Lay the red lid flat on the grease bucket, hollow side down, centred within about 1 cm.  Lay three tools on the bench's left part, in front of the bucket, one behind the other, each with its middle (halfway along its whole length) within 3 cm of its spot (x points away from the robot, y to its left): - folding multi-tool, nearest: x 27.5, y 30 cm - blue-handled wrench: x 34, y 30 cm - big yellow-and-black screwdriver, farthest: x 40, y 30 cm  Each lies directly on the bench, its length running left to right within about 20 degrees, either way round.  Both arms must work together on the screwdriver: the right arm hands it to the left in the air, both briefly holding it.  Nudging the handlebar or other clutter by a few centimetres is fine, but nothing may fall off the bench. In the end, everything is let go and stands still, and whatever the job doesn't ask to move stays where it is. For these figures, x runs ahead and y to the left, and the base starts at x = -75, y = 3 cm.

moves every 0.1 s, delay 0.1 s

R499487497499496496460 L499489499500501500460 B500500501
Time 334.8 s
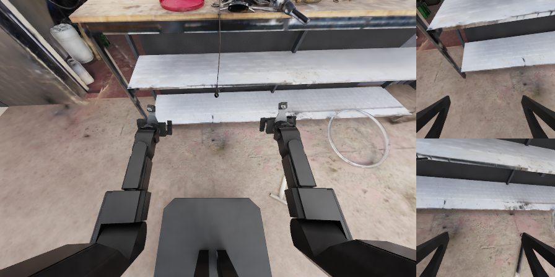C560 R583624350514552585598483494099e585602232 L442627348492555583599512502099e437603231

R494470497499492493460 L498478498500502499460
R497452495501489488469 L497461499501503499460
R496445493501487486490 L492452499502503500460
R493444492501486486500 L491447500503503499460
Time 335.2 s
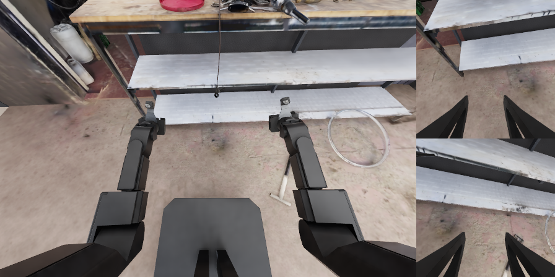C560 R583615348511555583596473505053e591600232 L443621347496558581599510498040e435602231

R492444492501486487500 L492447499503503499469
R492444493501486487500 L493443502504503499488
R491442493501485488500 L493441503504503499500
R491439495501485487500 L493442502504503500500
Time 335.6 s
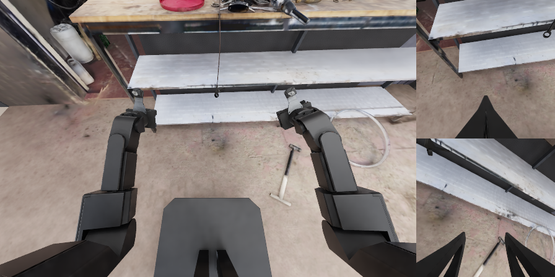C560 R583598342507559581586456525053e604593233 L441604345502560580599507493000e430601232

R492439495502486487500 L493444501503503500500
R491442494502486488500 L494445500503503499500
R492444493501486487500 L493444501504503499500
R492444492500485486500 L493445500504503500500
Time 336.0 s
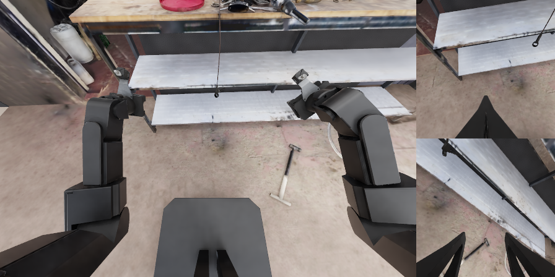C560 R582579339502561579571443542053e617583241 L439587344507560579599504488000e425598239

R493443492501485486500 L493445499503503500500
R494445492501486487500 L494445499503503500500
R494448491500487487500e534442524 L494445499504503500500e470476524
R494448492501486486500e533434523 L494446498503503499500e464471522
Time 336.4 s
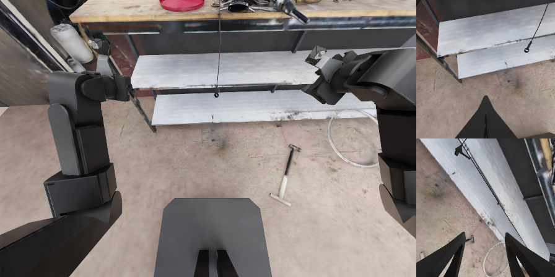C560 R580559335497564576550435557053e628567250 L438568343512560579599502484000e419592247

R498449490500486483500 L493449497502504503500
R495451490499487486500 L498448498503504500500
R492451491499486487500e518428514 L500450498502504499500e461458519
R497452491499487485500e518419506 L496451497502504501500e447445511
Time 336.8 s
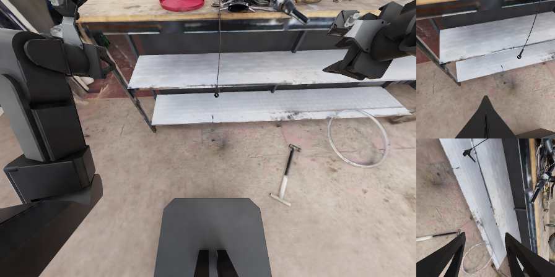C560 R578540331495568574524430567053e638543258 L436550342518560578598498479000e407582256

R504451490499489484500 L490453495502503505500
R499463494498491489500 L497462497502502502500
R498472497499493492500 L504474498501503500500e480468506
R499487498499496495500 L502487497e486479500
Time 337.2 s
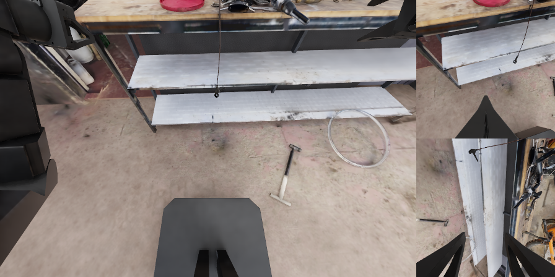C560 R577522327495570572500428570053e643517259 L434535342521559578597498476000e393565259

R501496500e501488498 L497492498
L503496499
L504496499
R499497500 L504496499
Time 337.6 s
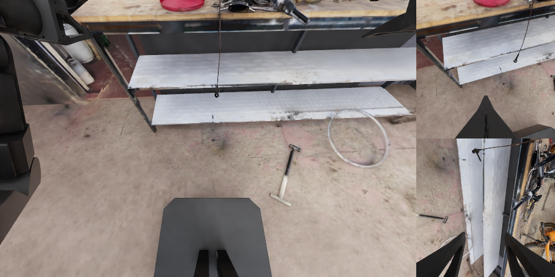C560 R577521327496571570496429571053e643512259 L432533341519560578597500476000e389560259

R499497500 L504496499
R499498500 L504497499
L503498499
L502499500
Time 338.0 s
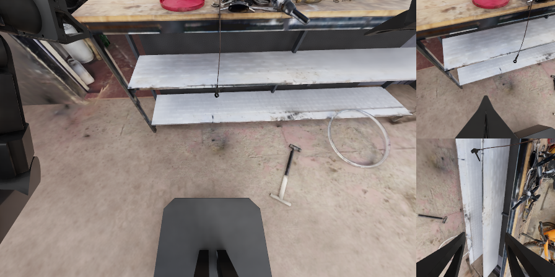C560 R577520327496570571496429570053e643512259 L433532341519559578597501476000e389560259

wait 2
B505499500
B509497500
B514496500
B518494500
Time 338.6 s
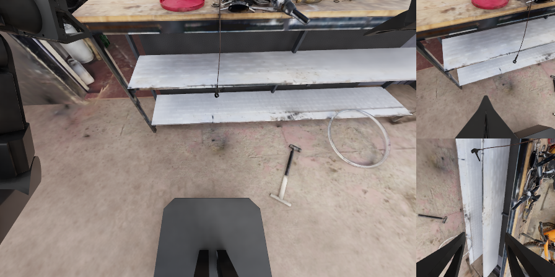C560 R577520327496570571496429570053e643511260 L433532341520559579597501475000e389560260

B519493500
B520493500
B520493500
B520493500
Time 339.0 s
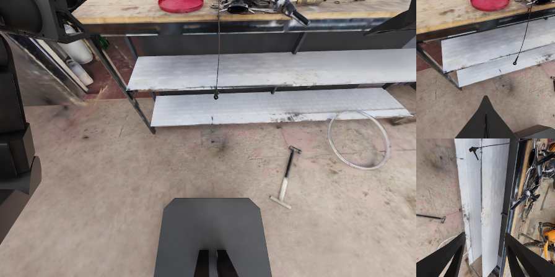C560 R577527327497570571497429570053e643518259 L434539342520559578597501475000e389567261

B519493500
B519493500
B519493500
B519493500
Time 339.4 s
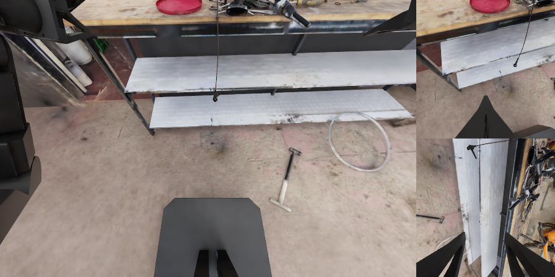C560 R575523328496570571496429570053e641514261 L431535342519559579597501476000e387563260

B520493500
B520492500
B520492500
B520492500
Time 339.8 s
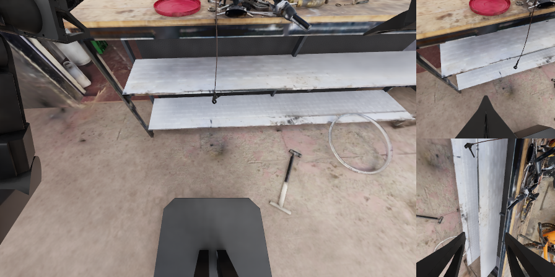C560 R578523331498570571498429570053e642514262 L435535348521559578596501473000e389563267

B520493500
B519493500
B519493500
B519493500
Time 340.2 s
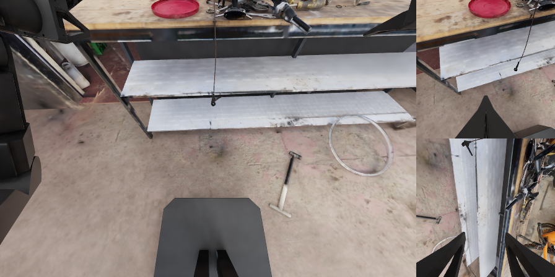C560 R576522330496570571496429570053e642513262 L432534343519559579597501476000e388562261

B519493500
B520493500
B520493500
B520493500
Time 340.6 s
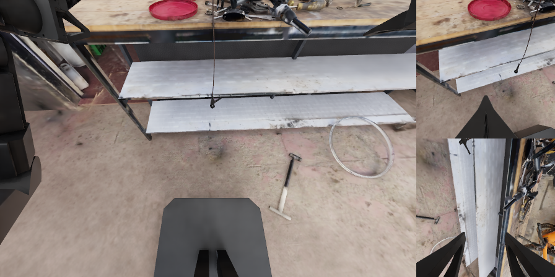C560 R576522328496570571496429570053e642514261 L432534342520559578597501475000e388562261

B520493500
B519493500
B519493500
B519492500
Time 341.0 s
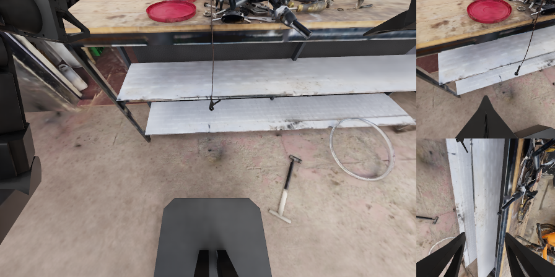C560 R576526325496570571496429570053e642518257 L432538339520559578597501475000e388566257

B519492500
B520492500
B520493500
B520493500
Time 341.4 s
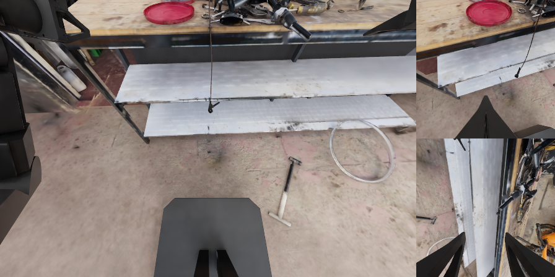C561 R575521328497570571496429570053e640512260 L431533343520559578597501475000e387561261

B520493500
B519493500
B519493500
B519493500
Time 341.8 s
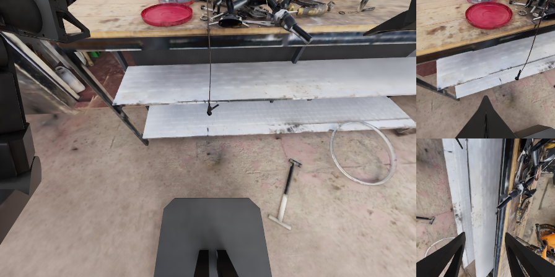C560 R574521329496570571496429570053e640512262 L430533343519559579597501476000e386561261

B519493500
B520493500
B520493500
B520493500
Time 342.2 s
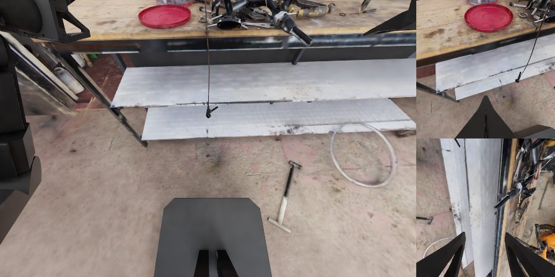C561 R575524329496570571496429570053e641515262 L431536343520559579597501475000e387564261

B520493500
B519492500
B519492500
B519492500
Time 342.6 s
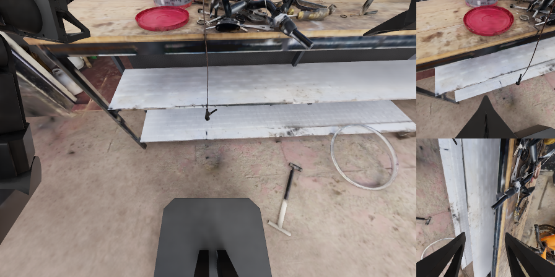C560 R575525332496570571496429570053e641516264 L431537346520559578597501475000e387565265

B519493500
B520493500
B520493500
B520493500
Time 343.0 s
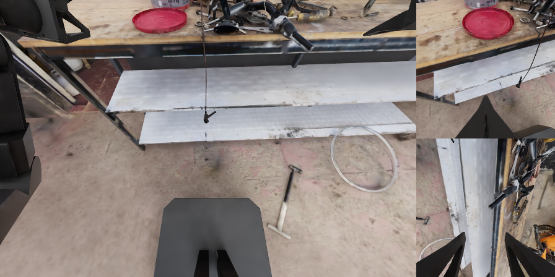C560 R575520332496570571496429570053e641511264 L431532345519559579597501476000e388559263

B520493500
B519493500
B519493500
B519493500
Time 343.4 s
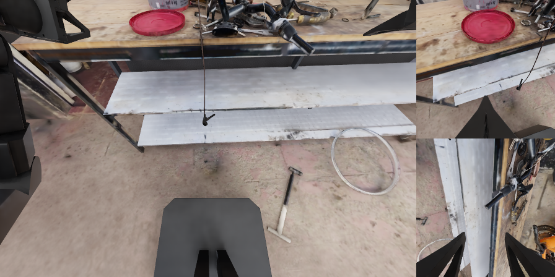C561 R575523327497570571497429570053e640514259 L432535342521559578597501474000e387563261

B519493500
B520493500
B520493500
B520493500
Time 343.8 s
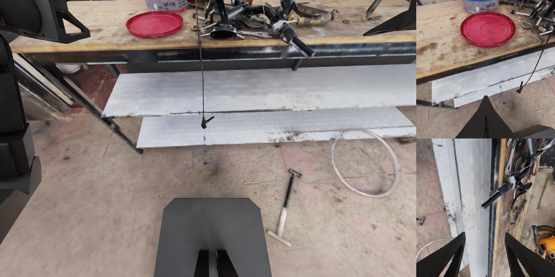C560 R574526332496570571496429570053e640517265 L430538345520559579597501476000e387566264

B520492500
B519492500
B519492500
B519493500
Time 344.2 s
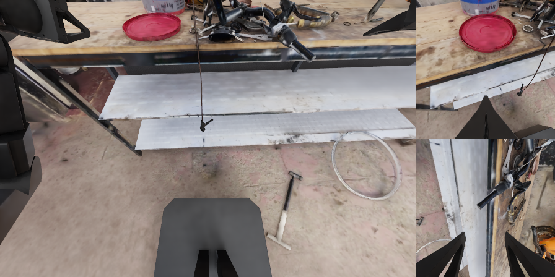C560 R572520329496570571496429570053e638512261 L429532343520559578597501475000e384560262

B519493500
B520493500
B520493500
B520493500
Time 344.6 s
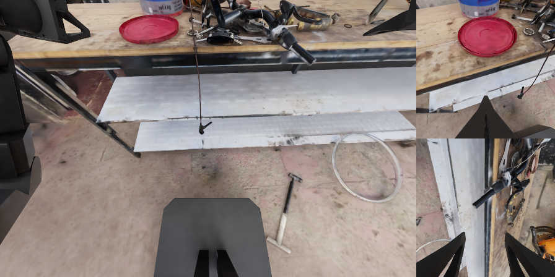C559 R575524330496570571496429570053e641516262 L431536343519559579597501476000e388564261

B520493500
B519493500
B519493500
B519493500
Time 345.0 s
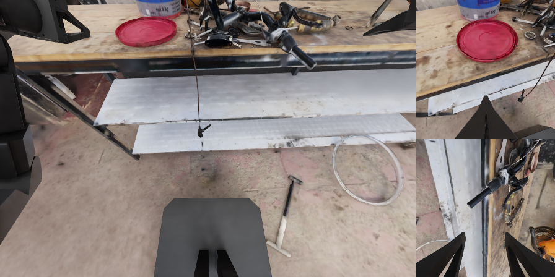C560 R576525329496570571496429570053e641516261 L432537343520559578597501475000e388564261

B519493500
B520493500
B520492500
B520492500
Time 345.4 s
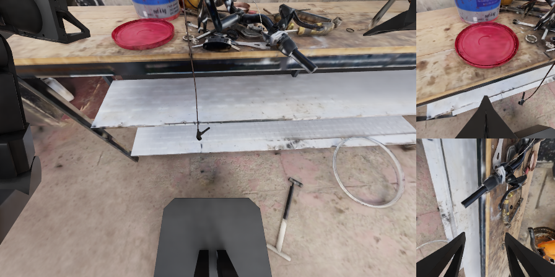C560 R575524329496570571496429570053e641515261 L431536343520559578597501475000e387564261

B520492500
B519493500
B519493500
B519493500
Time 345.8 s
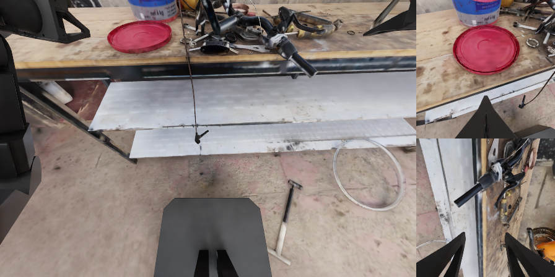C560 R574525329495570571495429570053e640516263 L430537342519559579597501476000e387564260

B519493500
B520493500
B520493500
B520493500
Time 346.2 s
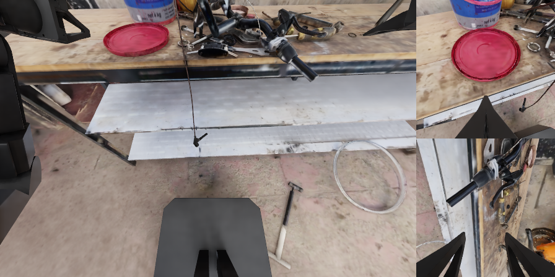C560 R575525331496570571496429570053e641516263 L432537345520559578597501475000e387565263

B520493500
B519493500
B519493500
B519493500
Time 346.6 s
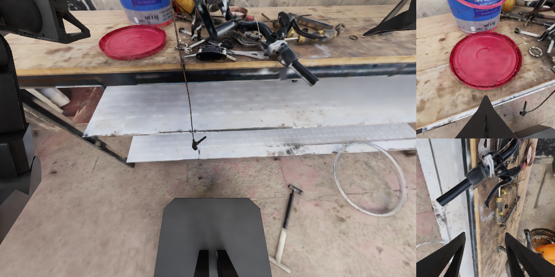C561 R572527332496570571496429570053e637518265 L428539346520559578597501475000e384567265

B519492500
B515494500
B510495500
B506497500
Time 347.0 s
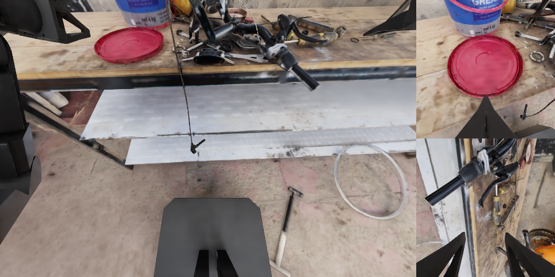C561 R573523327496570571496429570053e639514259 L430535341520559578597501475000e385563260

hold
hold
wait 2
R506503512497498502500 L502507508499500500500
R512506524494495503500 L504515516498501500500
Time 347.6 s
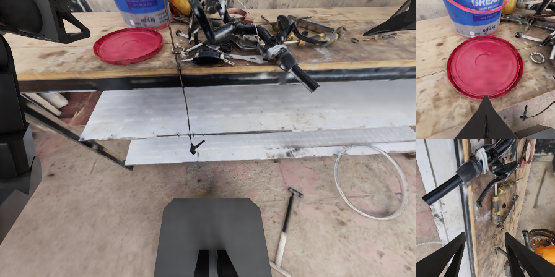C560 R578523328495571571495429571053e643514260 L434535342520559579597501475000e390562260

R521508534492497504500 L505522522496501500500e496489504
R521509537492497504500e496490508 L504523524495499500500e493484505
R517509535492496504500e494488512 L499522521495499503500
R520507534492498502500 L498517518497499501500
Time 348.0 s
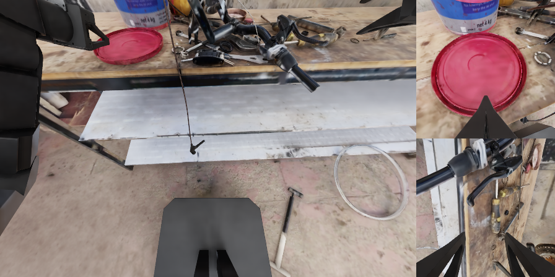C560 R583527339485577562490437577053e642513263 L438543349522562576596500473000e389560262

R517509537491498503500 L499518514497499500500e496490502
R513511535491498504500 L501516512e494488502
R509513535490500502500 L497515504497499502500
R506519533488501501500 L493512501
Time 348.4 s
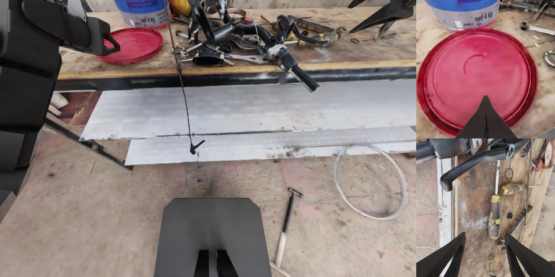C560 R589532351479584550486446583053e637511272 L439549354522563574596500472000e388557264

R501518530489502500500 L496510500
R501518525490502499500e479488525 L492510488e487491484
R502516521490502499500e480487522 L489510475e481488474
R504507513495503499500 L487508466498500504500
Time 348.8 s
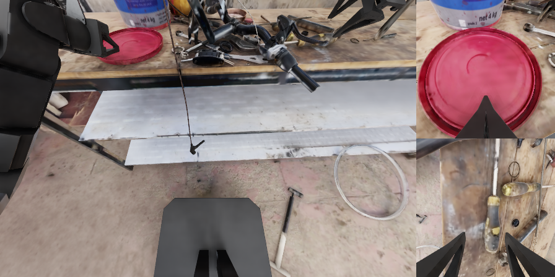C560 R589539361479590537485459590053e629509282 L437550353521563575597498475000e386556261

R500504506 L495504466
R500503500 L495503466
L492504465
Re500492498 L492505467e484483466
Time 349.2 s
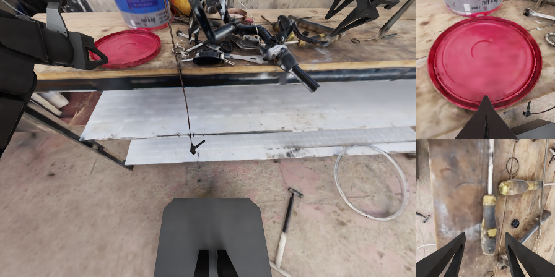C560 R588540364480591535486462591053e626507285 L433550341520563575597499474000e380552249

Re500490498 L494505469e485482467
R502498499 L495505480
R501497500 L500506490
L501497495504500497500
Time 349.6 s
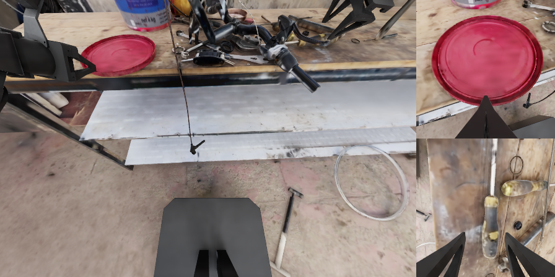C560 R588541364481592534485463592053e626506285 L430550332519563575597501475000e375547239

L502491494508499495500
L500490490511498493540
L500488488514498491540
L498500482512497489535
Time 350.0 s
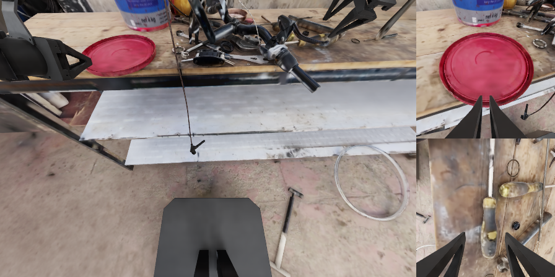C560 R588540364479591535486462591053e626505285 L430545331522549584597496477020e376550233

Re500490498 L500507479511498487515
Re500488498 L500513478510498486500
R503498498 L498510479511497486500
L497509481510497485500
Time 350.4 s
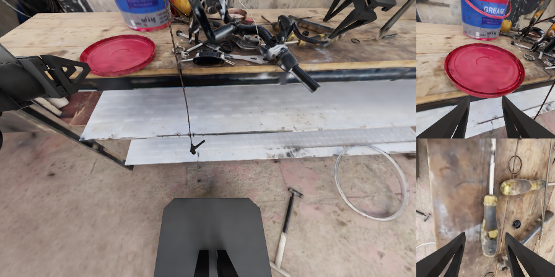C560 R589541364481592535486463592053e626503284 L428545325525527593596483479044e380561219

R498501500 L497511482509497485500e532539465
R498501500 L497509489505498491500e523526477
Re499488498 L497512494502498492500
Re499486498 L497510498503498493500
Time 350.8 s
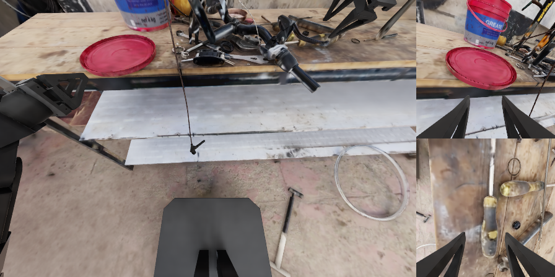C560 R587541364478591534486462592053e626502284 L428547319527511596593470477044e391575207

R505498499 L496515498501498491500
R500499500 L496518499500499490500
L495513499499498495500
L494513499498498495500
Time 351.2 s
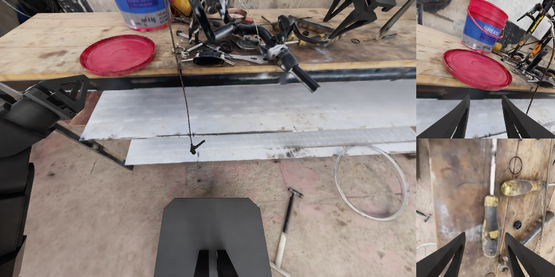C560 R588541363480592534486463592053e626500284 L429549319528503596589461475044e396579205

Re498487498 L497512499500499494500
R502499501e498486498 L496515499500498493500
R503498499 L496514499495498482500
L497511499490499472500
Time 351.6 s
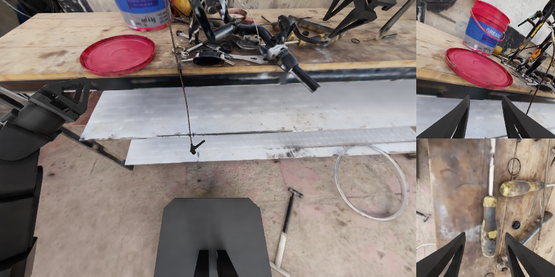C560 R588540364481592535486462592053e626497283 L429551319527499596584452476044e400583204

R499501500 L497503499490499467500
L499494500492499463500
Re497488499 L500489499494498462500e540532520
Re497486498 L501491498493498461500e543531524
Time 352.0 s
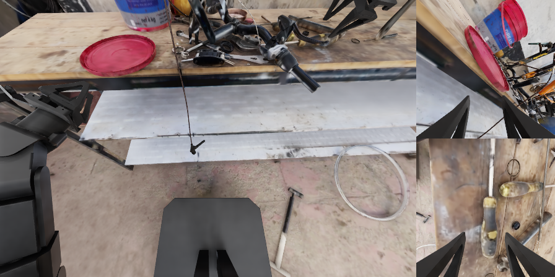C560 R588540364479591534486462592053e626496283 L427556319527503596547412490044e410591206

R502498499 L500491499494498465500
L499489499495498471500
L497491499498498485500
L497491499503498497500
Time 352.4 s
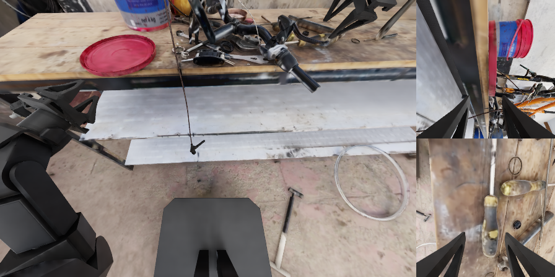C560 R588541363481592534485463592053e626494283 L428555319527502596500400502044e423600215

L499499498
L499500498
L499500498
L499500498
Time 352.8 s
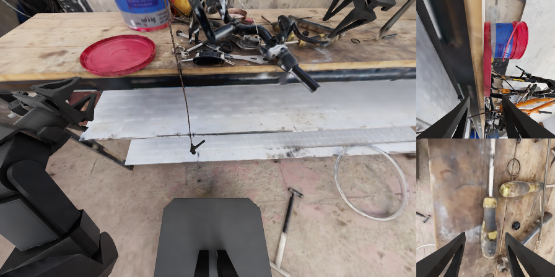C560 R588540364480592535486462591053e626494282 L428553319527500596499400501044e425601217

hold
hold
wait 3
R498505506495500499500 L501500508
R496511511491501497500 L503500515
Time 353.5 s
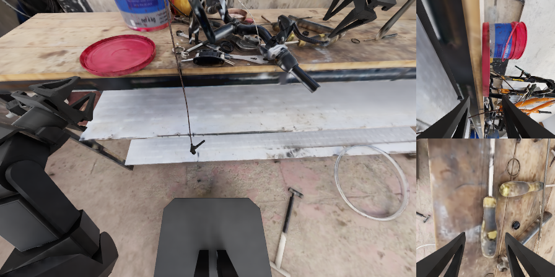C560 R588541363480592533485463592053e624493283 L427553319526500597499400500044e425601217

R495514518490503497500 L506500522
R489512515491501498500 L504500525
R496511512494502498500e474492519 L502501521
R501513507495502500500e483494511 L501502517
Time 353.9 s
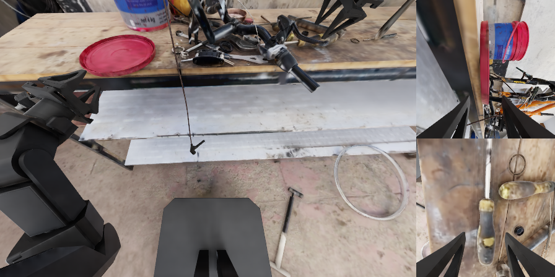C560 R586544368483596523485475596053e616491291 L429553325525500597500400500044e424601223

R504511504496501499500 L501502515
R499504505 L501501514
R494505504 L501501510
R495508502e490494505 L500501510
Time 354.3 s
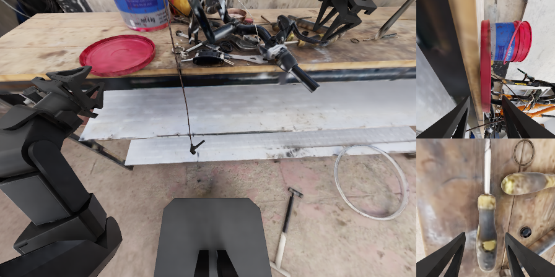C560 R589547369485597520486478597053e612490293 L430553329526500597499400500044e424601227

R496512502497500501500e488494506 L500501511
R503513500496499497500 L501500512
R495505503 L501500510499500501500
R494503502 L500502507
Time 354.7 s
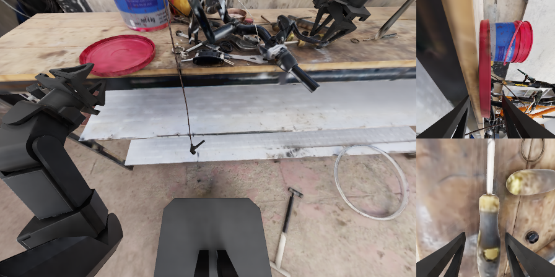C560 R589551369484597517486480597053e610489295 L431553332525500597500400500044e424601229

R496503501e493496503 L499501505
R495503501499500501460e491493503 L499501505500500500460
R498503500498500499460 L499501505500500500460
R494498501500499501461 L499502504499501500471
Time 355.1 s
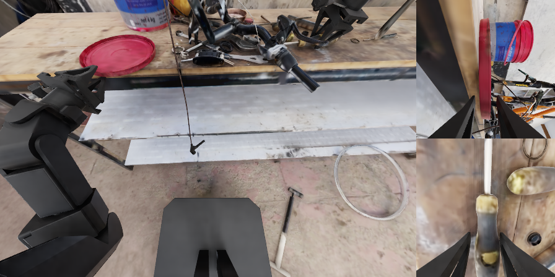C560 R589553369484597516486481597036e609489295 L431553333526500597500400500021e424601230

R495500502500500500468 L499500503499500500488
R498501500499500500469e492490501 L499499502500500500488
R497501500500500501469e490488501 L500499501500501500488
hold
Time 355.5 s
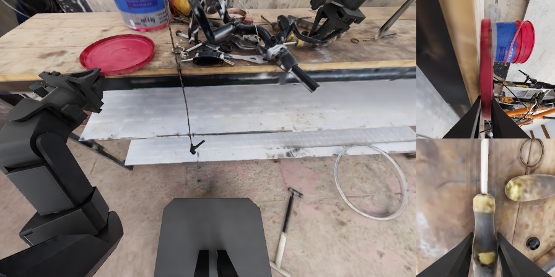C560 R587552370482597516486481597032e608487296 L431553334526500597500400500013e424601230

R502500499
hold
R502502500
hold
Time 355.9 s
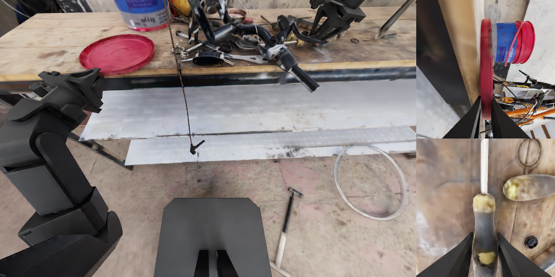C560 R587552370483597517486481597032e606486296 L430553334525500597500400500013e424601230

hold
R500498500
R499498500
hold
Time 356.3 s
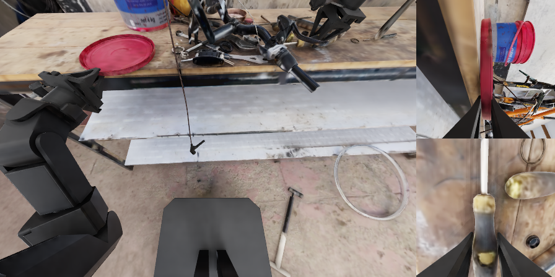C560 R588552370484597517486481597032e606486296 L430553334526500597500400500013e424601230

hold
hold
hold
R501498499505500501490 L500485501505499501490
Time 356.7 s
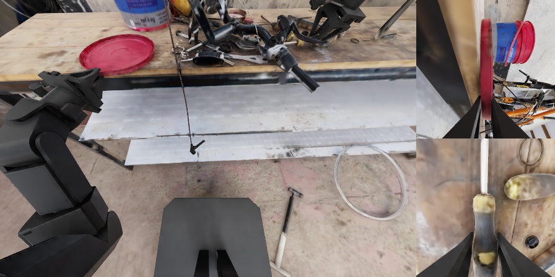C560 R587552370483597517486481597032e607485295 L430553334526500597500400500013e423601231

R502496497510501502490 L500470501509498501490
R506496489513501503490 L501461501515498504490
R510496488516501503490 L503460500518497508490
R516498482513501502490 L504470500515497507490
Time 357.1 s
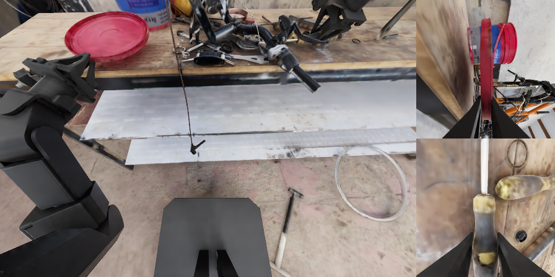C560 R589551370483592534489464593032e616486288 L429543335524488596504401486013e423600234

R523499482511503501490 L506471500514499506490
R523499486508503501490 L503478501510498505490
R526499483508503500490 L502482502509498504490
R526497482510504500490 L502481502510498505490
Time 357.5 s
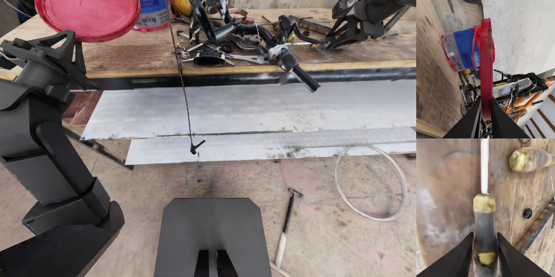C560 R598551365483586548495451587032e630489274 L431531335523472593514406468013e423600237

R528496476510503501490 L501481503510498505490
R519498484506502500490 L502488502506499502490e505500508
R513497482507501500490 L500492502504499502490e505501507
R513493478512500499490 L501489501506499502490
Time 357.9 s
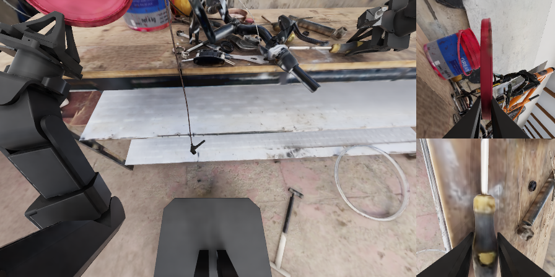C560 R609550357485580558500441581032e640494259 L431525335523463590520411458013e423599240

R516493470513499500490 L501488502506499502490
R521494466513499501490 L501495501507493513490
R513490467515497500490 L502500501508487525490
R505490474512497500490 L503506501503492520490
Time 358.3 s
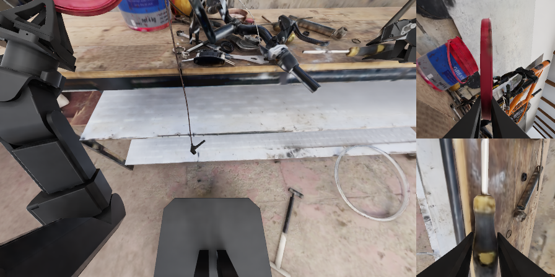C560 R615548347485567572499427568032e647500243 L431519335522455587538422450013e422598242

R499488474512496501490 L501510501504488528490
R498483474516494500490 L501509501509480541490
R483479476517492502490 L503511502507480542490
R479480479516494502490 L502510501508481540490
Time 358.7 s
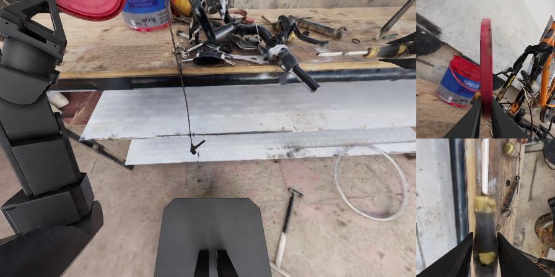C560 R615542337478551583497414551032e650505227 L431519336522455587582460459013e411593238

R481488488510495500490 L504509499504490525490
R476489490508494501490 L502510500503489523490
R474485490511493501490 L502508500507484533490e488491491
R475489490509493500490 L503508499505489526490
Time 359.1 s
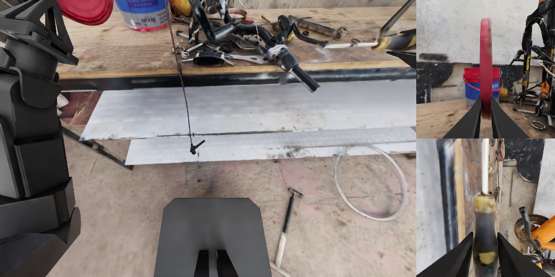C560 R606534333470534589496406534032e651508219 L431519336522456587598508480013e403587235

R476494489508495501490 L500506499505489524490
R472493490510495501490 L502508499505486530490
R466496488509494501490 L504507498505487529490
R464500489507495501490 L505506498505490525490
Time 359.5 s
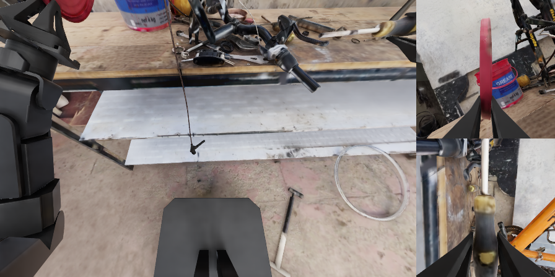C560 R595526330462517591497402517032e651508219 L430520336521456587587549503013e397583233

R463503490506495501490 L506507498504492522490
R459503490507494501490 L504506497504490522490
R470505493503495500490 L505506497502495513490
R470507493502495500490 L509499503499499506490
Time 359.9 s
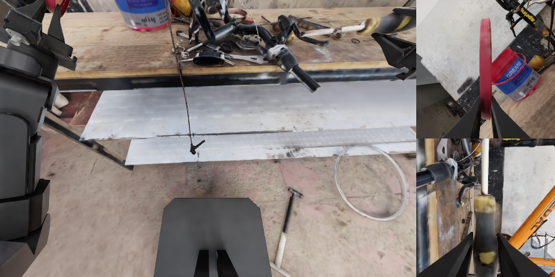C560 R583525326458505590500400505032e650507224 L430521337521457588565573520013e393579233

R469503495505497501490 L511491511498498506490
R457507492504494501490 L511481514499497507490
R468508493502494500490 L506483508501498504490
R471507493502495500490e497506524 L507485513500497505490
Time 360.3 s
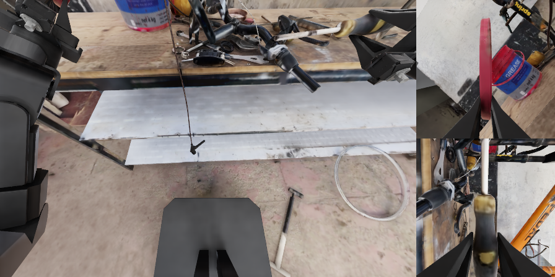C560 R571525325454498589502400498032e650505234 L433518341521462590559578520013e392576240

R469503495506497501490e496510532 L510485522497494508490
R460504492506494503490 L511472526499494509490
R469500494504494502490 L506480514500497505490
R480503495502497501490 L506486517498496505490
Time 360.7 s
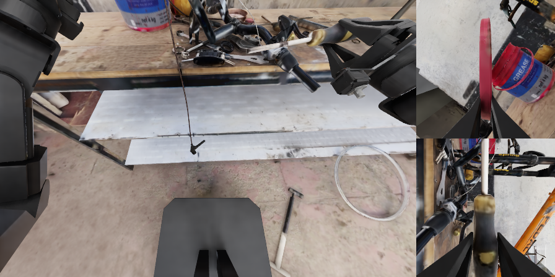C560 R559526323450491586504400492032e648508246 L436510349517466592550584522013e391570252

R484503496502499501490 L508487523496494508490
R477504494502497501490 L511472527499494509490
R481503495502496500490 L507482515500497505490
R491504496 L508490519498498504490
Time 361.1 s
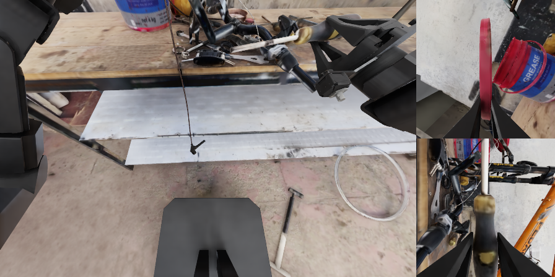C560 R553525322449486585505401487032e646509254 L437503357512471595538590523013e392562264

R500503499 L511494528494496508490
R501503499 L512482533496496508490
R501503499 L510482532497497508490
R501503499 L508496536493498509490
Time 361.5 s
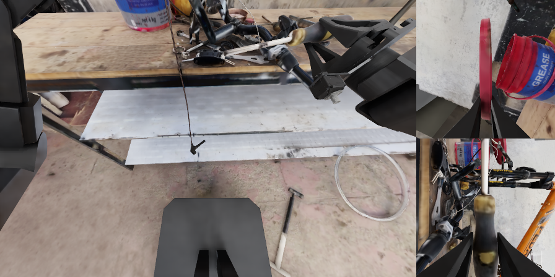C560 R551526321448486584506401487032e645509256 L440498368510478597526595519013e394554274

L509503537492499509490
L508500535494499508490
L508500531494500507490
L508501526494500506490
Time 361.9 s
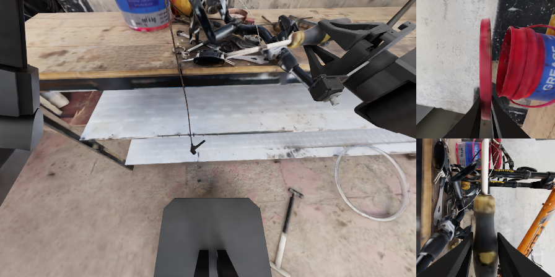C560 R551526321448486584505401487032e645509256 L441498381509489599512599510013e396545283

L507501521496500505490
L507501516497500503490
L507502513497500503490
L508500511498501503490
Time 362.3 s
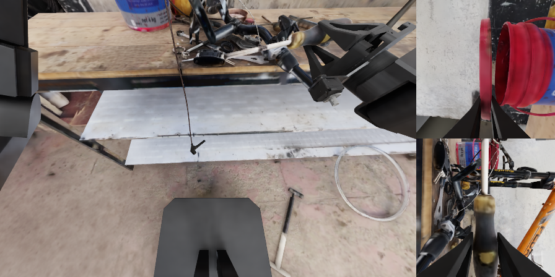C560 R551527321448486584505401487032e645510256 L441498389508496600506600504013e398539287

L508500510498501502490
L507499509499501502490
L508500508499501502490
L508500508499500502490
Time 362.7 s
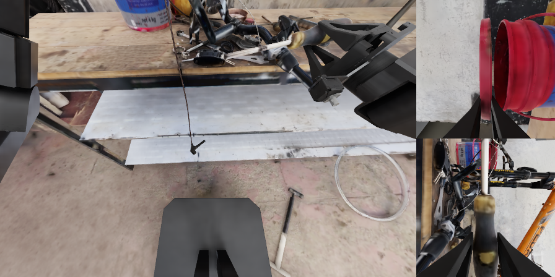C560 R551527321448486584505401487032e645510256 L442499392508499600502600501013e400536290

L509499508499501502490
L509499505
L507499502
L507500501
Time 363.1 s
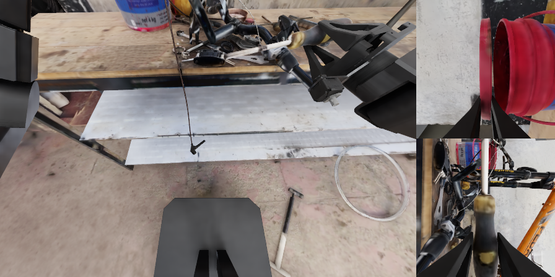C560 R551527321448486584505401487032e645510256 L442498394508500600500600500013e401534291

L507500501
L507500501
L507500501
L506500500
L504499500
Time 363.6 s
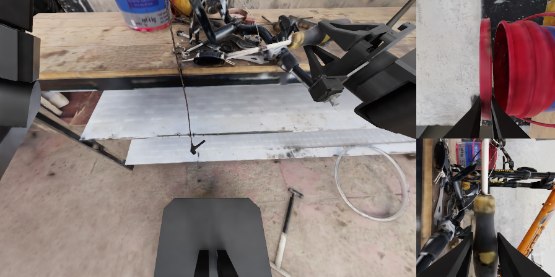C560 R551527321448486584505401487032e645510256 L443499394508500600500600500013e401534291

hold
hold
L501499499497500505490
L501498499494500510490
L499496499496500509490
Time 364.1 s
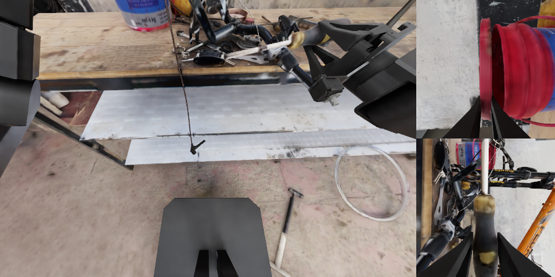C560 R551527321448486584505401487032e645510256 L445500394509505599495600496013e401533292

L496498499497499507490
L492510500497498504490
L489513500
L483511500
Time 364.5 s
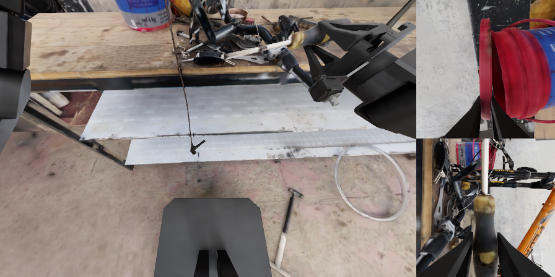C560 R551527321448486584505401487032e645510256 L447499394509508599487599493013e401529293

L480511500498499499490
L482511500
L484513500498498498490
L486513500498499497490
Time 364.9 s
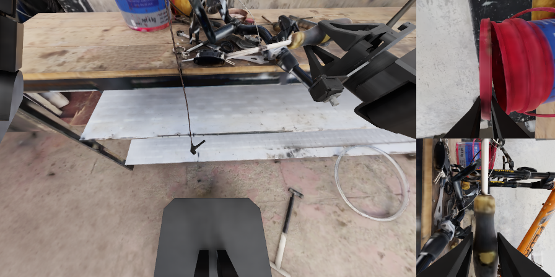C560 R551527321448486584505401487032e645510256 L443499394509507599487599494013e399529291

L486512500498499498490
L489511498498498496490
L493511497497498494490
L496511497498498495490
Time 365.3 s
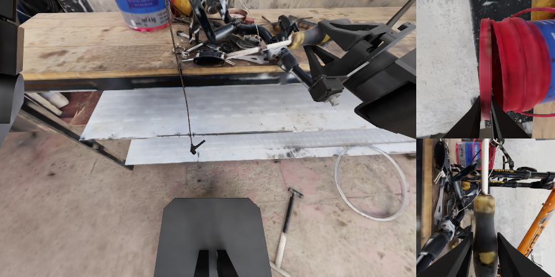C560 R551527321448486584505401487032e645510256 L442500394510508599491599493013e399530290

L497508498499498497490
L497509498
L497508499498500499514
L497508498498500499507
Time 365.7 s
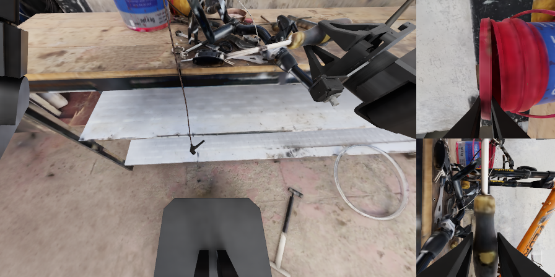C560 R551527321448486584505401487032e645510256 L441501393508508599494600493013e399532290

L497507498499500499505
L498507499
L498507499
L498504499
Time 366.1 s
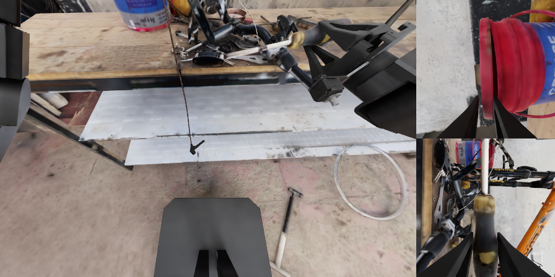C560 R551527321448486584505401487032e645510256 L441502393508509599495600492020e399532290

L498501499
hold
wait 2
R485500501502501501490 L499501490
R470500501504502502490 L498500481
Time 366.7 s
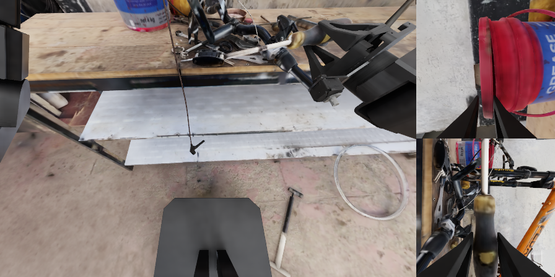C560 R552526322450485585505401486032e644510257 L441502393508509599495600491020e399533289

R467503498501496501490 L498498485
R466501496501496501490 L500494481498500500521
R473500501503503501490 L500497474494500500520
R457501499504498501490 L499492470496500501511
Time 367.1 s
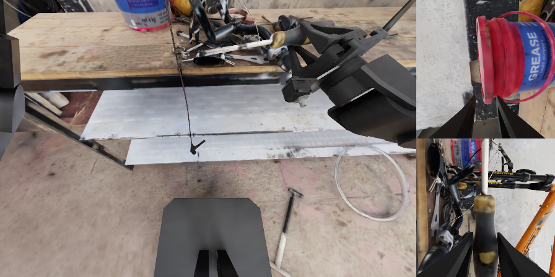C560 R542527322453481587506402482032e638513270 L440504385508514599496599486033e396534286

R468500498502497501490 L501494482
R475499501503500501490 L501499481496500498500
R473500504504503502490 L501508473490498497500
R457502501504499502490e459523540 L501504469491498497500
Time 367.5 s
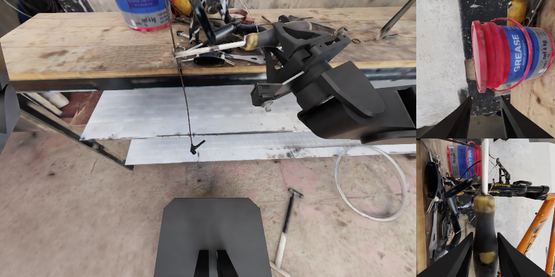C560 R531527321454477586508403478032e628517284 L439504375508524597498597476039e394535284

R470501501503498501490e473516524 L504499482496500498500
R477500504502501502490 L502501483496499498500
R474500506504504501490 L503508475490498496500
R457499502505500501490 L503508471490499497500
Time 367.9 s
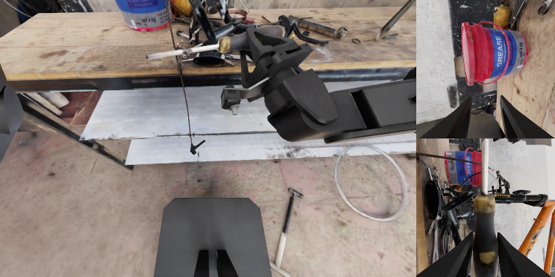C560 R519528321456472585509404474032e616524295 L440507364508535593503593464039e393537283

R470500500e472520516 L498504484495499499500
R476500504503501501490e477524510 L497504483495498500500e481480482
R475501506504504502490 L502508475490498497500e478473478
R460501504504502502490 L498506468490497501500
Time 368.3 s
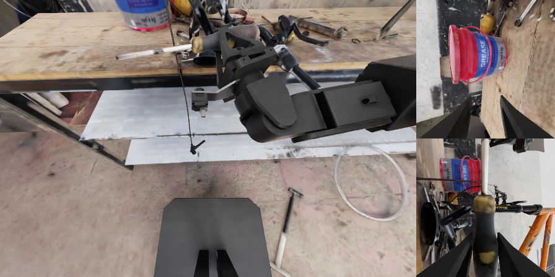C560 R508529321457468584510406469032e604532302 L441512355510548587510587451039e389534278

R471498501503500502490e471522508 L502495481497499500500
R475500504502501501490e476527503 L504498482496500500500e488477485
R474503507502504502490 L503503474491499497500e484472479
R462500506504502501490 L497500467492498500500
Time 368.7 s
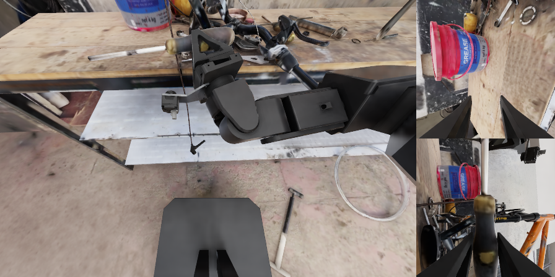C560 R496529321458463583511407465032e591540306 L442515345511559580514579440039e382527271

R471498502e471521502 L501498482497499500500
R476500506502502500490e477525497 L504501482496500499500
R473504510499504502490 L503504473491499497500e490476480
R461502509501502501490 L500503468491498499500e487470473
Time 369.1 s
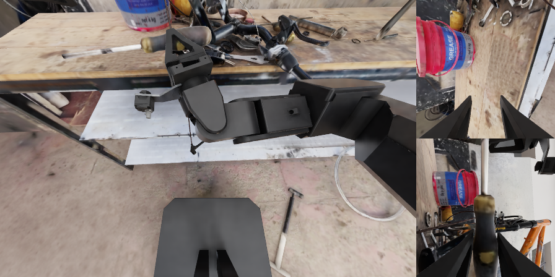C560 R485530322460460582512408461032e580548307 L442517334512568572519570431039e378521264

R472495504e472514499 L499497481496499500500
R474497507e476516496 L502501483496500500500
R474500508 L503505479493500498500
R472501509 L501502478495499499500e494483482
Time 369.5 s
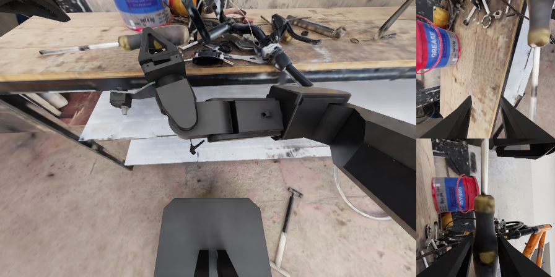C560 R474530324460459582513409460032e569553307 L442520325514576564522561424039e375514256

R477498509 L499500482496498499500e495483483
R482497506e482508497 L500498487497500500500
R486497505e486509496 L502503495
R489500506 L503505501500500500500
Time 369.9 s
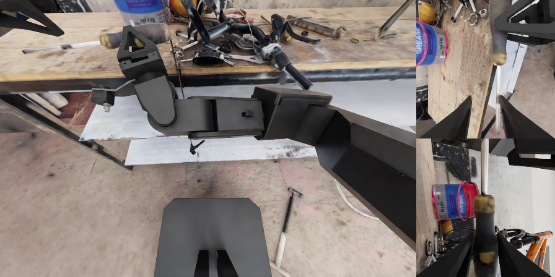C560 R466529326460458581512410459032e561555307 L442522318515580558524554419039e373510250

R488501505 L502506502e500488496
R489498504 L501507503499499500500e500485495
R490497504 L497501502
R490497504 L500501503
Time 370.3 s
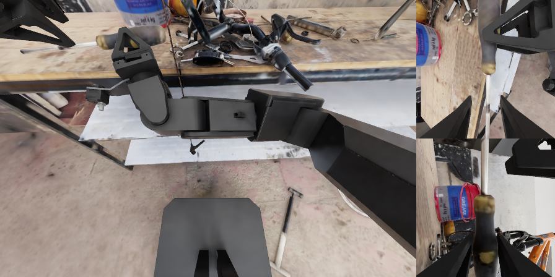C560 R463531327460459582512409460032e558556306 L443525318516582556525551418039e373507249

R490496503 L501504503500500501500
R493496503 L501503502
R496496502e495503498 L500500502e501491498
R497497502e496503498 L500499502e501491498
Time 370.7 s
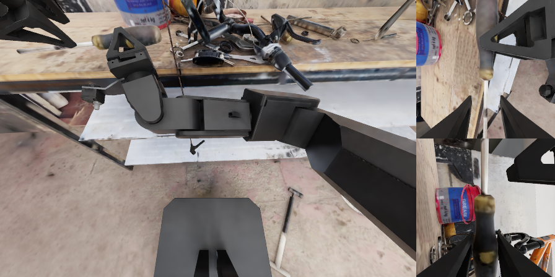C560 R460530328460459582512409460032e556556306 L444527318516582555525550417039e373507249

R498498501 L497494502
R496499500 L499494503
R496498500 L500494503
R497499501 L500495502
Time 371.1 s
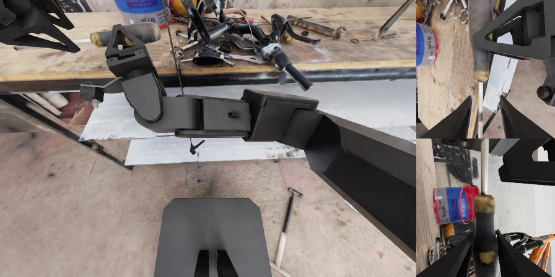C560 R460530328461458582512409460032e556557306 L443528318515582554525550417039e373505249

L500497502
L500498501
hold
hold
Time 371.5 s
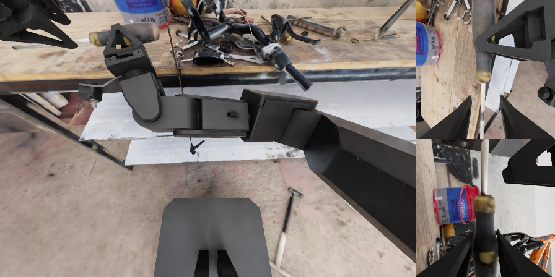C560 R460530328461458582512409460032e555557306 L443526318515582556525552418039e373505249

hold
hold
L498505505500501499493
L497508508500502499493
L494511508
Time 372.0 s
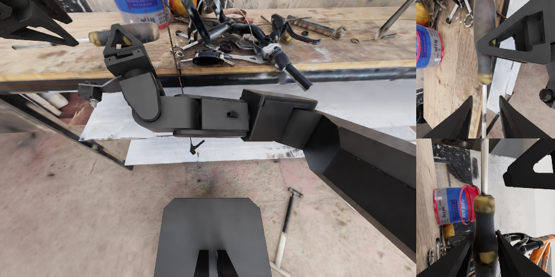C560 R460530328461458582512409460032e555557306 L444526319517580557524553419035e373505249

L494512507
L496513506
L497513505e501495500
L499513505498500500500e501494500
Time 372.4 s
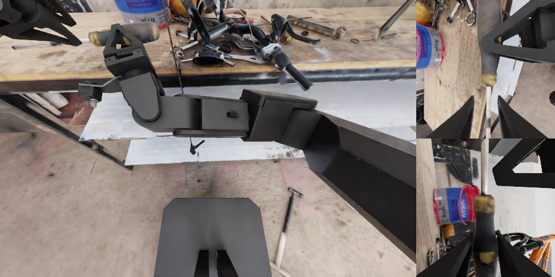C560 R460530328461458582512409460032e555557306 L443529322517580557523553418032e373505249

L497507505
L497503505
L497503503
L498503502
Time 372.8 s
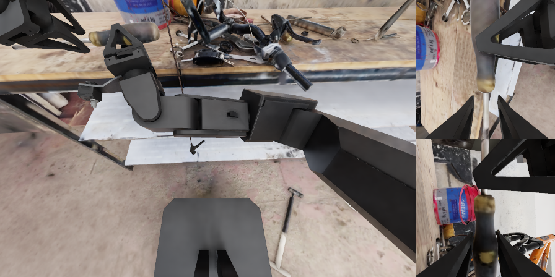C560 R460530328461458582512409460032e555557306 L443531323517581557523553418032e373504249

L498503501499500500468
L498503501499500500468
L498503501499499500483
L499501501499499500494
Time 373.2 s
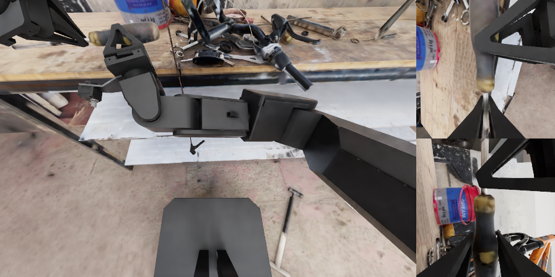C560 R460530328461458582512409460032e555557306 L443532323518581556522553418007e373504249

L499501501499499500494
L499501501499500499494
hold
hold
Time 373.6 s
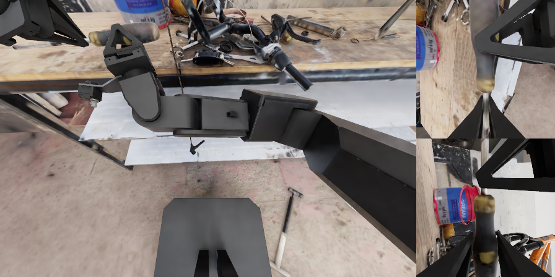C560 R459530328461458582512409460032e555557306 L443532323518581556522552418007e373504249

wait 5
R501500500501500500517
R501499500501500500517
R501499500500500500515
L503500497
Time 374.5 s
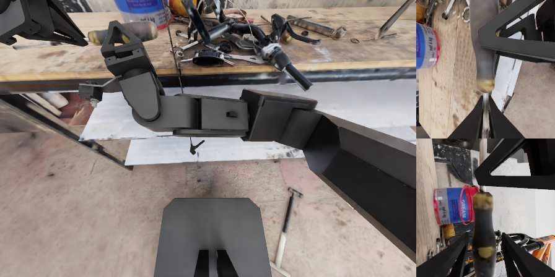C560 R459530329461459582512409460045e555557306 L442532324517581556524552418007e373504250

R506506487 L503500497
R512512475 L503500497
R508510478 L502500498
R516510483497498499500e514518491 L495501508501501501494e501494500
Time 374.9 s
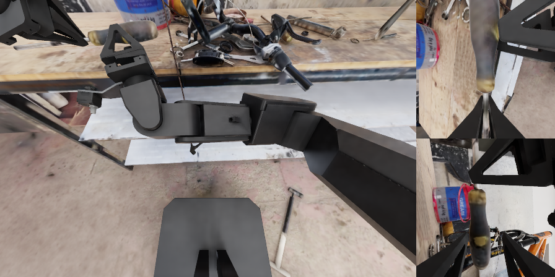C560 R461530323461458582513410459047e556559305 L442532324517581556524552418007e373504250

R527507485496500498500e523518490 L487501517501503502494e502494502
R530507483495500500500 L481496523
R531501487494499500500 L478491531503499500494
R534497491493498499500 L478494532502502501494
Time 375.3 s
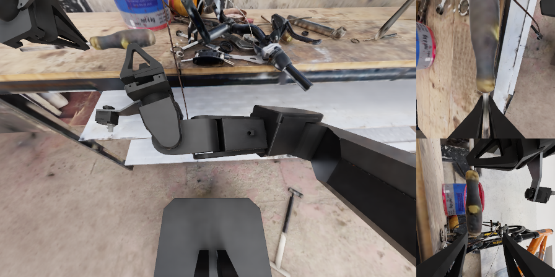C560 R470534317460463584510407464047e564565301 L438535328518582554519551416007e374503250

R540496493493499499500e535513488 L477495536501501501494
R526497496495500499500e522516487 L484496525
R525499494495499501500 L486498526499500500494
R531499496495499499500 L486501530499504500494
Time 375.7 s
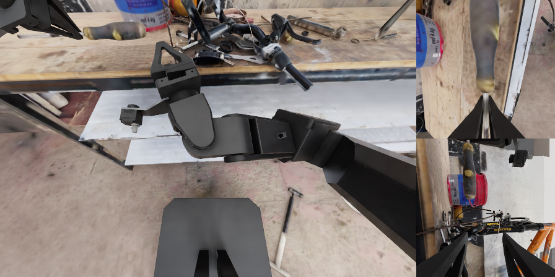C560 R482533315459471586508405471047e575568298 L431535338519583553514551415007e375503254

R541496497495500499500 L482501539499503499494
R527497499e524505489 L486501526
R525496497e522507487 L488502527497500499494
R530499497497500501500 L490504531497505499494
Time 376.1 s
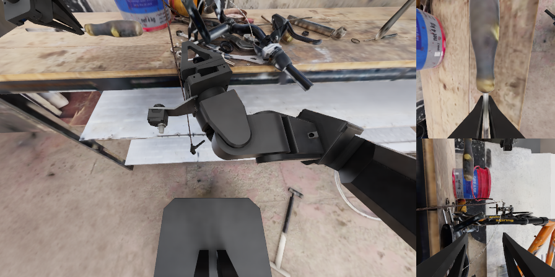C560 R494533314458476587507403477047e587567295 L426537348522584549508549413007e378503262

R540498499 L487505541496504498494
R528498501 L490502526497501497494
R525500499498501500500 L491501527497500497494
R529500498497500500500 L491504530496505498494
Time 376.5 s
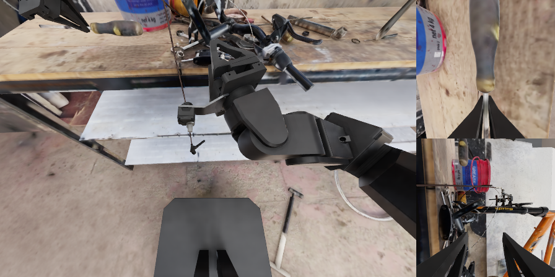C560 R506532314459477588506403478047e599566290 L422540358526587543501544410007e384503273

R538499499 L491507540495503496494
R528500501 L500502526497501495494
R525501499498501500500 L506500521499500493494
R528499498497499501500 L497504523500502498494e521476517
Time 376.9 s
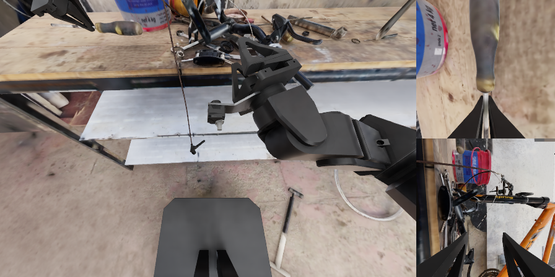C560 R517531314459478589506402479047e613562283 L418544369528589537497539408007e393505284

R541500500 L502505525498502496494e529466520
R528500501 L493498515498500505494
R524502499497501499500 L498495516
R527499498497499501500 L499501519
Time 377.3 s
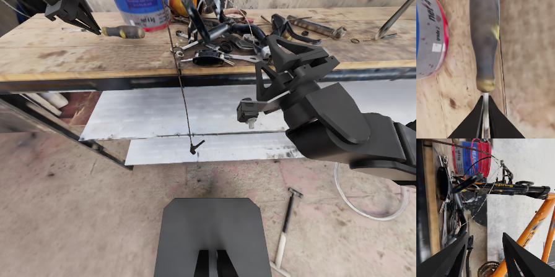C560 R528531314459480589506402481047e626555273 L418548376532589533495536407007e401499291

R542499500499502498500 L495505523
R529503501498503498500 L497498515
R525502500498502499500 L497496508
R526499498498499501500 L498496505
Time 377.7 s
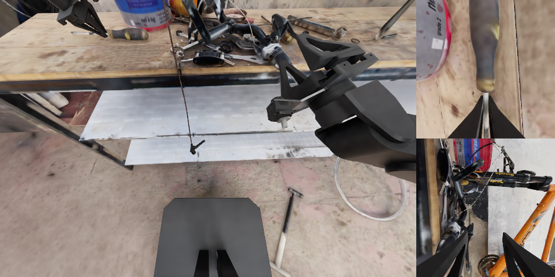C560 R540530314459481589506402482047e638546260 L417552382532589533496536407007e408498296

R542502502497503498500 L499499505
R528503503497503498500 L499499504
R525503503498503498500 L501497503e505492502
R525501503 L502497502e505492501
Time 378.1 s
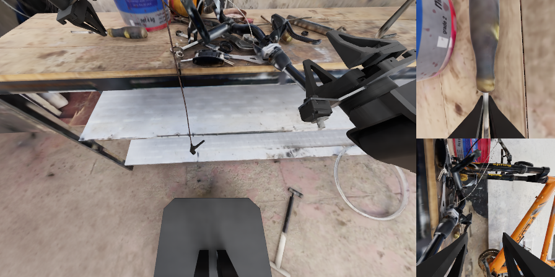C560 R550528312458482589507402483047e646535248 L416553383533588534497537407007e409497296

R534505505497503497500 L500495501
R529504506497503497500 L500494502
R520504504498503499500 L501494502
R516503504 L502494502501501501514
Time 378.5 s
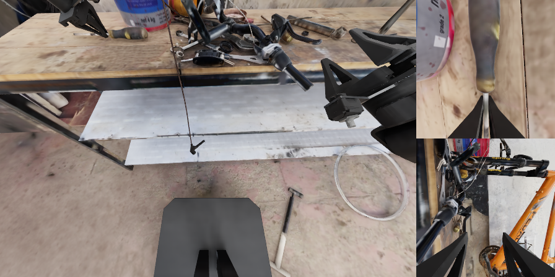C560 R560528313459483589506401485047e650525239 L416553383532588534497537407007e409497297

R514504503 L501494502501501500511
R514503504 L500495501501500500509
R513504504498502499500
R512503503
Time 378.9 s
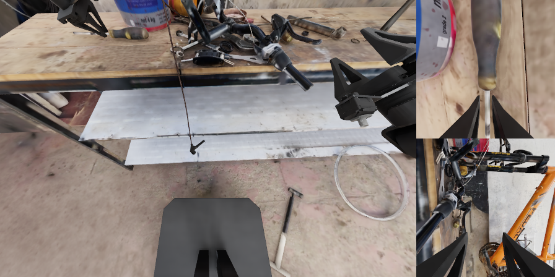C560 R563528313459483590507401485047e650520235 L416552383531589534496537407017e410496297

R512504503498501499500
R512504503497501499500
R510504504498502499500 Le502495500
R507503503 Le502494500
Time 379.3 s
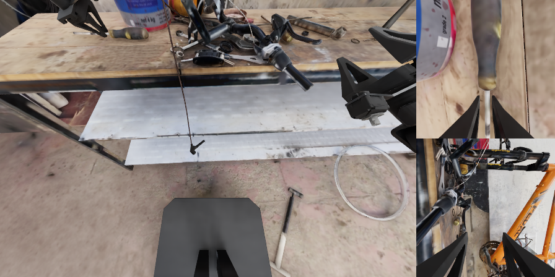C560 R566527313459484590506401486047e651516233 L417552383533588534496538407017e410496297

R504504502 L493500499499499503500
R503504502
R504503502
R503503502
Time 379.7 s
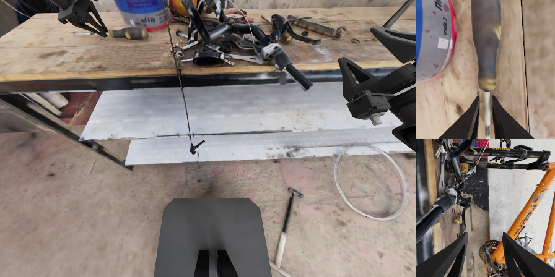C560 R567528313459484590507401486047e651515232 L416552383532589534496537407017e411495297

R503502502
R502501501 L502498500
L502499500
hold
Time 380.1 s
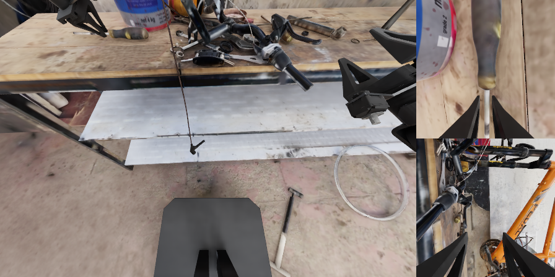C560 R568528313460485590506401486047e651515232 L416552383531589534496537407017e411494297

hold
hold
L497487494
L494474488
L504472480502500502533
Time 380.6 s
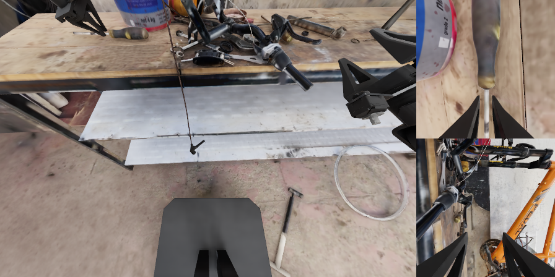C560 R568528313460485590506401486047e651515232 L416549382531589534496536407017e409494296

L510481473502499503533
L518489471501503501519
L524500473500502502500
L526507472499501503500e481502482
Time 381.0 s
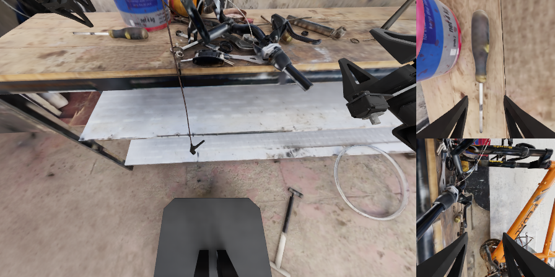C560 R568528313460485590506401486047e651515232 L421539373527589537498539408049e398492286

L521509470499501505500e486491481
L506506477498501507500
L512498479501502504500
L518498476501499505500
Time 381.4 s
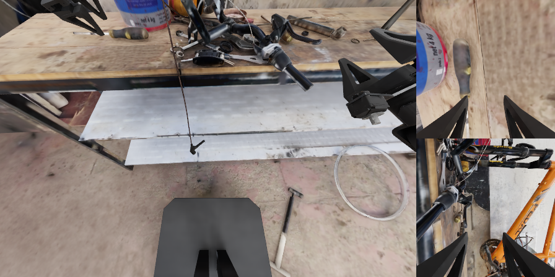C560 R568528313460485590506401486047e651515232 L430540365523590536497538408049e394492281

L525500467499502505500
L514500478500502503500
L515501478500502503500
L517500474500499504500
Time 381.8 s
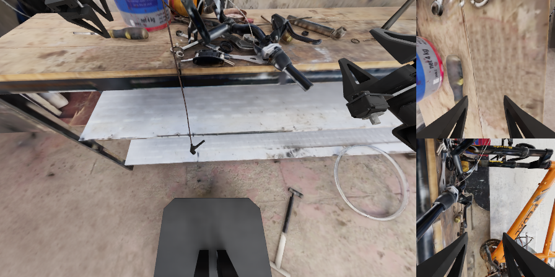C560 R568528313460485590506401486047e651515232 L438539357518591537496538408049e392488277

L524498468500501505500
L517500478500503503500
L516501478500503503500
L518500475500499503500
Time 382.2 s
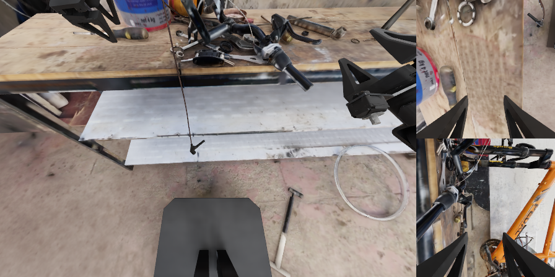C560 R568528313460485590506401486047e651515232 L446538349513592537495538408049e391485275

L527498467500501504500
L517500477500502503500
L519501479499503503500
L523500478500500503500
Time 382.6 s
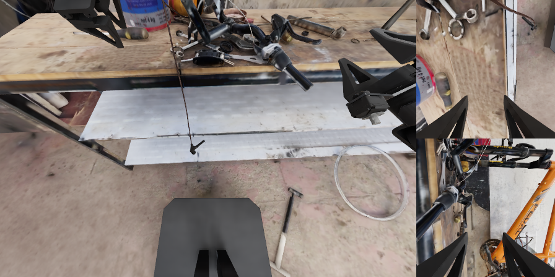C560 R568528313460485590506401486047e651515232 L453537340509592538496538408049e392483274

L533497472501503504500
L524500478499504503500
L523501484500503502500
L527501486500500502500
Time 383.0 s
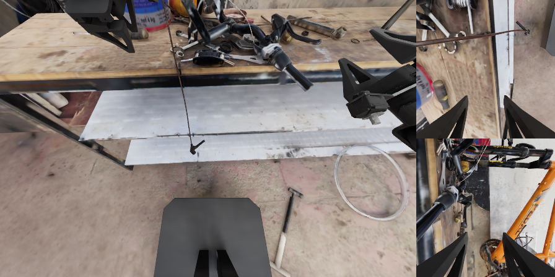C560 R568528313460485590506401486047e651515232 L462536334505592538496538408049e395480276

L537500481499503503500
L526500486500504502500
L524500492501503501500e519483508
L529499495e526480510
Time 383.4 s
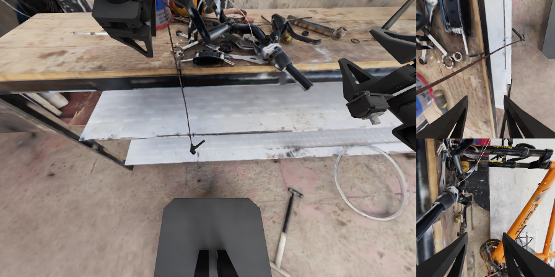C560 R568528313460485590506401486047e651515232 L473536330503593538495538408049e403476281

L538499493500502503500
L526502493499503502500
L522504500499501503511
L526504507499497504511
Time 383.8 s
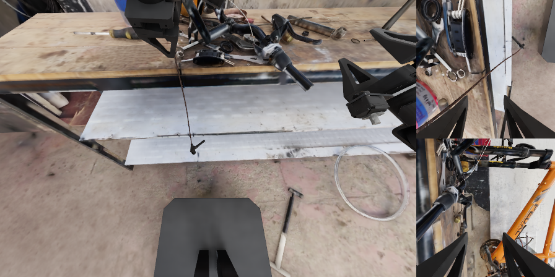C560 R568528313460485590506401486047e651515232 L484536329501592538494538408052e414469286

L538506509499499505506e551483519
L524505507e536484509
L510502514501496506500
L509500520501493506500
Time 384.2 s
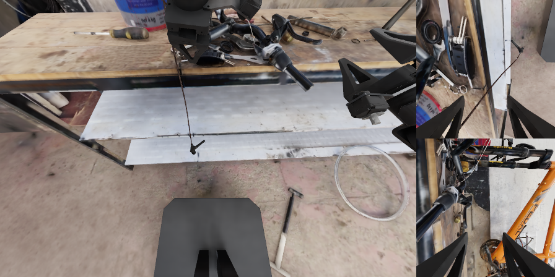C560 R568528313460485590506401486047e651515232 L495538331495593537493536407059e429465291

L517504520500495507500
L515506515499497506500e535495508
L508506514499497504500e525496504
L504504513500496504500
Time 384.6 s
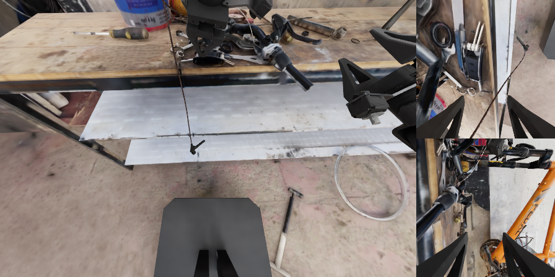C560 R568528313460485590506401486047e651515232 L500539337484592536495536407059e440463294

L505500510500497502500
L504501509500498502500
L503503508500498502500
L503505507499498502500
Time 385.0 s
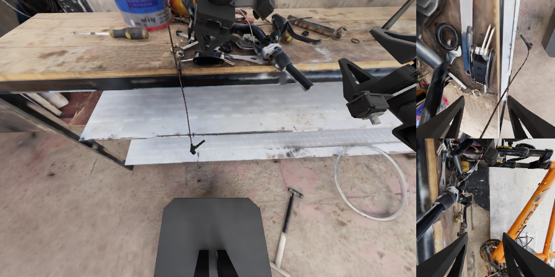C560 R568528313460485590506401486047e651515232 L502539340479591537497537407059e446462295

L504505506499498502500e515499502
L503505506e513499501
L501504504
L500499502
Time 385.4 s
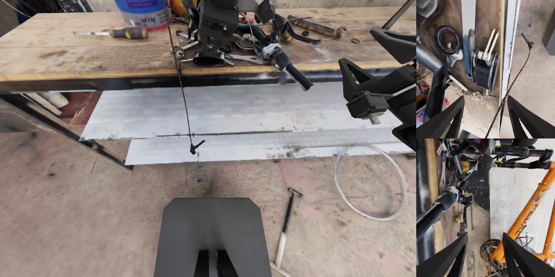C560 R568528313460485590506401486047e651515232 L503541342476590535497536407059e451462296

L499499501
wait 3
L501507506496502501500
L504513510492504501500
L503512511495501500500
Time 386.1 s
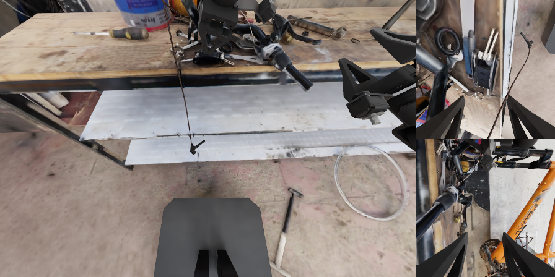C560 R568528313460485590506401486047e651515232 L503540343477591533494533406059e451462296

L503519507495501500500
L502519505495503501500
L502519507495502501500
L502517504496501501500
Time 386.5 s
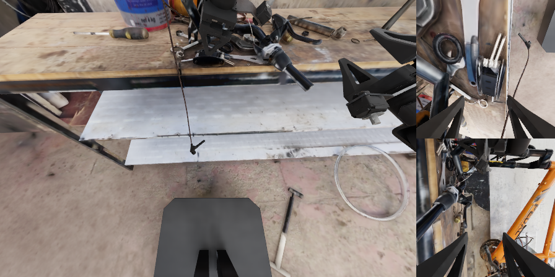C560 R568528313460485590506401486047e651515232 L504544347477593528492527404059e453466299

L501514503
L500514501
L500515500
L499516501
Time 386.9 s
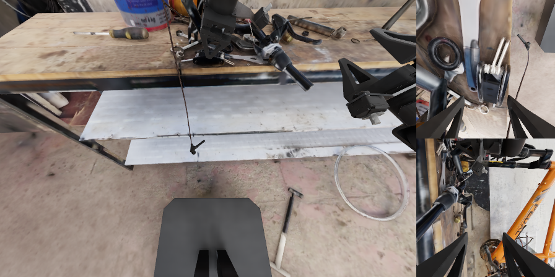C560 R568528313460485590506401486047e651515232 L504547348478594526492525404059e454468300

L499515501e497514508
L499512500499501501460e497512507
L501510498498501499460
L500505500499501500460
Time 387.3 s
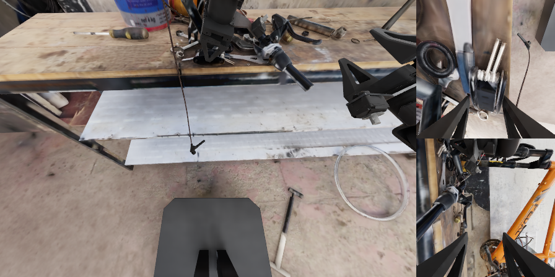C560 R568528313460485590506401486047e651515232 L504550348477594526491524403043e454471302

L500505500499501500460
L500505501500500500460
L500505501500500500460
L500505500
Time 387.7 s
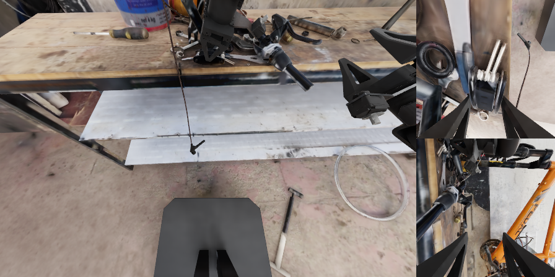C560 R568528313460485590506401486047e651515232 L504550348477594526490524404042e454471302

L499505499
L499505499
L499505499
L499505499
L500504499
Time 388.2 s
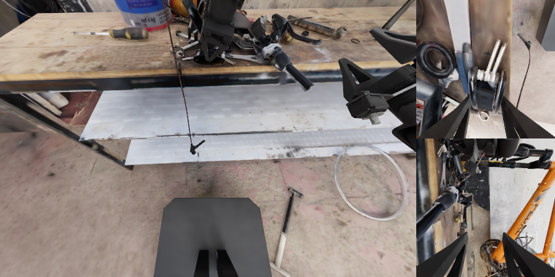C560 R568528313460485590506401486047e651515232 L504550348477594526490525404042e454471302

L500504499
L500504499
L506492496
L511480492
L512476481503500499490
L512474472507501499490
L508477467506504500490
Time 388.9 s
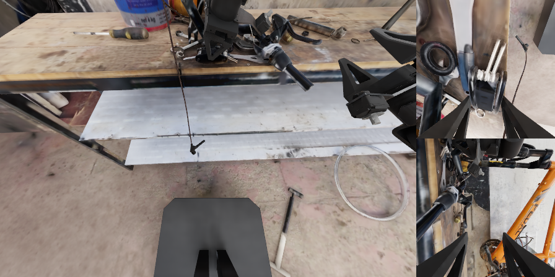C560 R568528313460485590506401486047e651515232 L506547345477594527494526404042e453470301

L498485465505504500490
L487490464506502500490e485475480
L483489461507503501490e483473477
L474489474506504502490
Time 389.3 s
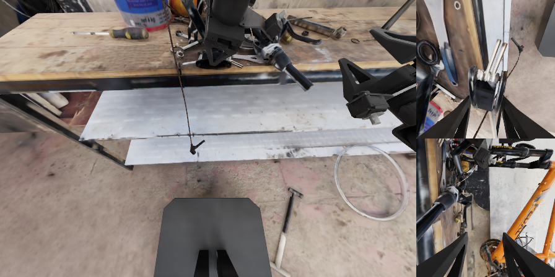C560 R568528313460485590506401486047e651515232 L506544333479592534494533406042e449463296

L465494486502503502490
L457495495
L472491498
L474491497
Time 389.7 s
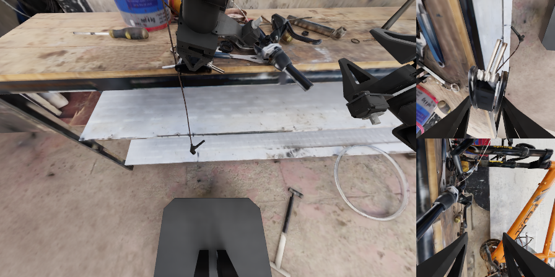C560 R568528313460485590506401486047e651515232 L493544328478591536492535407042e439460291

L470492499503502501490
L461492500e457506486
L471492500e466506490
L477495498
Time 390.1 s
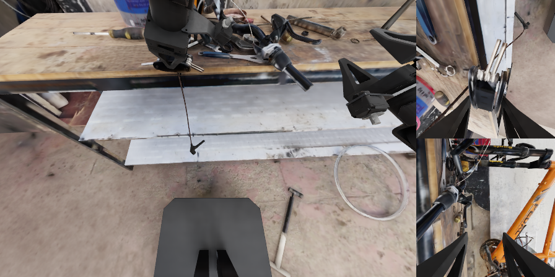C560 R568528313460485590506401486047e651515232 L480542329477590538492537408042e427461287

L473498498
L463498498
L472498500e470511488
L476495502500499500490e474511490
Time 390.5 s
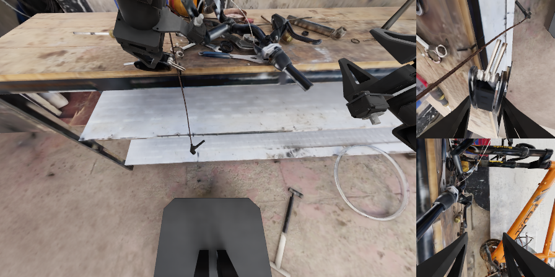C560 R568528313460485590506401486047e651515232 L469543329478590538492537407042e416464283

L475495505
L465497509499498499490
L473495509500496499490
L475494513500497500490e484509492
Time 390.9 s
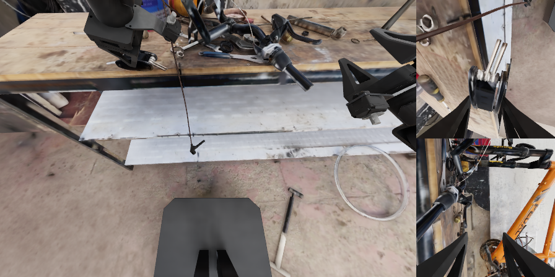C560 R568528313460485590506401486047e651515232 L458543330478591535491534406042e406469279

L472494515499499500490e484512494
L466495521499496498490
L475494515499496499490
L477494516500496500490
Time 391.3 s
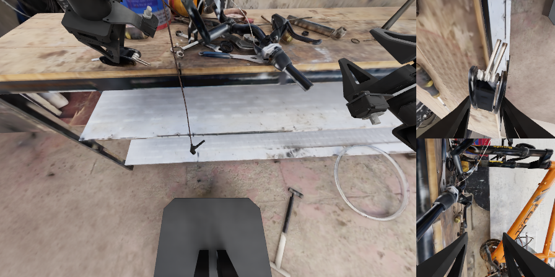C560 R568528313460485590506401486047e651515232 L447543335478592532492531405042e401473276

L473495517498497500490
L465495521498496500490
L473496516499495500490e492510499
L474498516499495500490e493511501
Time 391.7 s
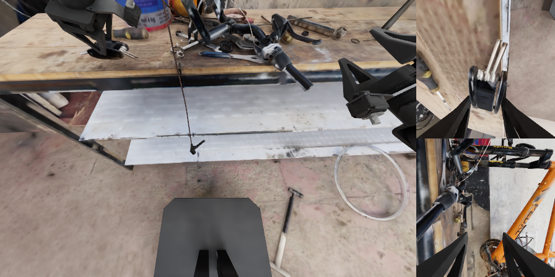C560 R568528313460485590506401486047e651515232 L438542341476593528493527404042e399474276

L476500517498498499490
L471496521500496500490
L480494515501497499490
L487499512
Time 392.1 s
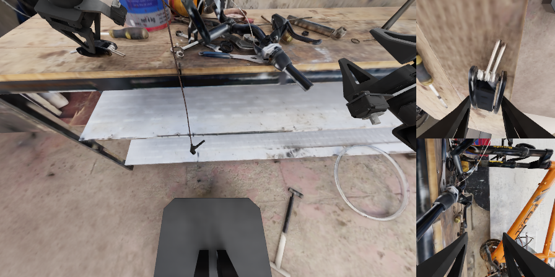C560 R568528313460485590506401486047e651515232 L428544346475594524496523403042e398478278

L491503511
L490505511
L492503509
L495499508
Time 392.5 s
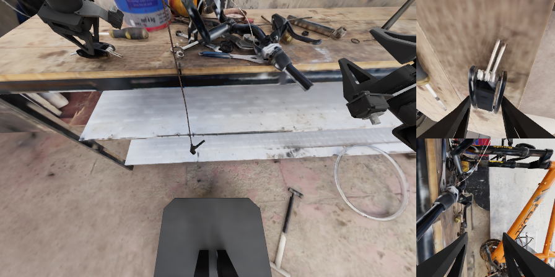C560 R568528313460485590506401486047e651515232 L424547350475594523496523403042e398481279

L496497507
L498499505e498507502
L500500504e498508502
L500503503
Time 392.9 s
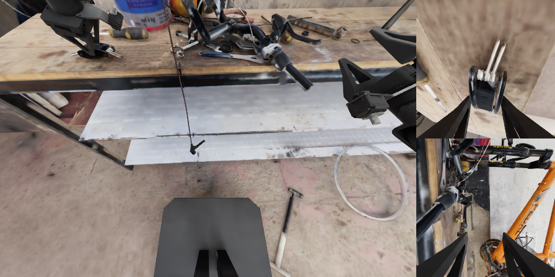C560 R568528313460485590506401486047e651515232 L423549352476594524496523403042e398483280

L497501503
L497498502
L498498501
L498498500500499500515
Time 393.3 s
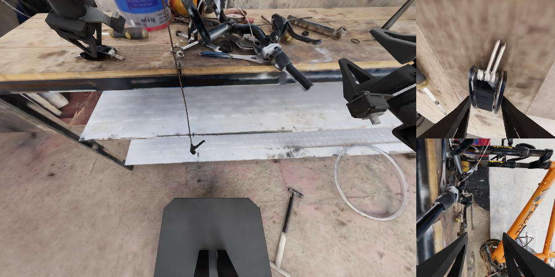C560 R568528313460485590506401486047e651515232 L422550353476594524496524403042e397484281

L498498500500499500515
L499498500500500500514
L499498500
hold
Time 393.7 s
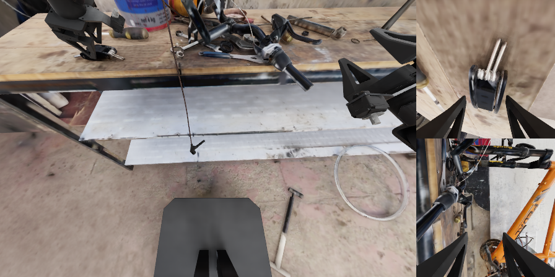C560 R568528313460485590506401486047e651515232 L422550353475594524496524403055e397484281

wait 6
L506486495
L511473490
L522472487502502498494
L533482484502504496494
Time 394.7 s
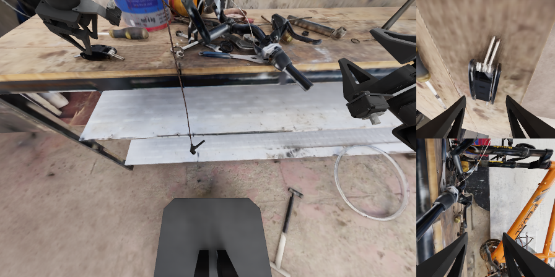C560 R568528313460485590506401486047e651515232 L424544351476594523499524403054e397482279

L536493478500505496500
L535495477500505496500
L535495478501505496500
L536496478501505495500
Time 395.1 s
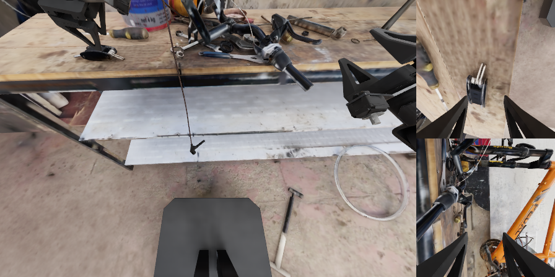C560 R568528313460485590506401486047e651515232 L436541344483595525498525403050e397478277

L525497483501505497500
L526495484502505497500
L531495482502503496500e504490497
L538494477501505495500e506488499
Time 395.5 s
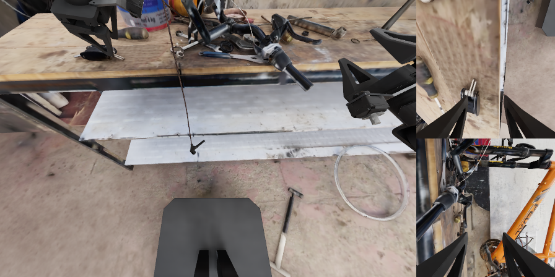C560 R568528313460485590506401486047e651515232 L446541339489596527498527404050e397478276

L525495483501505499500
L529499485500506499500
L536498485500504498500
L543498482500506498500
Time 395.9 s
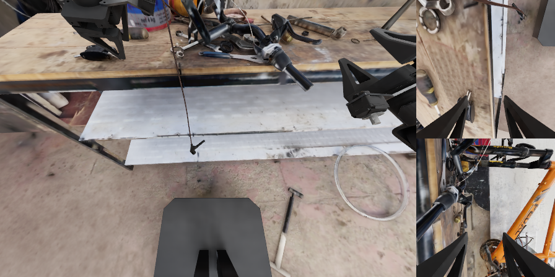C560 R568528313460485590506401486047e651515232 L455540334494596528499528404050e398475276

L532497486500506499500
L530498488500505499500
L535498490
L545499487500505500500
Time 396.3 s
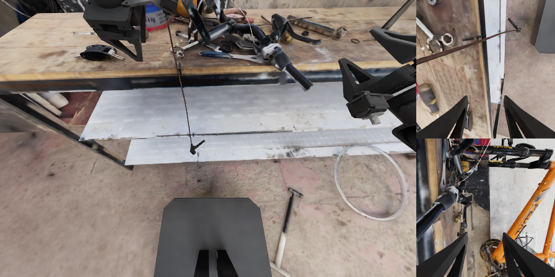C560 R568528313460485590506401486047e651515232 L466540331497596529498529404050e403473279

L533500489500505501500
L529501492499504501500e525487511
L534501495e530487513
L541500496500504502500
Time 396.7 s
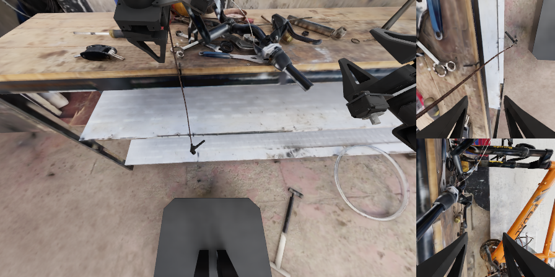C560 R568528314460485590506401486047e651515232 L479540329499596529497529404050e411470285

L529499497500503501500
L526499502499502500500
L532500506498502499500
L542501507499503500500
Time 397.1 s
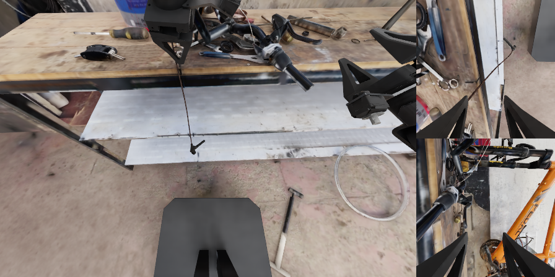C560 R568528314460485590506401486047e651515232 L490539329499596529494529404050e422467289

L530504502498503500500e530495511
L527505505497503499500e528497510
L528503512497502500500
L537503515498502500500
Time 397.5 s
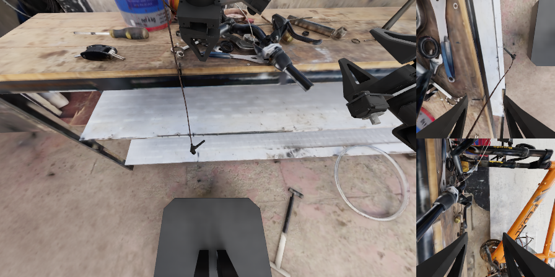C560 R568528313460485590506401486047e651515232 L502539332501596527490527404050e433466294

L528506508
L525507508496502499500
L530505512495503499500
L538506518496503499500
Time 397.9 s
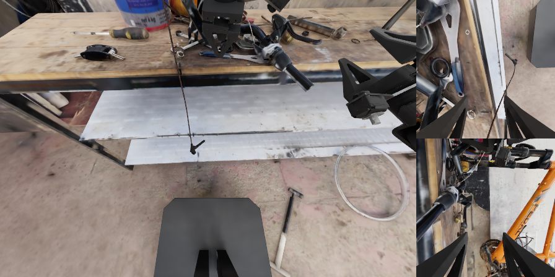C560 R568528314460485590506401486047e651515232 L512540337502597524487524404050e443467298

L529506509497503499500
L517508514495500499500
L511511518492500499500
L513514522493499499500
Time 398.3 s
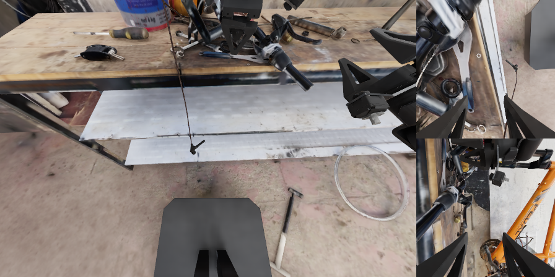C560 R568528313460485590506401486047e651515232 L520542342503598517484518403050e453471302

L514514515494500499500e525513508
L510508509496500499500e518505503
L504506509498499500500
L504507507496500500500
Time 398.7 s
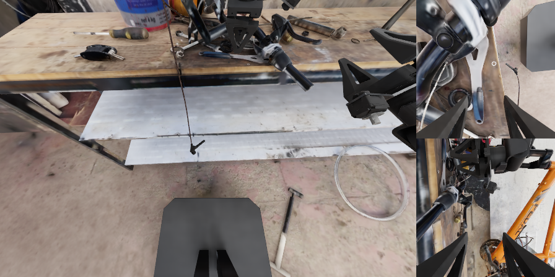C560 R568528313460485590506401486047e651515232 L523545348505599511484512402050e460476305

L505510505495500500500
L506511505496500500500
L505509503497500500500
L505509504497500500500
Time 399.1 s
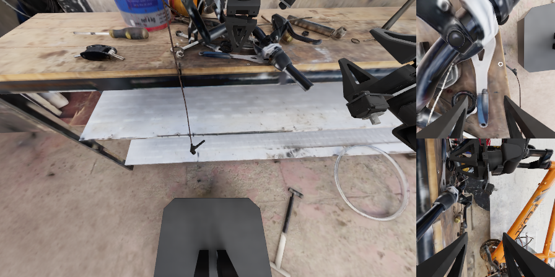C560 R568528313460485590506401486047e651515232 L524546351506600507484508402050e462479306

L505509503496501501500
L505509502
L505507500
L504505497
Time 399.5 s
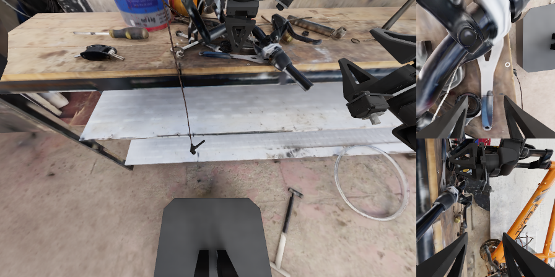C560 R568528313460485590506401486047e651515232 L524548353505600504484505401050e464481307

L505505496
L504505496
L505505496
L504504497
L503503497
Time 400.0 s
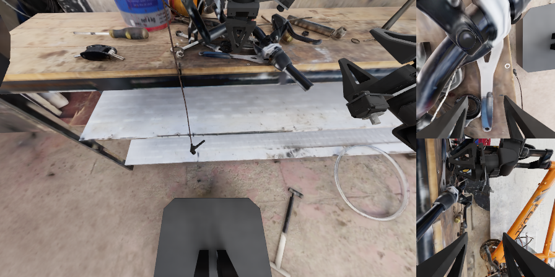C560 R568528313460485590506401486047e651515232 L524548353505600504484504401050e465481307

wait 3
L501503500
L501505500500499499500
L501507500
L500508500
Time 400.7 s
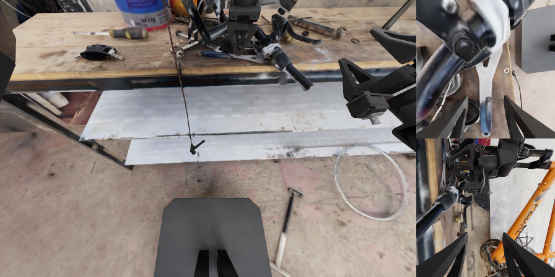C560 R568528313460485590506401486047e651515232 L526550353506600503485504401050e465482308

L499508500
L499508500
L499508499
L499508499
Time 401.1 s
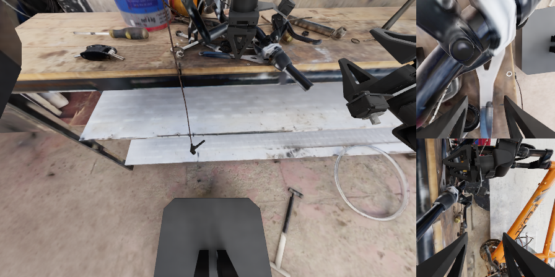C560 R568528313460485590506401486047e651515232 L526552353507600503485504401050e465484308

L499509498
L499509499
L499509498
L499509498
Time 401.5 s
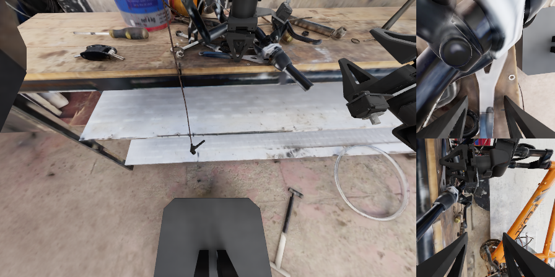C560 R568528313460485590506401486047e651515232 L526554353507600503485504401050e465485309

L500500500500500500500
hold
hold
hold
L500501500500500500460
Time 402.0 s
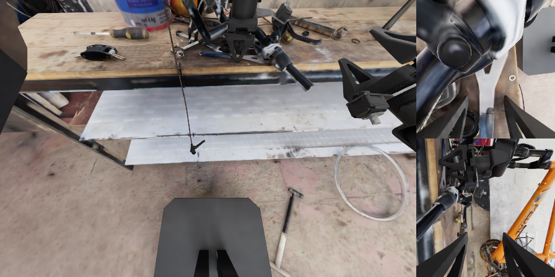C560 R568528313460485590506401486047e651515232 L526555353507600503485504401050e465485309

L500501500500500500460
L500502500500500500466
L500502500500500500472
L500502500500500500472
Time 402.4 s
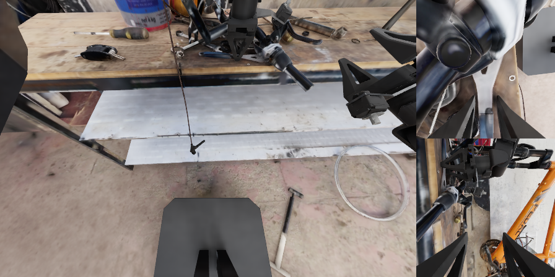C560 R568528313460485590506401486047e651515232 L526555353507600503485504401030e466485309

L500502500500500500472
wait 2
L497497501501501505490
L494493501501501509490
L487491503502501510490
L480489506504500508490
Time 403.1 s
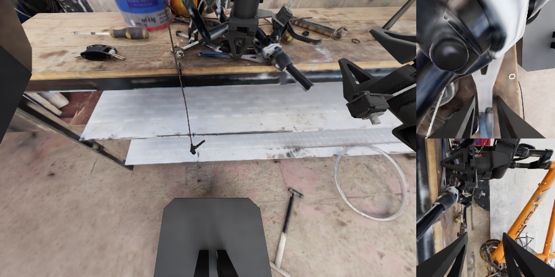C560 R568528313460485590506401486047e651515232 L525555353500600503484503401030e467485309

L473487507505500506490
L469485505505500505490
L467481503509502502490
L472477498511505500490
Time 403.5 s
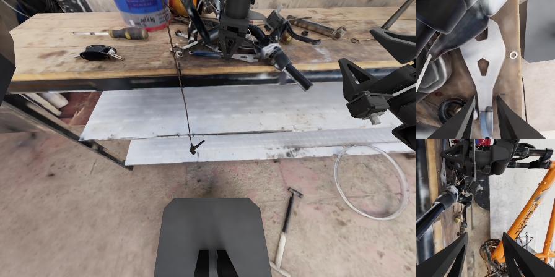C560 R568528313460485590506401486047e651515232 L517554354493599507483506402030e463482308

L485473480510510498490
L495472471510513496490
L504477474505511497490
L511481474504503498490
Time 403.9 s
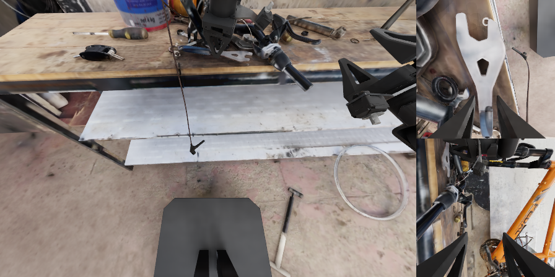C560 R568528313460485590506401486047e651515232 L510550348497598519472518406030e451475304

L515482474505496497490
L518478463504498498490
L513477463505496498490
L509478462505494497490
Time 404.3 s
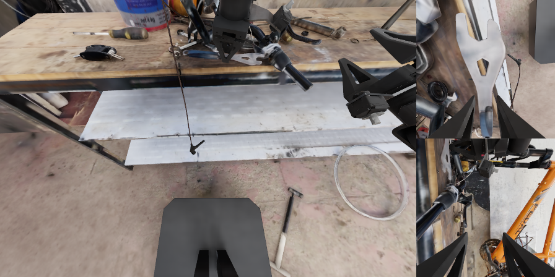C560 R568528313460485590506401486047e651515232 L516547338499597524481523405030e450470301

L506480461503495497490
L487483476503498498490
L469486490502499499490
L459487498502496499490
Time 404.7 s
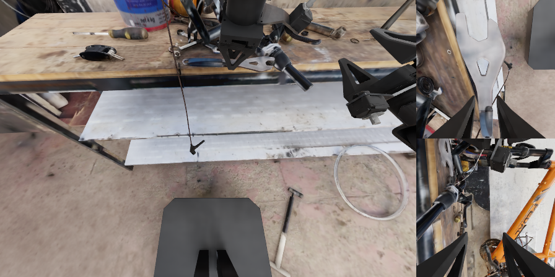C560 R568528313460485590506401486047e651515232 L515544326500597525488525404030e447465297

L475487500503498499490
L477489499503500500490
L471489501503500500490
L460488503503498499490
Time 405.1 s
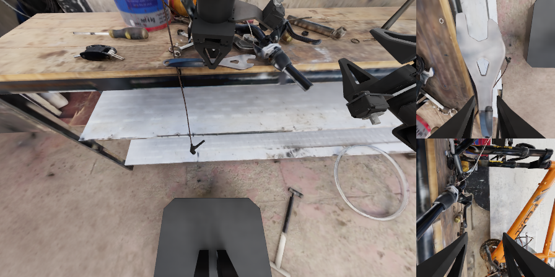C560 R568528313460485590506401486047e651515232 L504543326500597525491525404030e436465294

L473487504503498499490
L476489501503499499490
L472489501503500500490
L460488502503498499490
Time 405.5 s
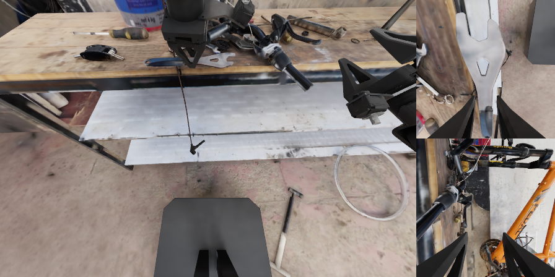C560 R568528313460485590506401486047e651515232 L493543326500597525493525403030e425466290

L473488504504497499490e472504485
L476489502503498499490e474505486
L474491500
L463492501501498498490
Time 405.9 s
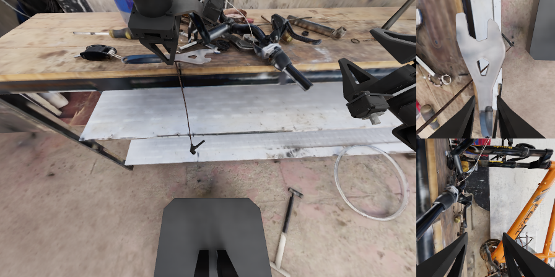C560 R568528313460485590506401486047e651515232 L481542327499596527495527404030e414468285

L474492502502497499490
L476493504
L472491504502500500490
L461490507502497498490e469512478
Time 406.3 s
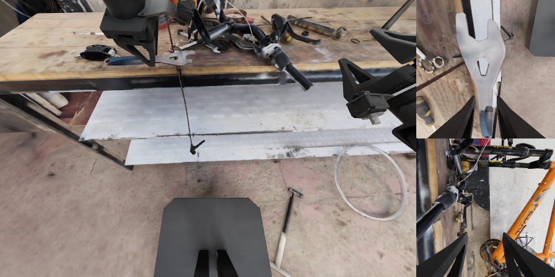C560 R568528313460485590506401486047e651515232 L470543327500597525496525403030e405471280

L472488508503496498490e478509483
L477489514502497497490
L475493517500500499490
L466493524500497498490
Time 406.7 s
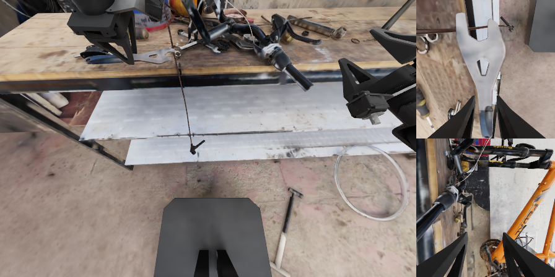C560 R568528313460485590506401486047e651515232 L459542328500597524496524403030e398475275

L474493518500496498490
L477493521500497498490
L476495524498500498490
L469495533498497498490
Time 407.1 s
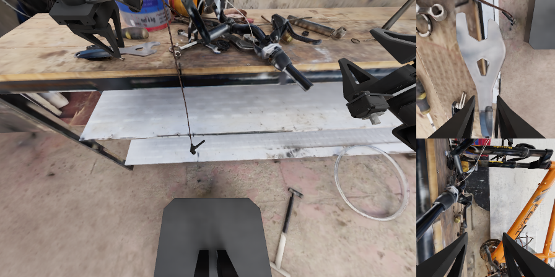C560 R568528313460485590506401486047e651515232 L450541334503598520495521402030e395477274

L479494525500497499490e500507506
L482494525500498499490e503507509
L482495527498501498490
L474493536499498499490
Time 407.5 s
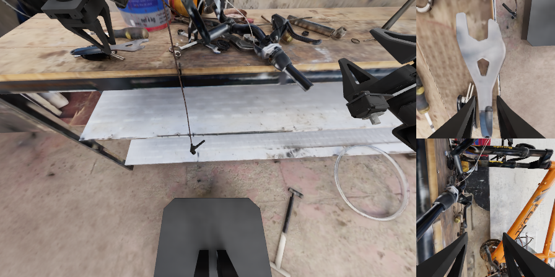C560 R568528313460485590506401486047e651515232 L441543342505599514494515401030e396481278

L482491526501497499490
L484493526501497499490
L483495529500501499490
L479498538500498499490
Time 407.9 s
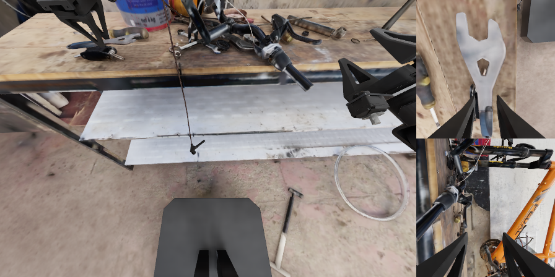C560 R568528313460485590506401486047e651515232 L433544351505599511493511401030e400483283

L487495526501497498490
L486495526501497499490
L484514527
L492498523501497498490
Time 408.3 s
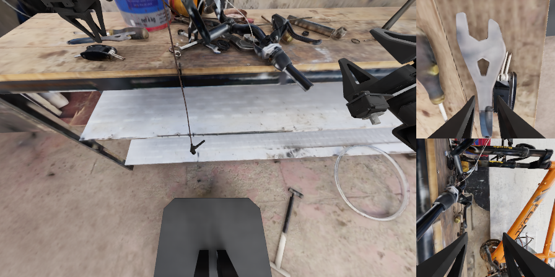C560 R568528313460485590506401486047e651515232 L426546361503600509491509401030e407487291

Re500499501 L498491514499499494490
R501499503495501500500e500495499 L490473515e540453508
R499485500 L495475514503499503490e529469506
R497490498 L497491508502500503490
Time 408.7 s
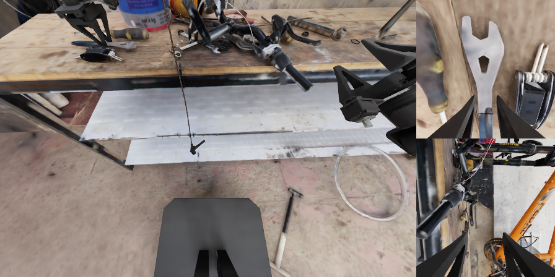C560 R565530314460488591505401489047e647514232 L420550365507600507493507400030e412484296

R498494499 L497502503
R498495499 L498504503
R498495499 L500501502e502497500
R498495499 L499496503e502494499
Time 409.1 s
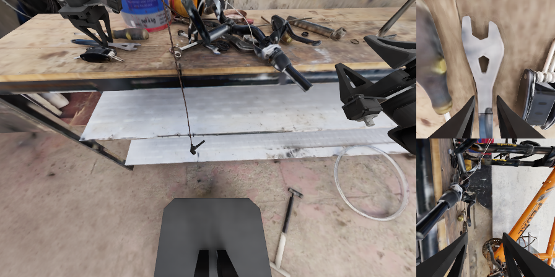C560 R565529313460487591505401488047e647514232 L420553366506600507493507401030e415484297

R499496499 L496496500
R499497500 L498497501
L499498501
L500497501
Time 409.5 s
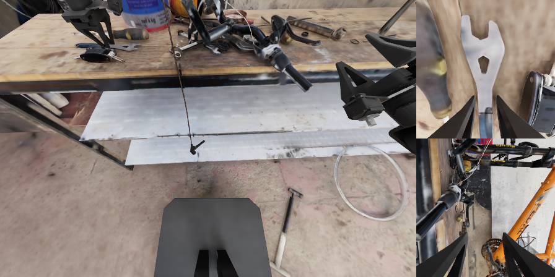C560 R564529313460486591505401488047e647514232 L420554367506600508494508401030e415485297

L500497500
L499497499501500500514
L500497499500500500514
L499496498500500500512
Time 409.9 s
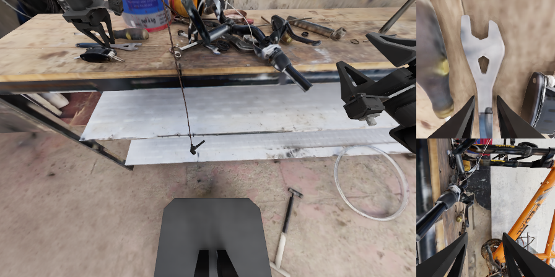C560 R564528313460486591505401488047e647514232 L420554368506599509494510401034e415485297

L499497498
L498497499
L498497499
L499497499
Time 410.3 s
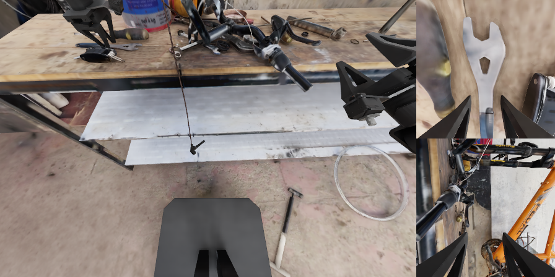C560 R564528313460486591505401488047e647514232 L420554368506599509494510401041e415485297

L499497498
L498497499
L498497499
L499497499
L499497499
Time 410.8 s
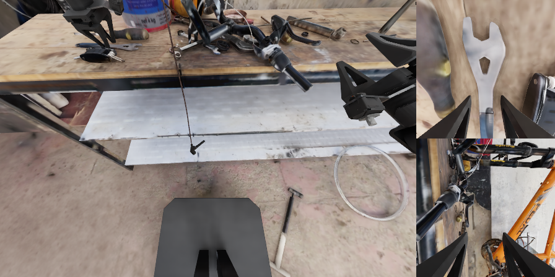C560 R564528313460486591505401487047e647514232 L420554368506599509494510401041e415484297

L498497499
L498497499
L499497499
L499497499
L499498500
L499497500
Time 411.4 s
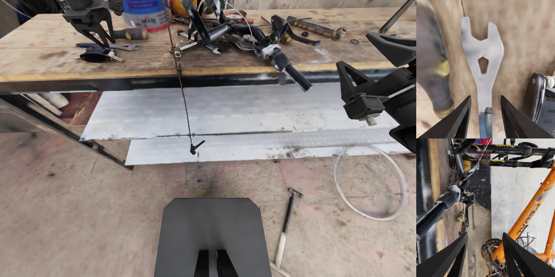C560 R564528313460486591505401487047e647514232 L420554367506599509494509401041e415484297

L499497500
L499483500
L500469499
L502455500510500500500
L507449499519499499500
L501457485519501501500
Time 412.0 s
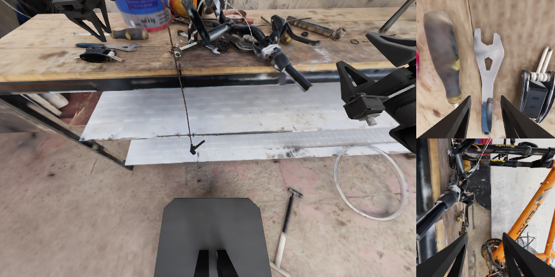C560 R564528313460486591505401487047e647514232 L421544367506599516495516401041e411479292

L507470480517502499500
L515475479516504500500e456503459
L520471480517504499500e460510462
L523467484520504495500
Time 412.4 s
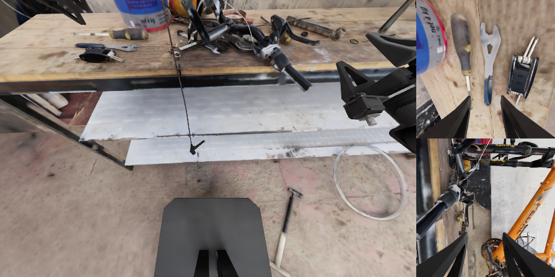C560 R564528313460486591505401487047e647514232 L420531360504591541496541409041e395473274

L517471481518504499500
L516468486517504500500
L514471489514503500500
L510483495508502500500
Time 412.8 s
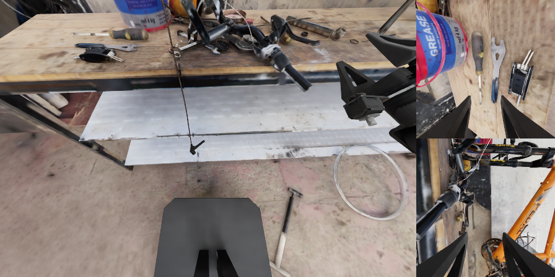C560 R564528313460486591505401487047e647514232 L424523354507580560496560420041e384477262

L506488499504502500500
L503489503
L503488503
L503489503
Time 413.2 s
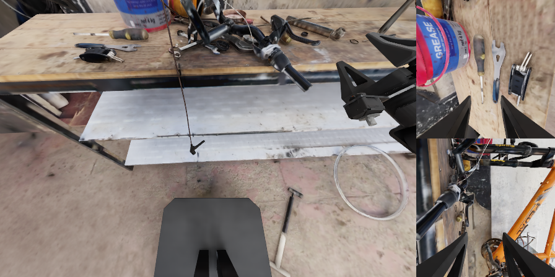C560 R564528313460486591505401487047e647514232 L425522353508578562495562422041e383478260

L503488503
L502491503
L502494502
L500496501
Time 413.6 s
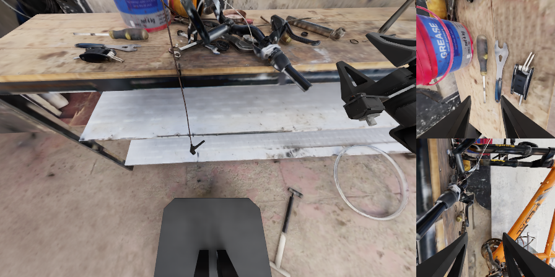C560 R564528313460486591505401488047e647514232 L425521353508577563495564423041e382478259

L500497501
L500497501
hold
hold
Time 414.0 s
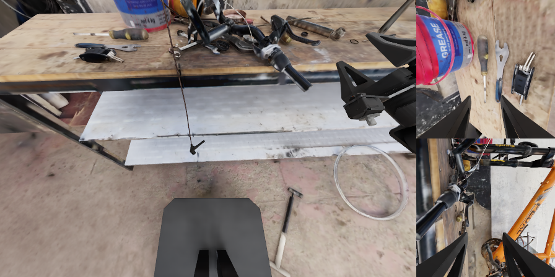C560 R564528313460486591505401488047e647514232 L425520353508577564495564423041e382478259

hold
hold
hold
hold
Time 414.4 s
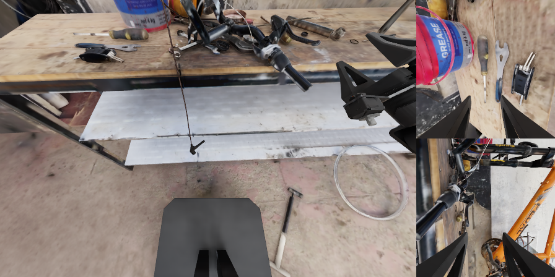C560 R564528313460486591505401488047e647514232 L425520353508577564495564423041e382478259

hold
hold
hold
hold
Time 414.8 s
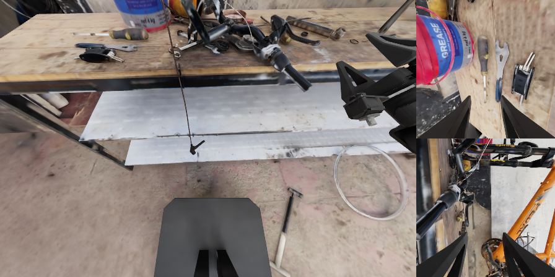C560 R564528313460486591505401488047e647514232 L425520353508577564495564423041e382478259

hold
hold
hold
hold
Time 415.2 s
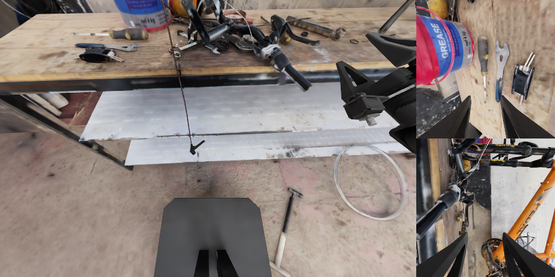C560 R564528313460486591505401488047e647514232 L425520353508577564495564423041e383478259

done
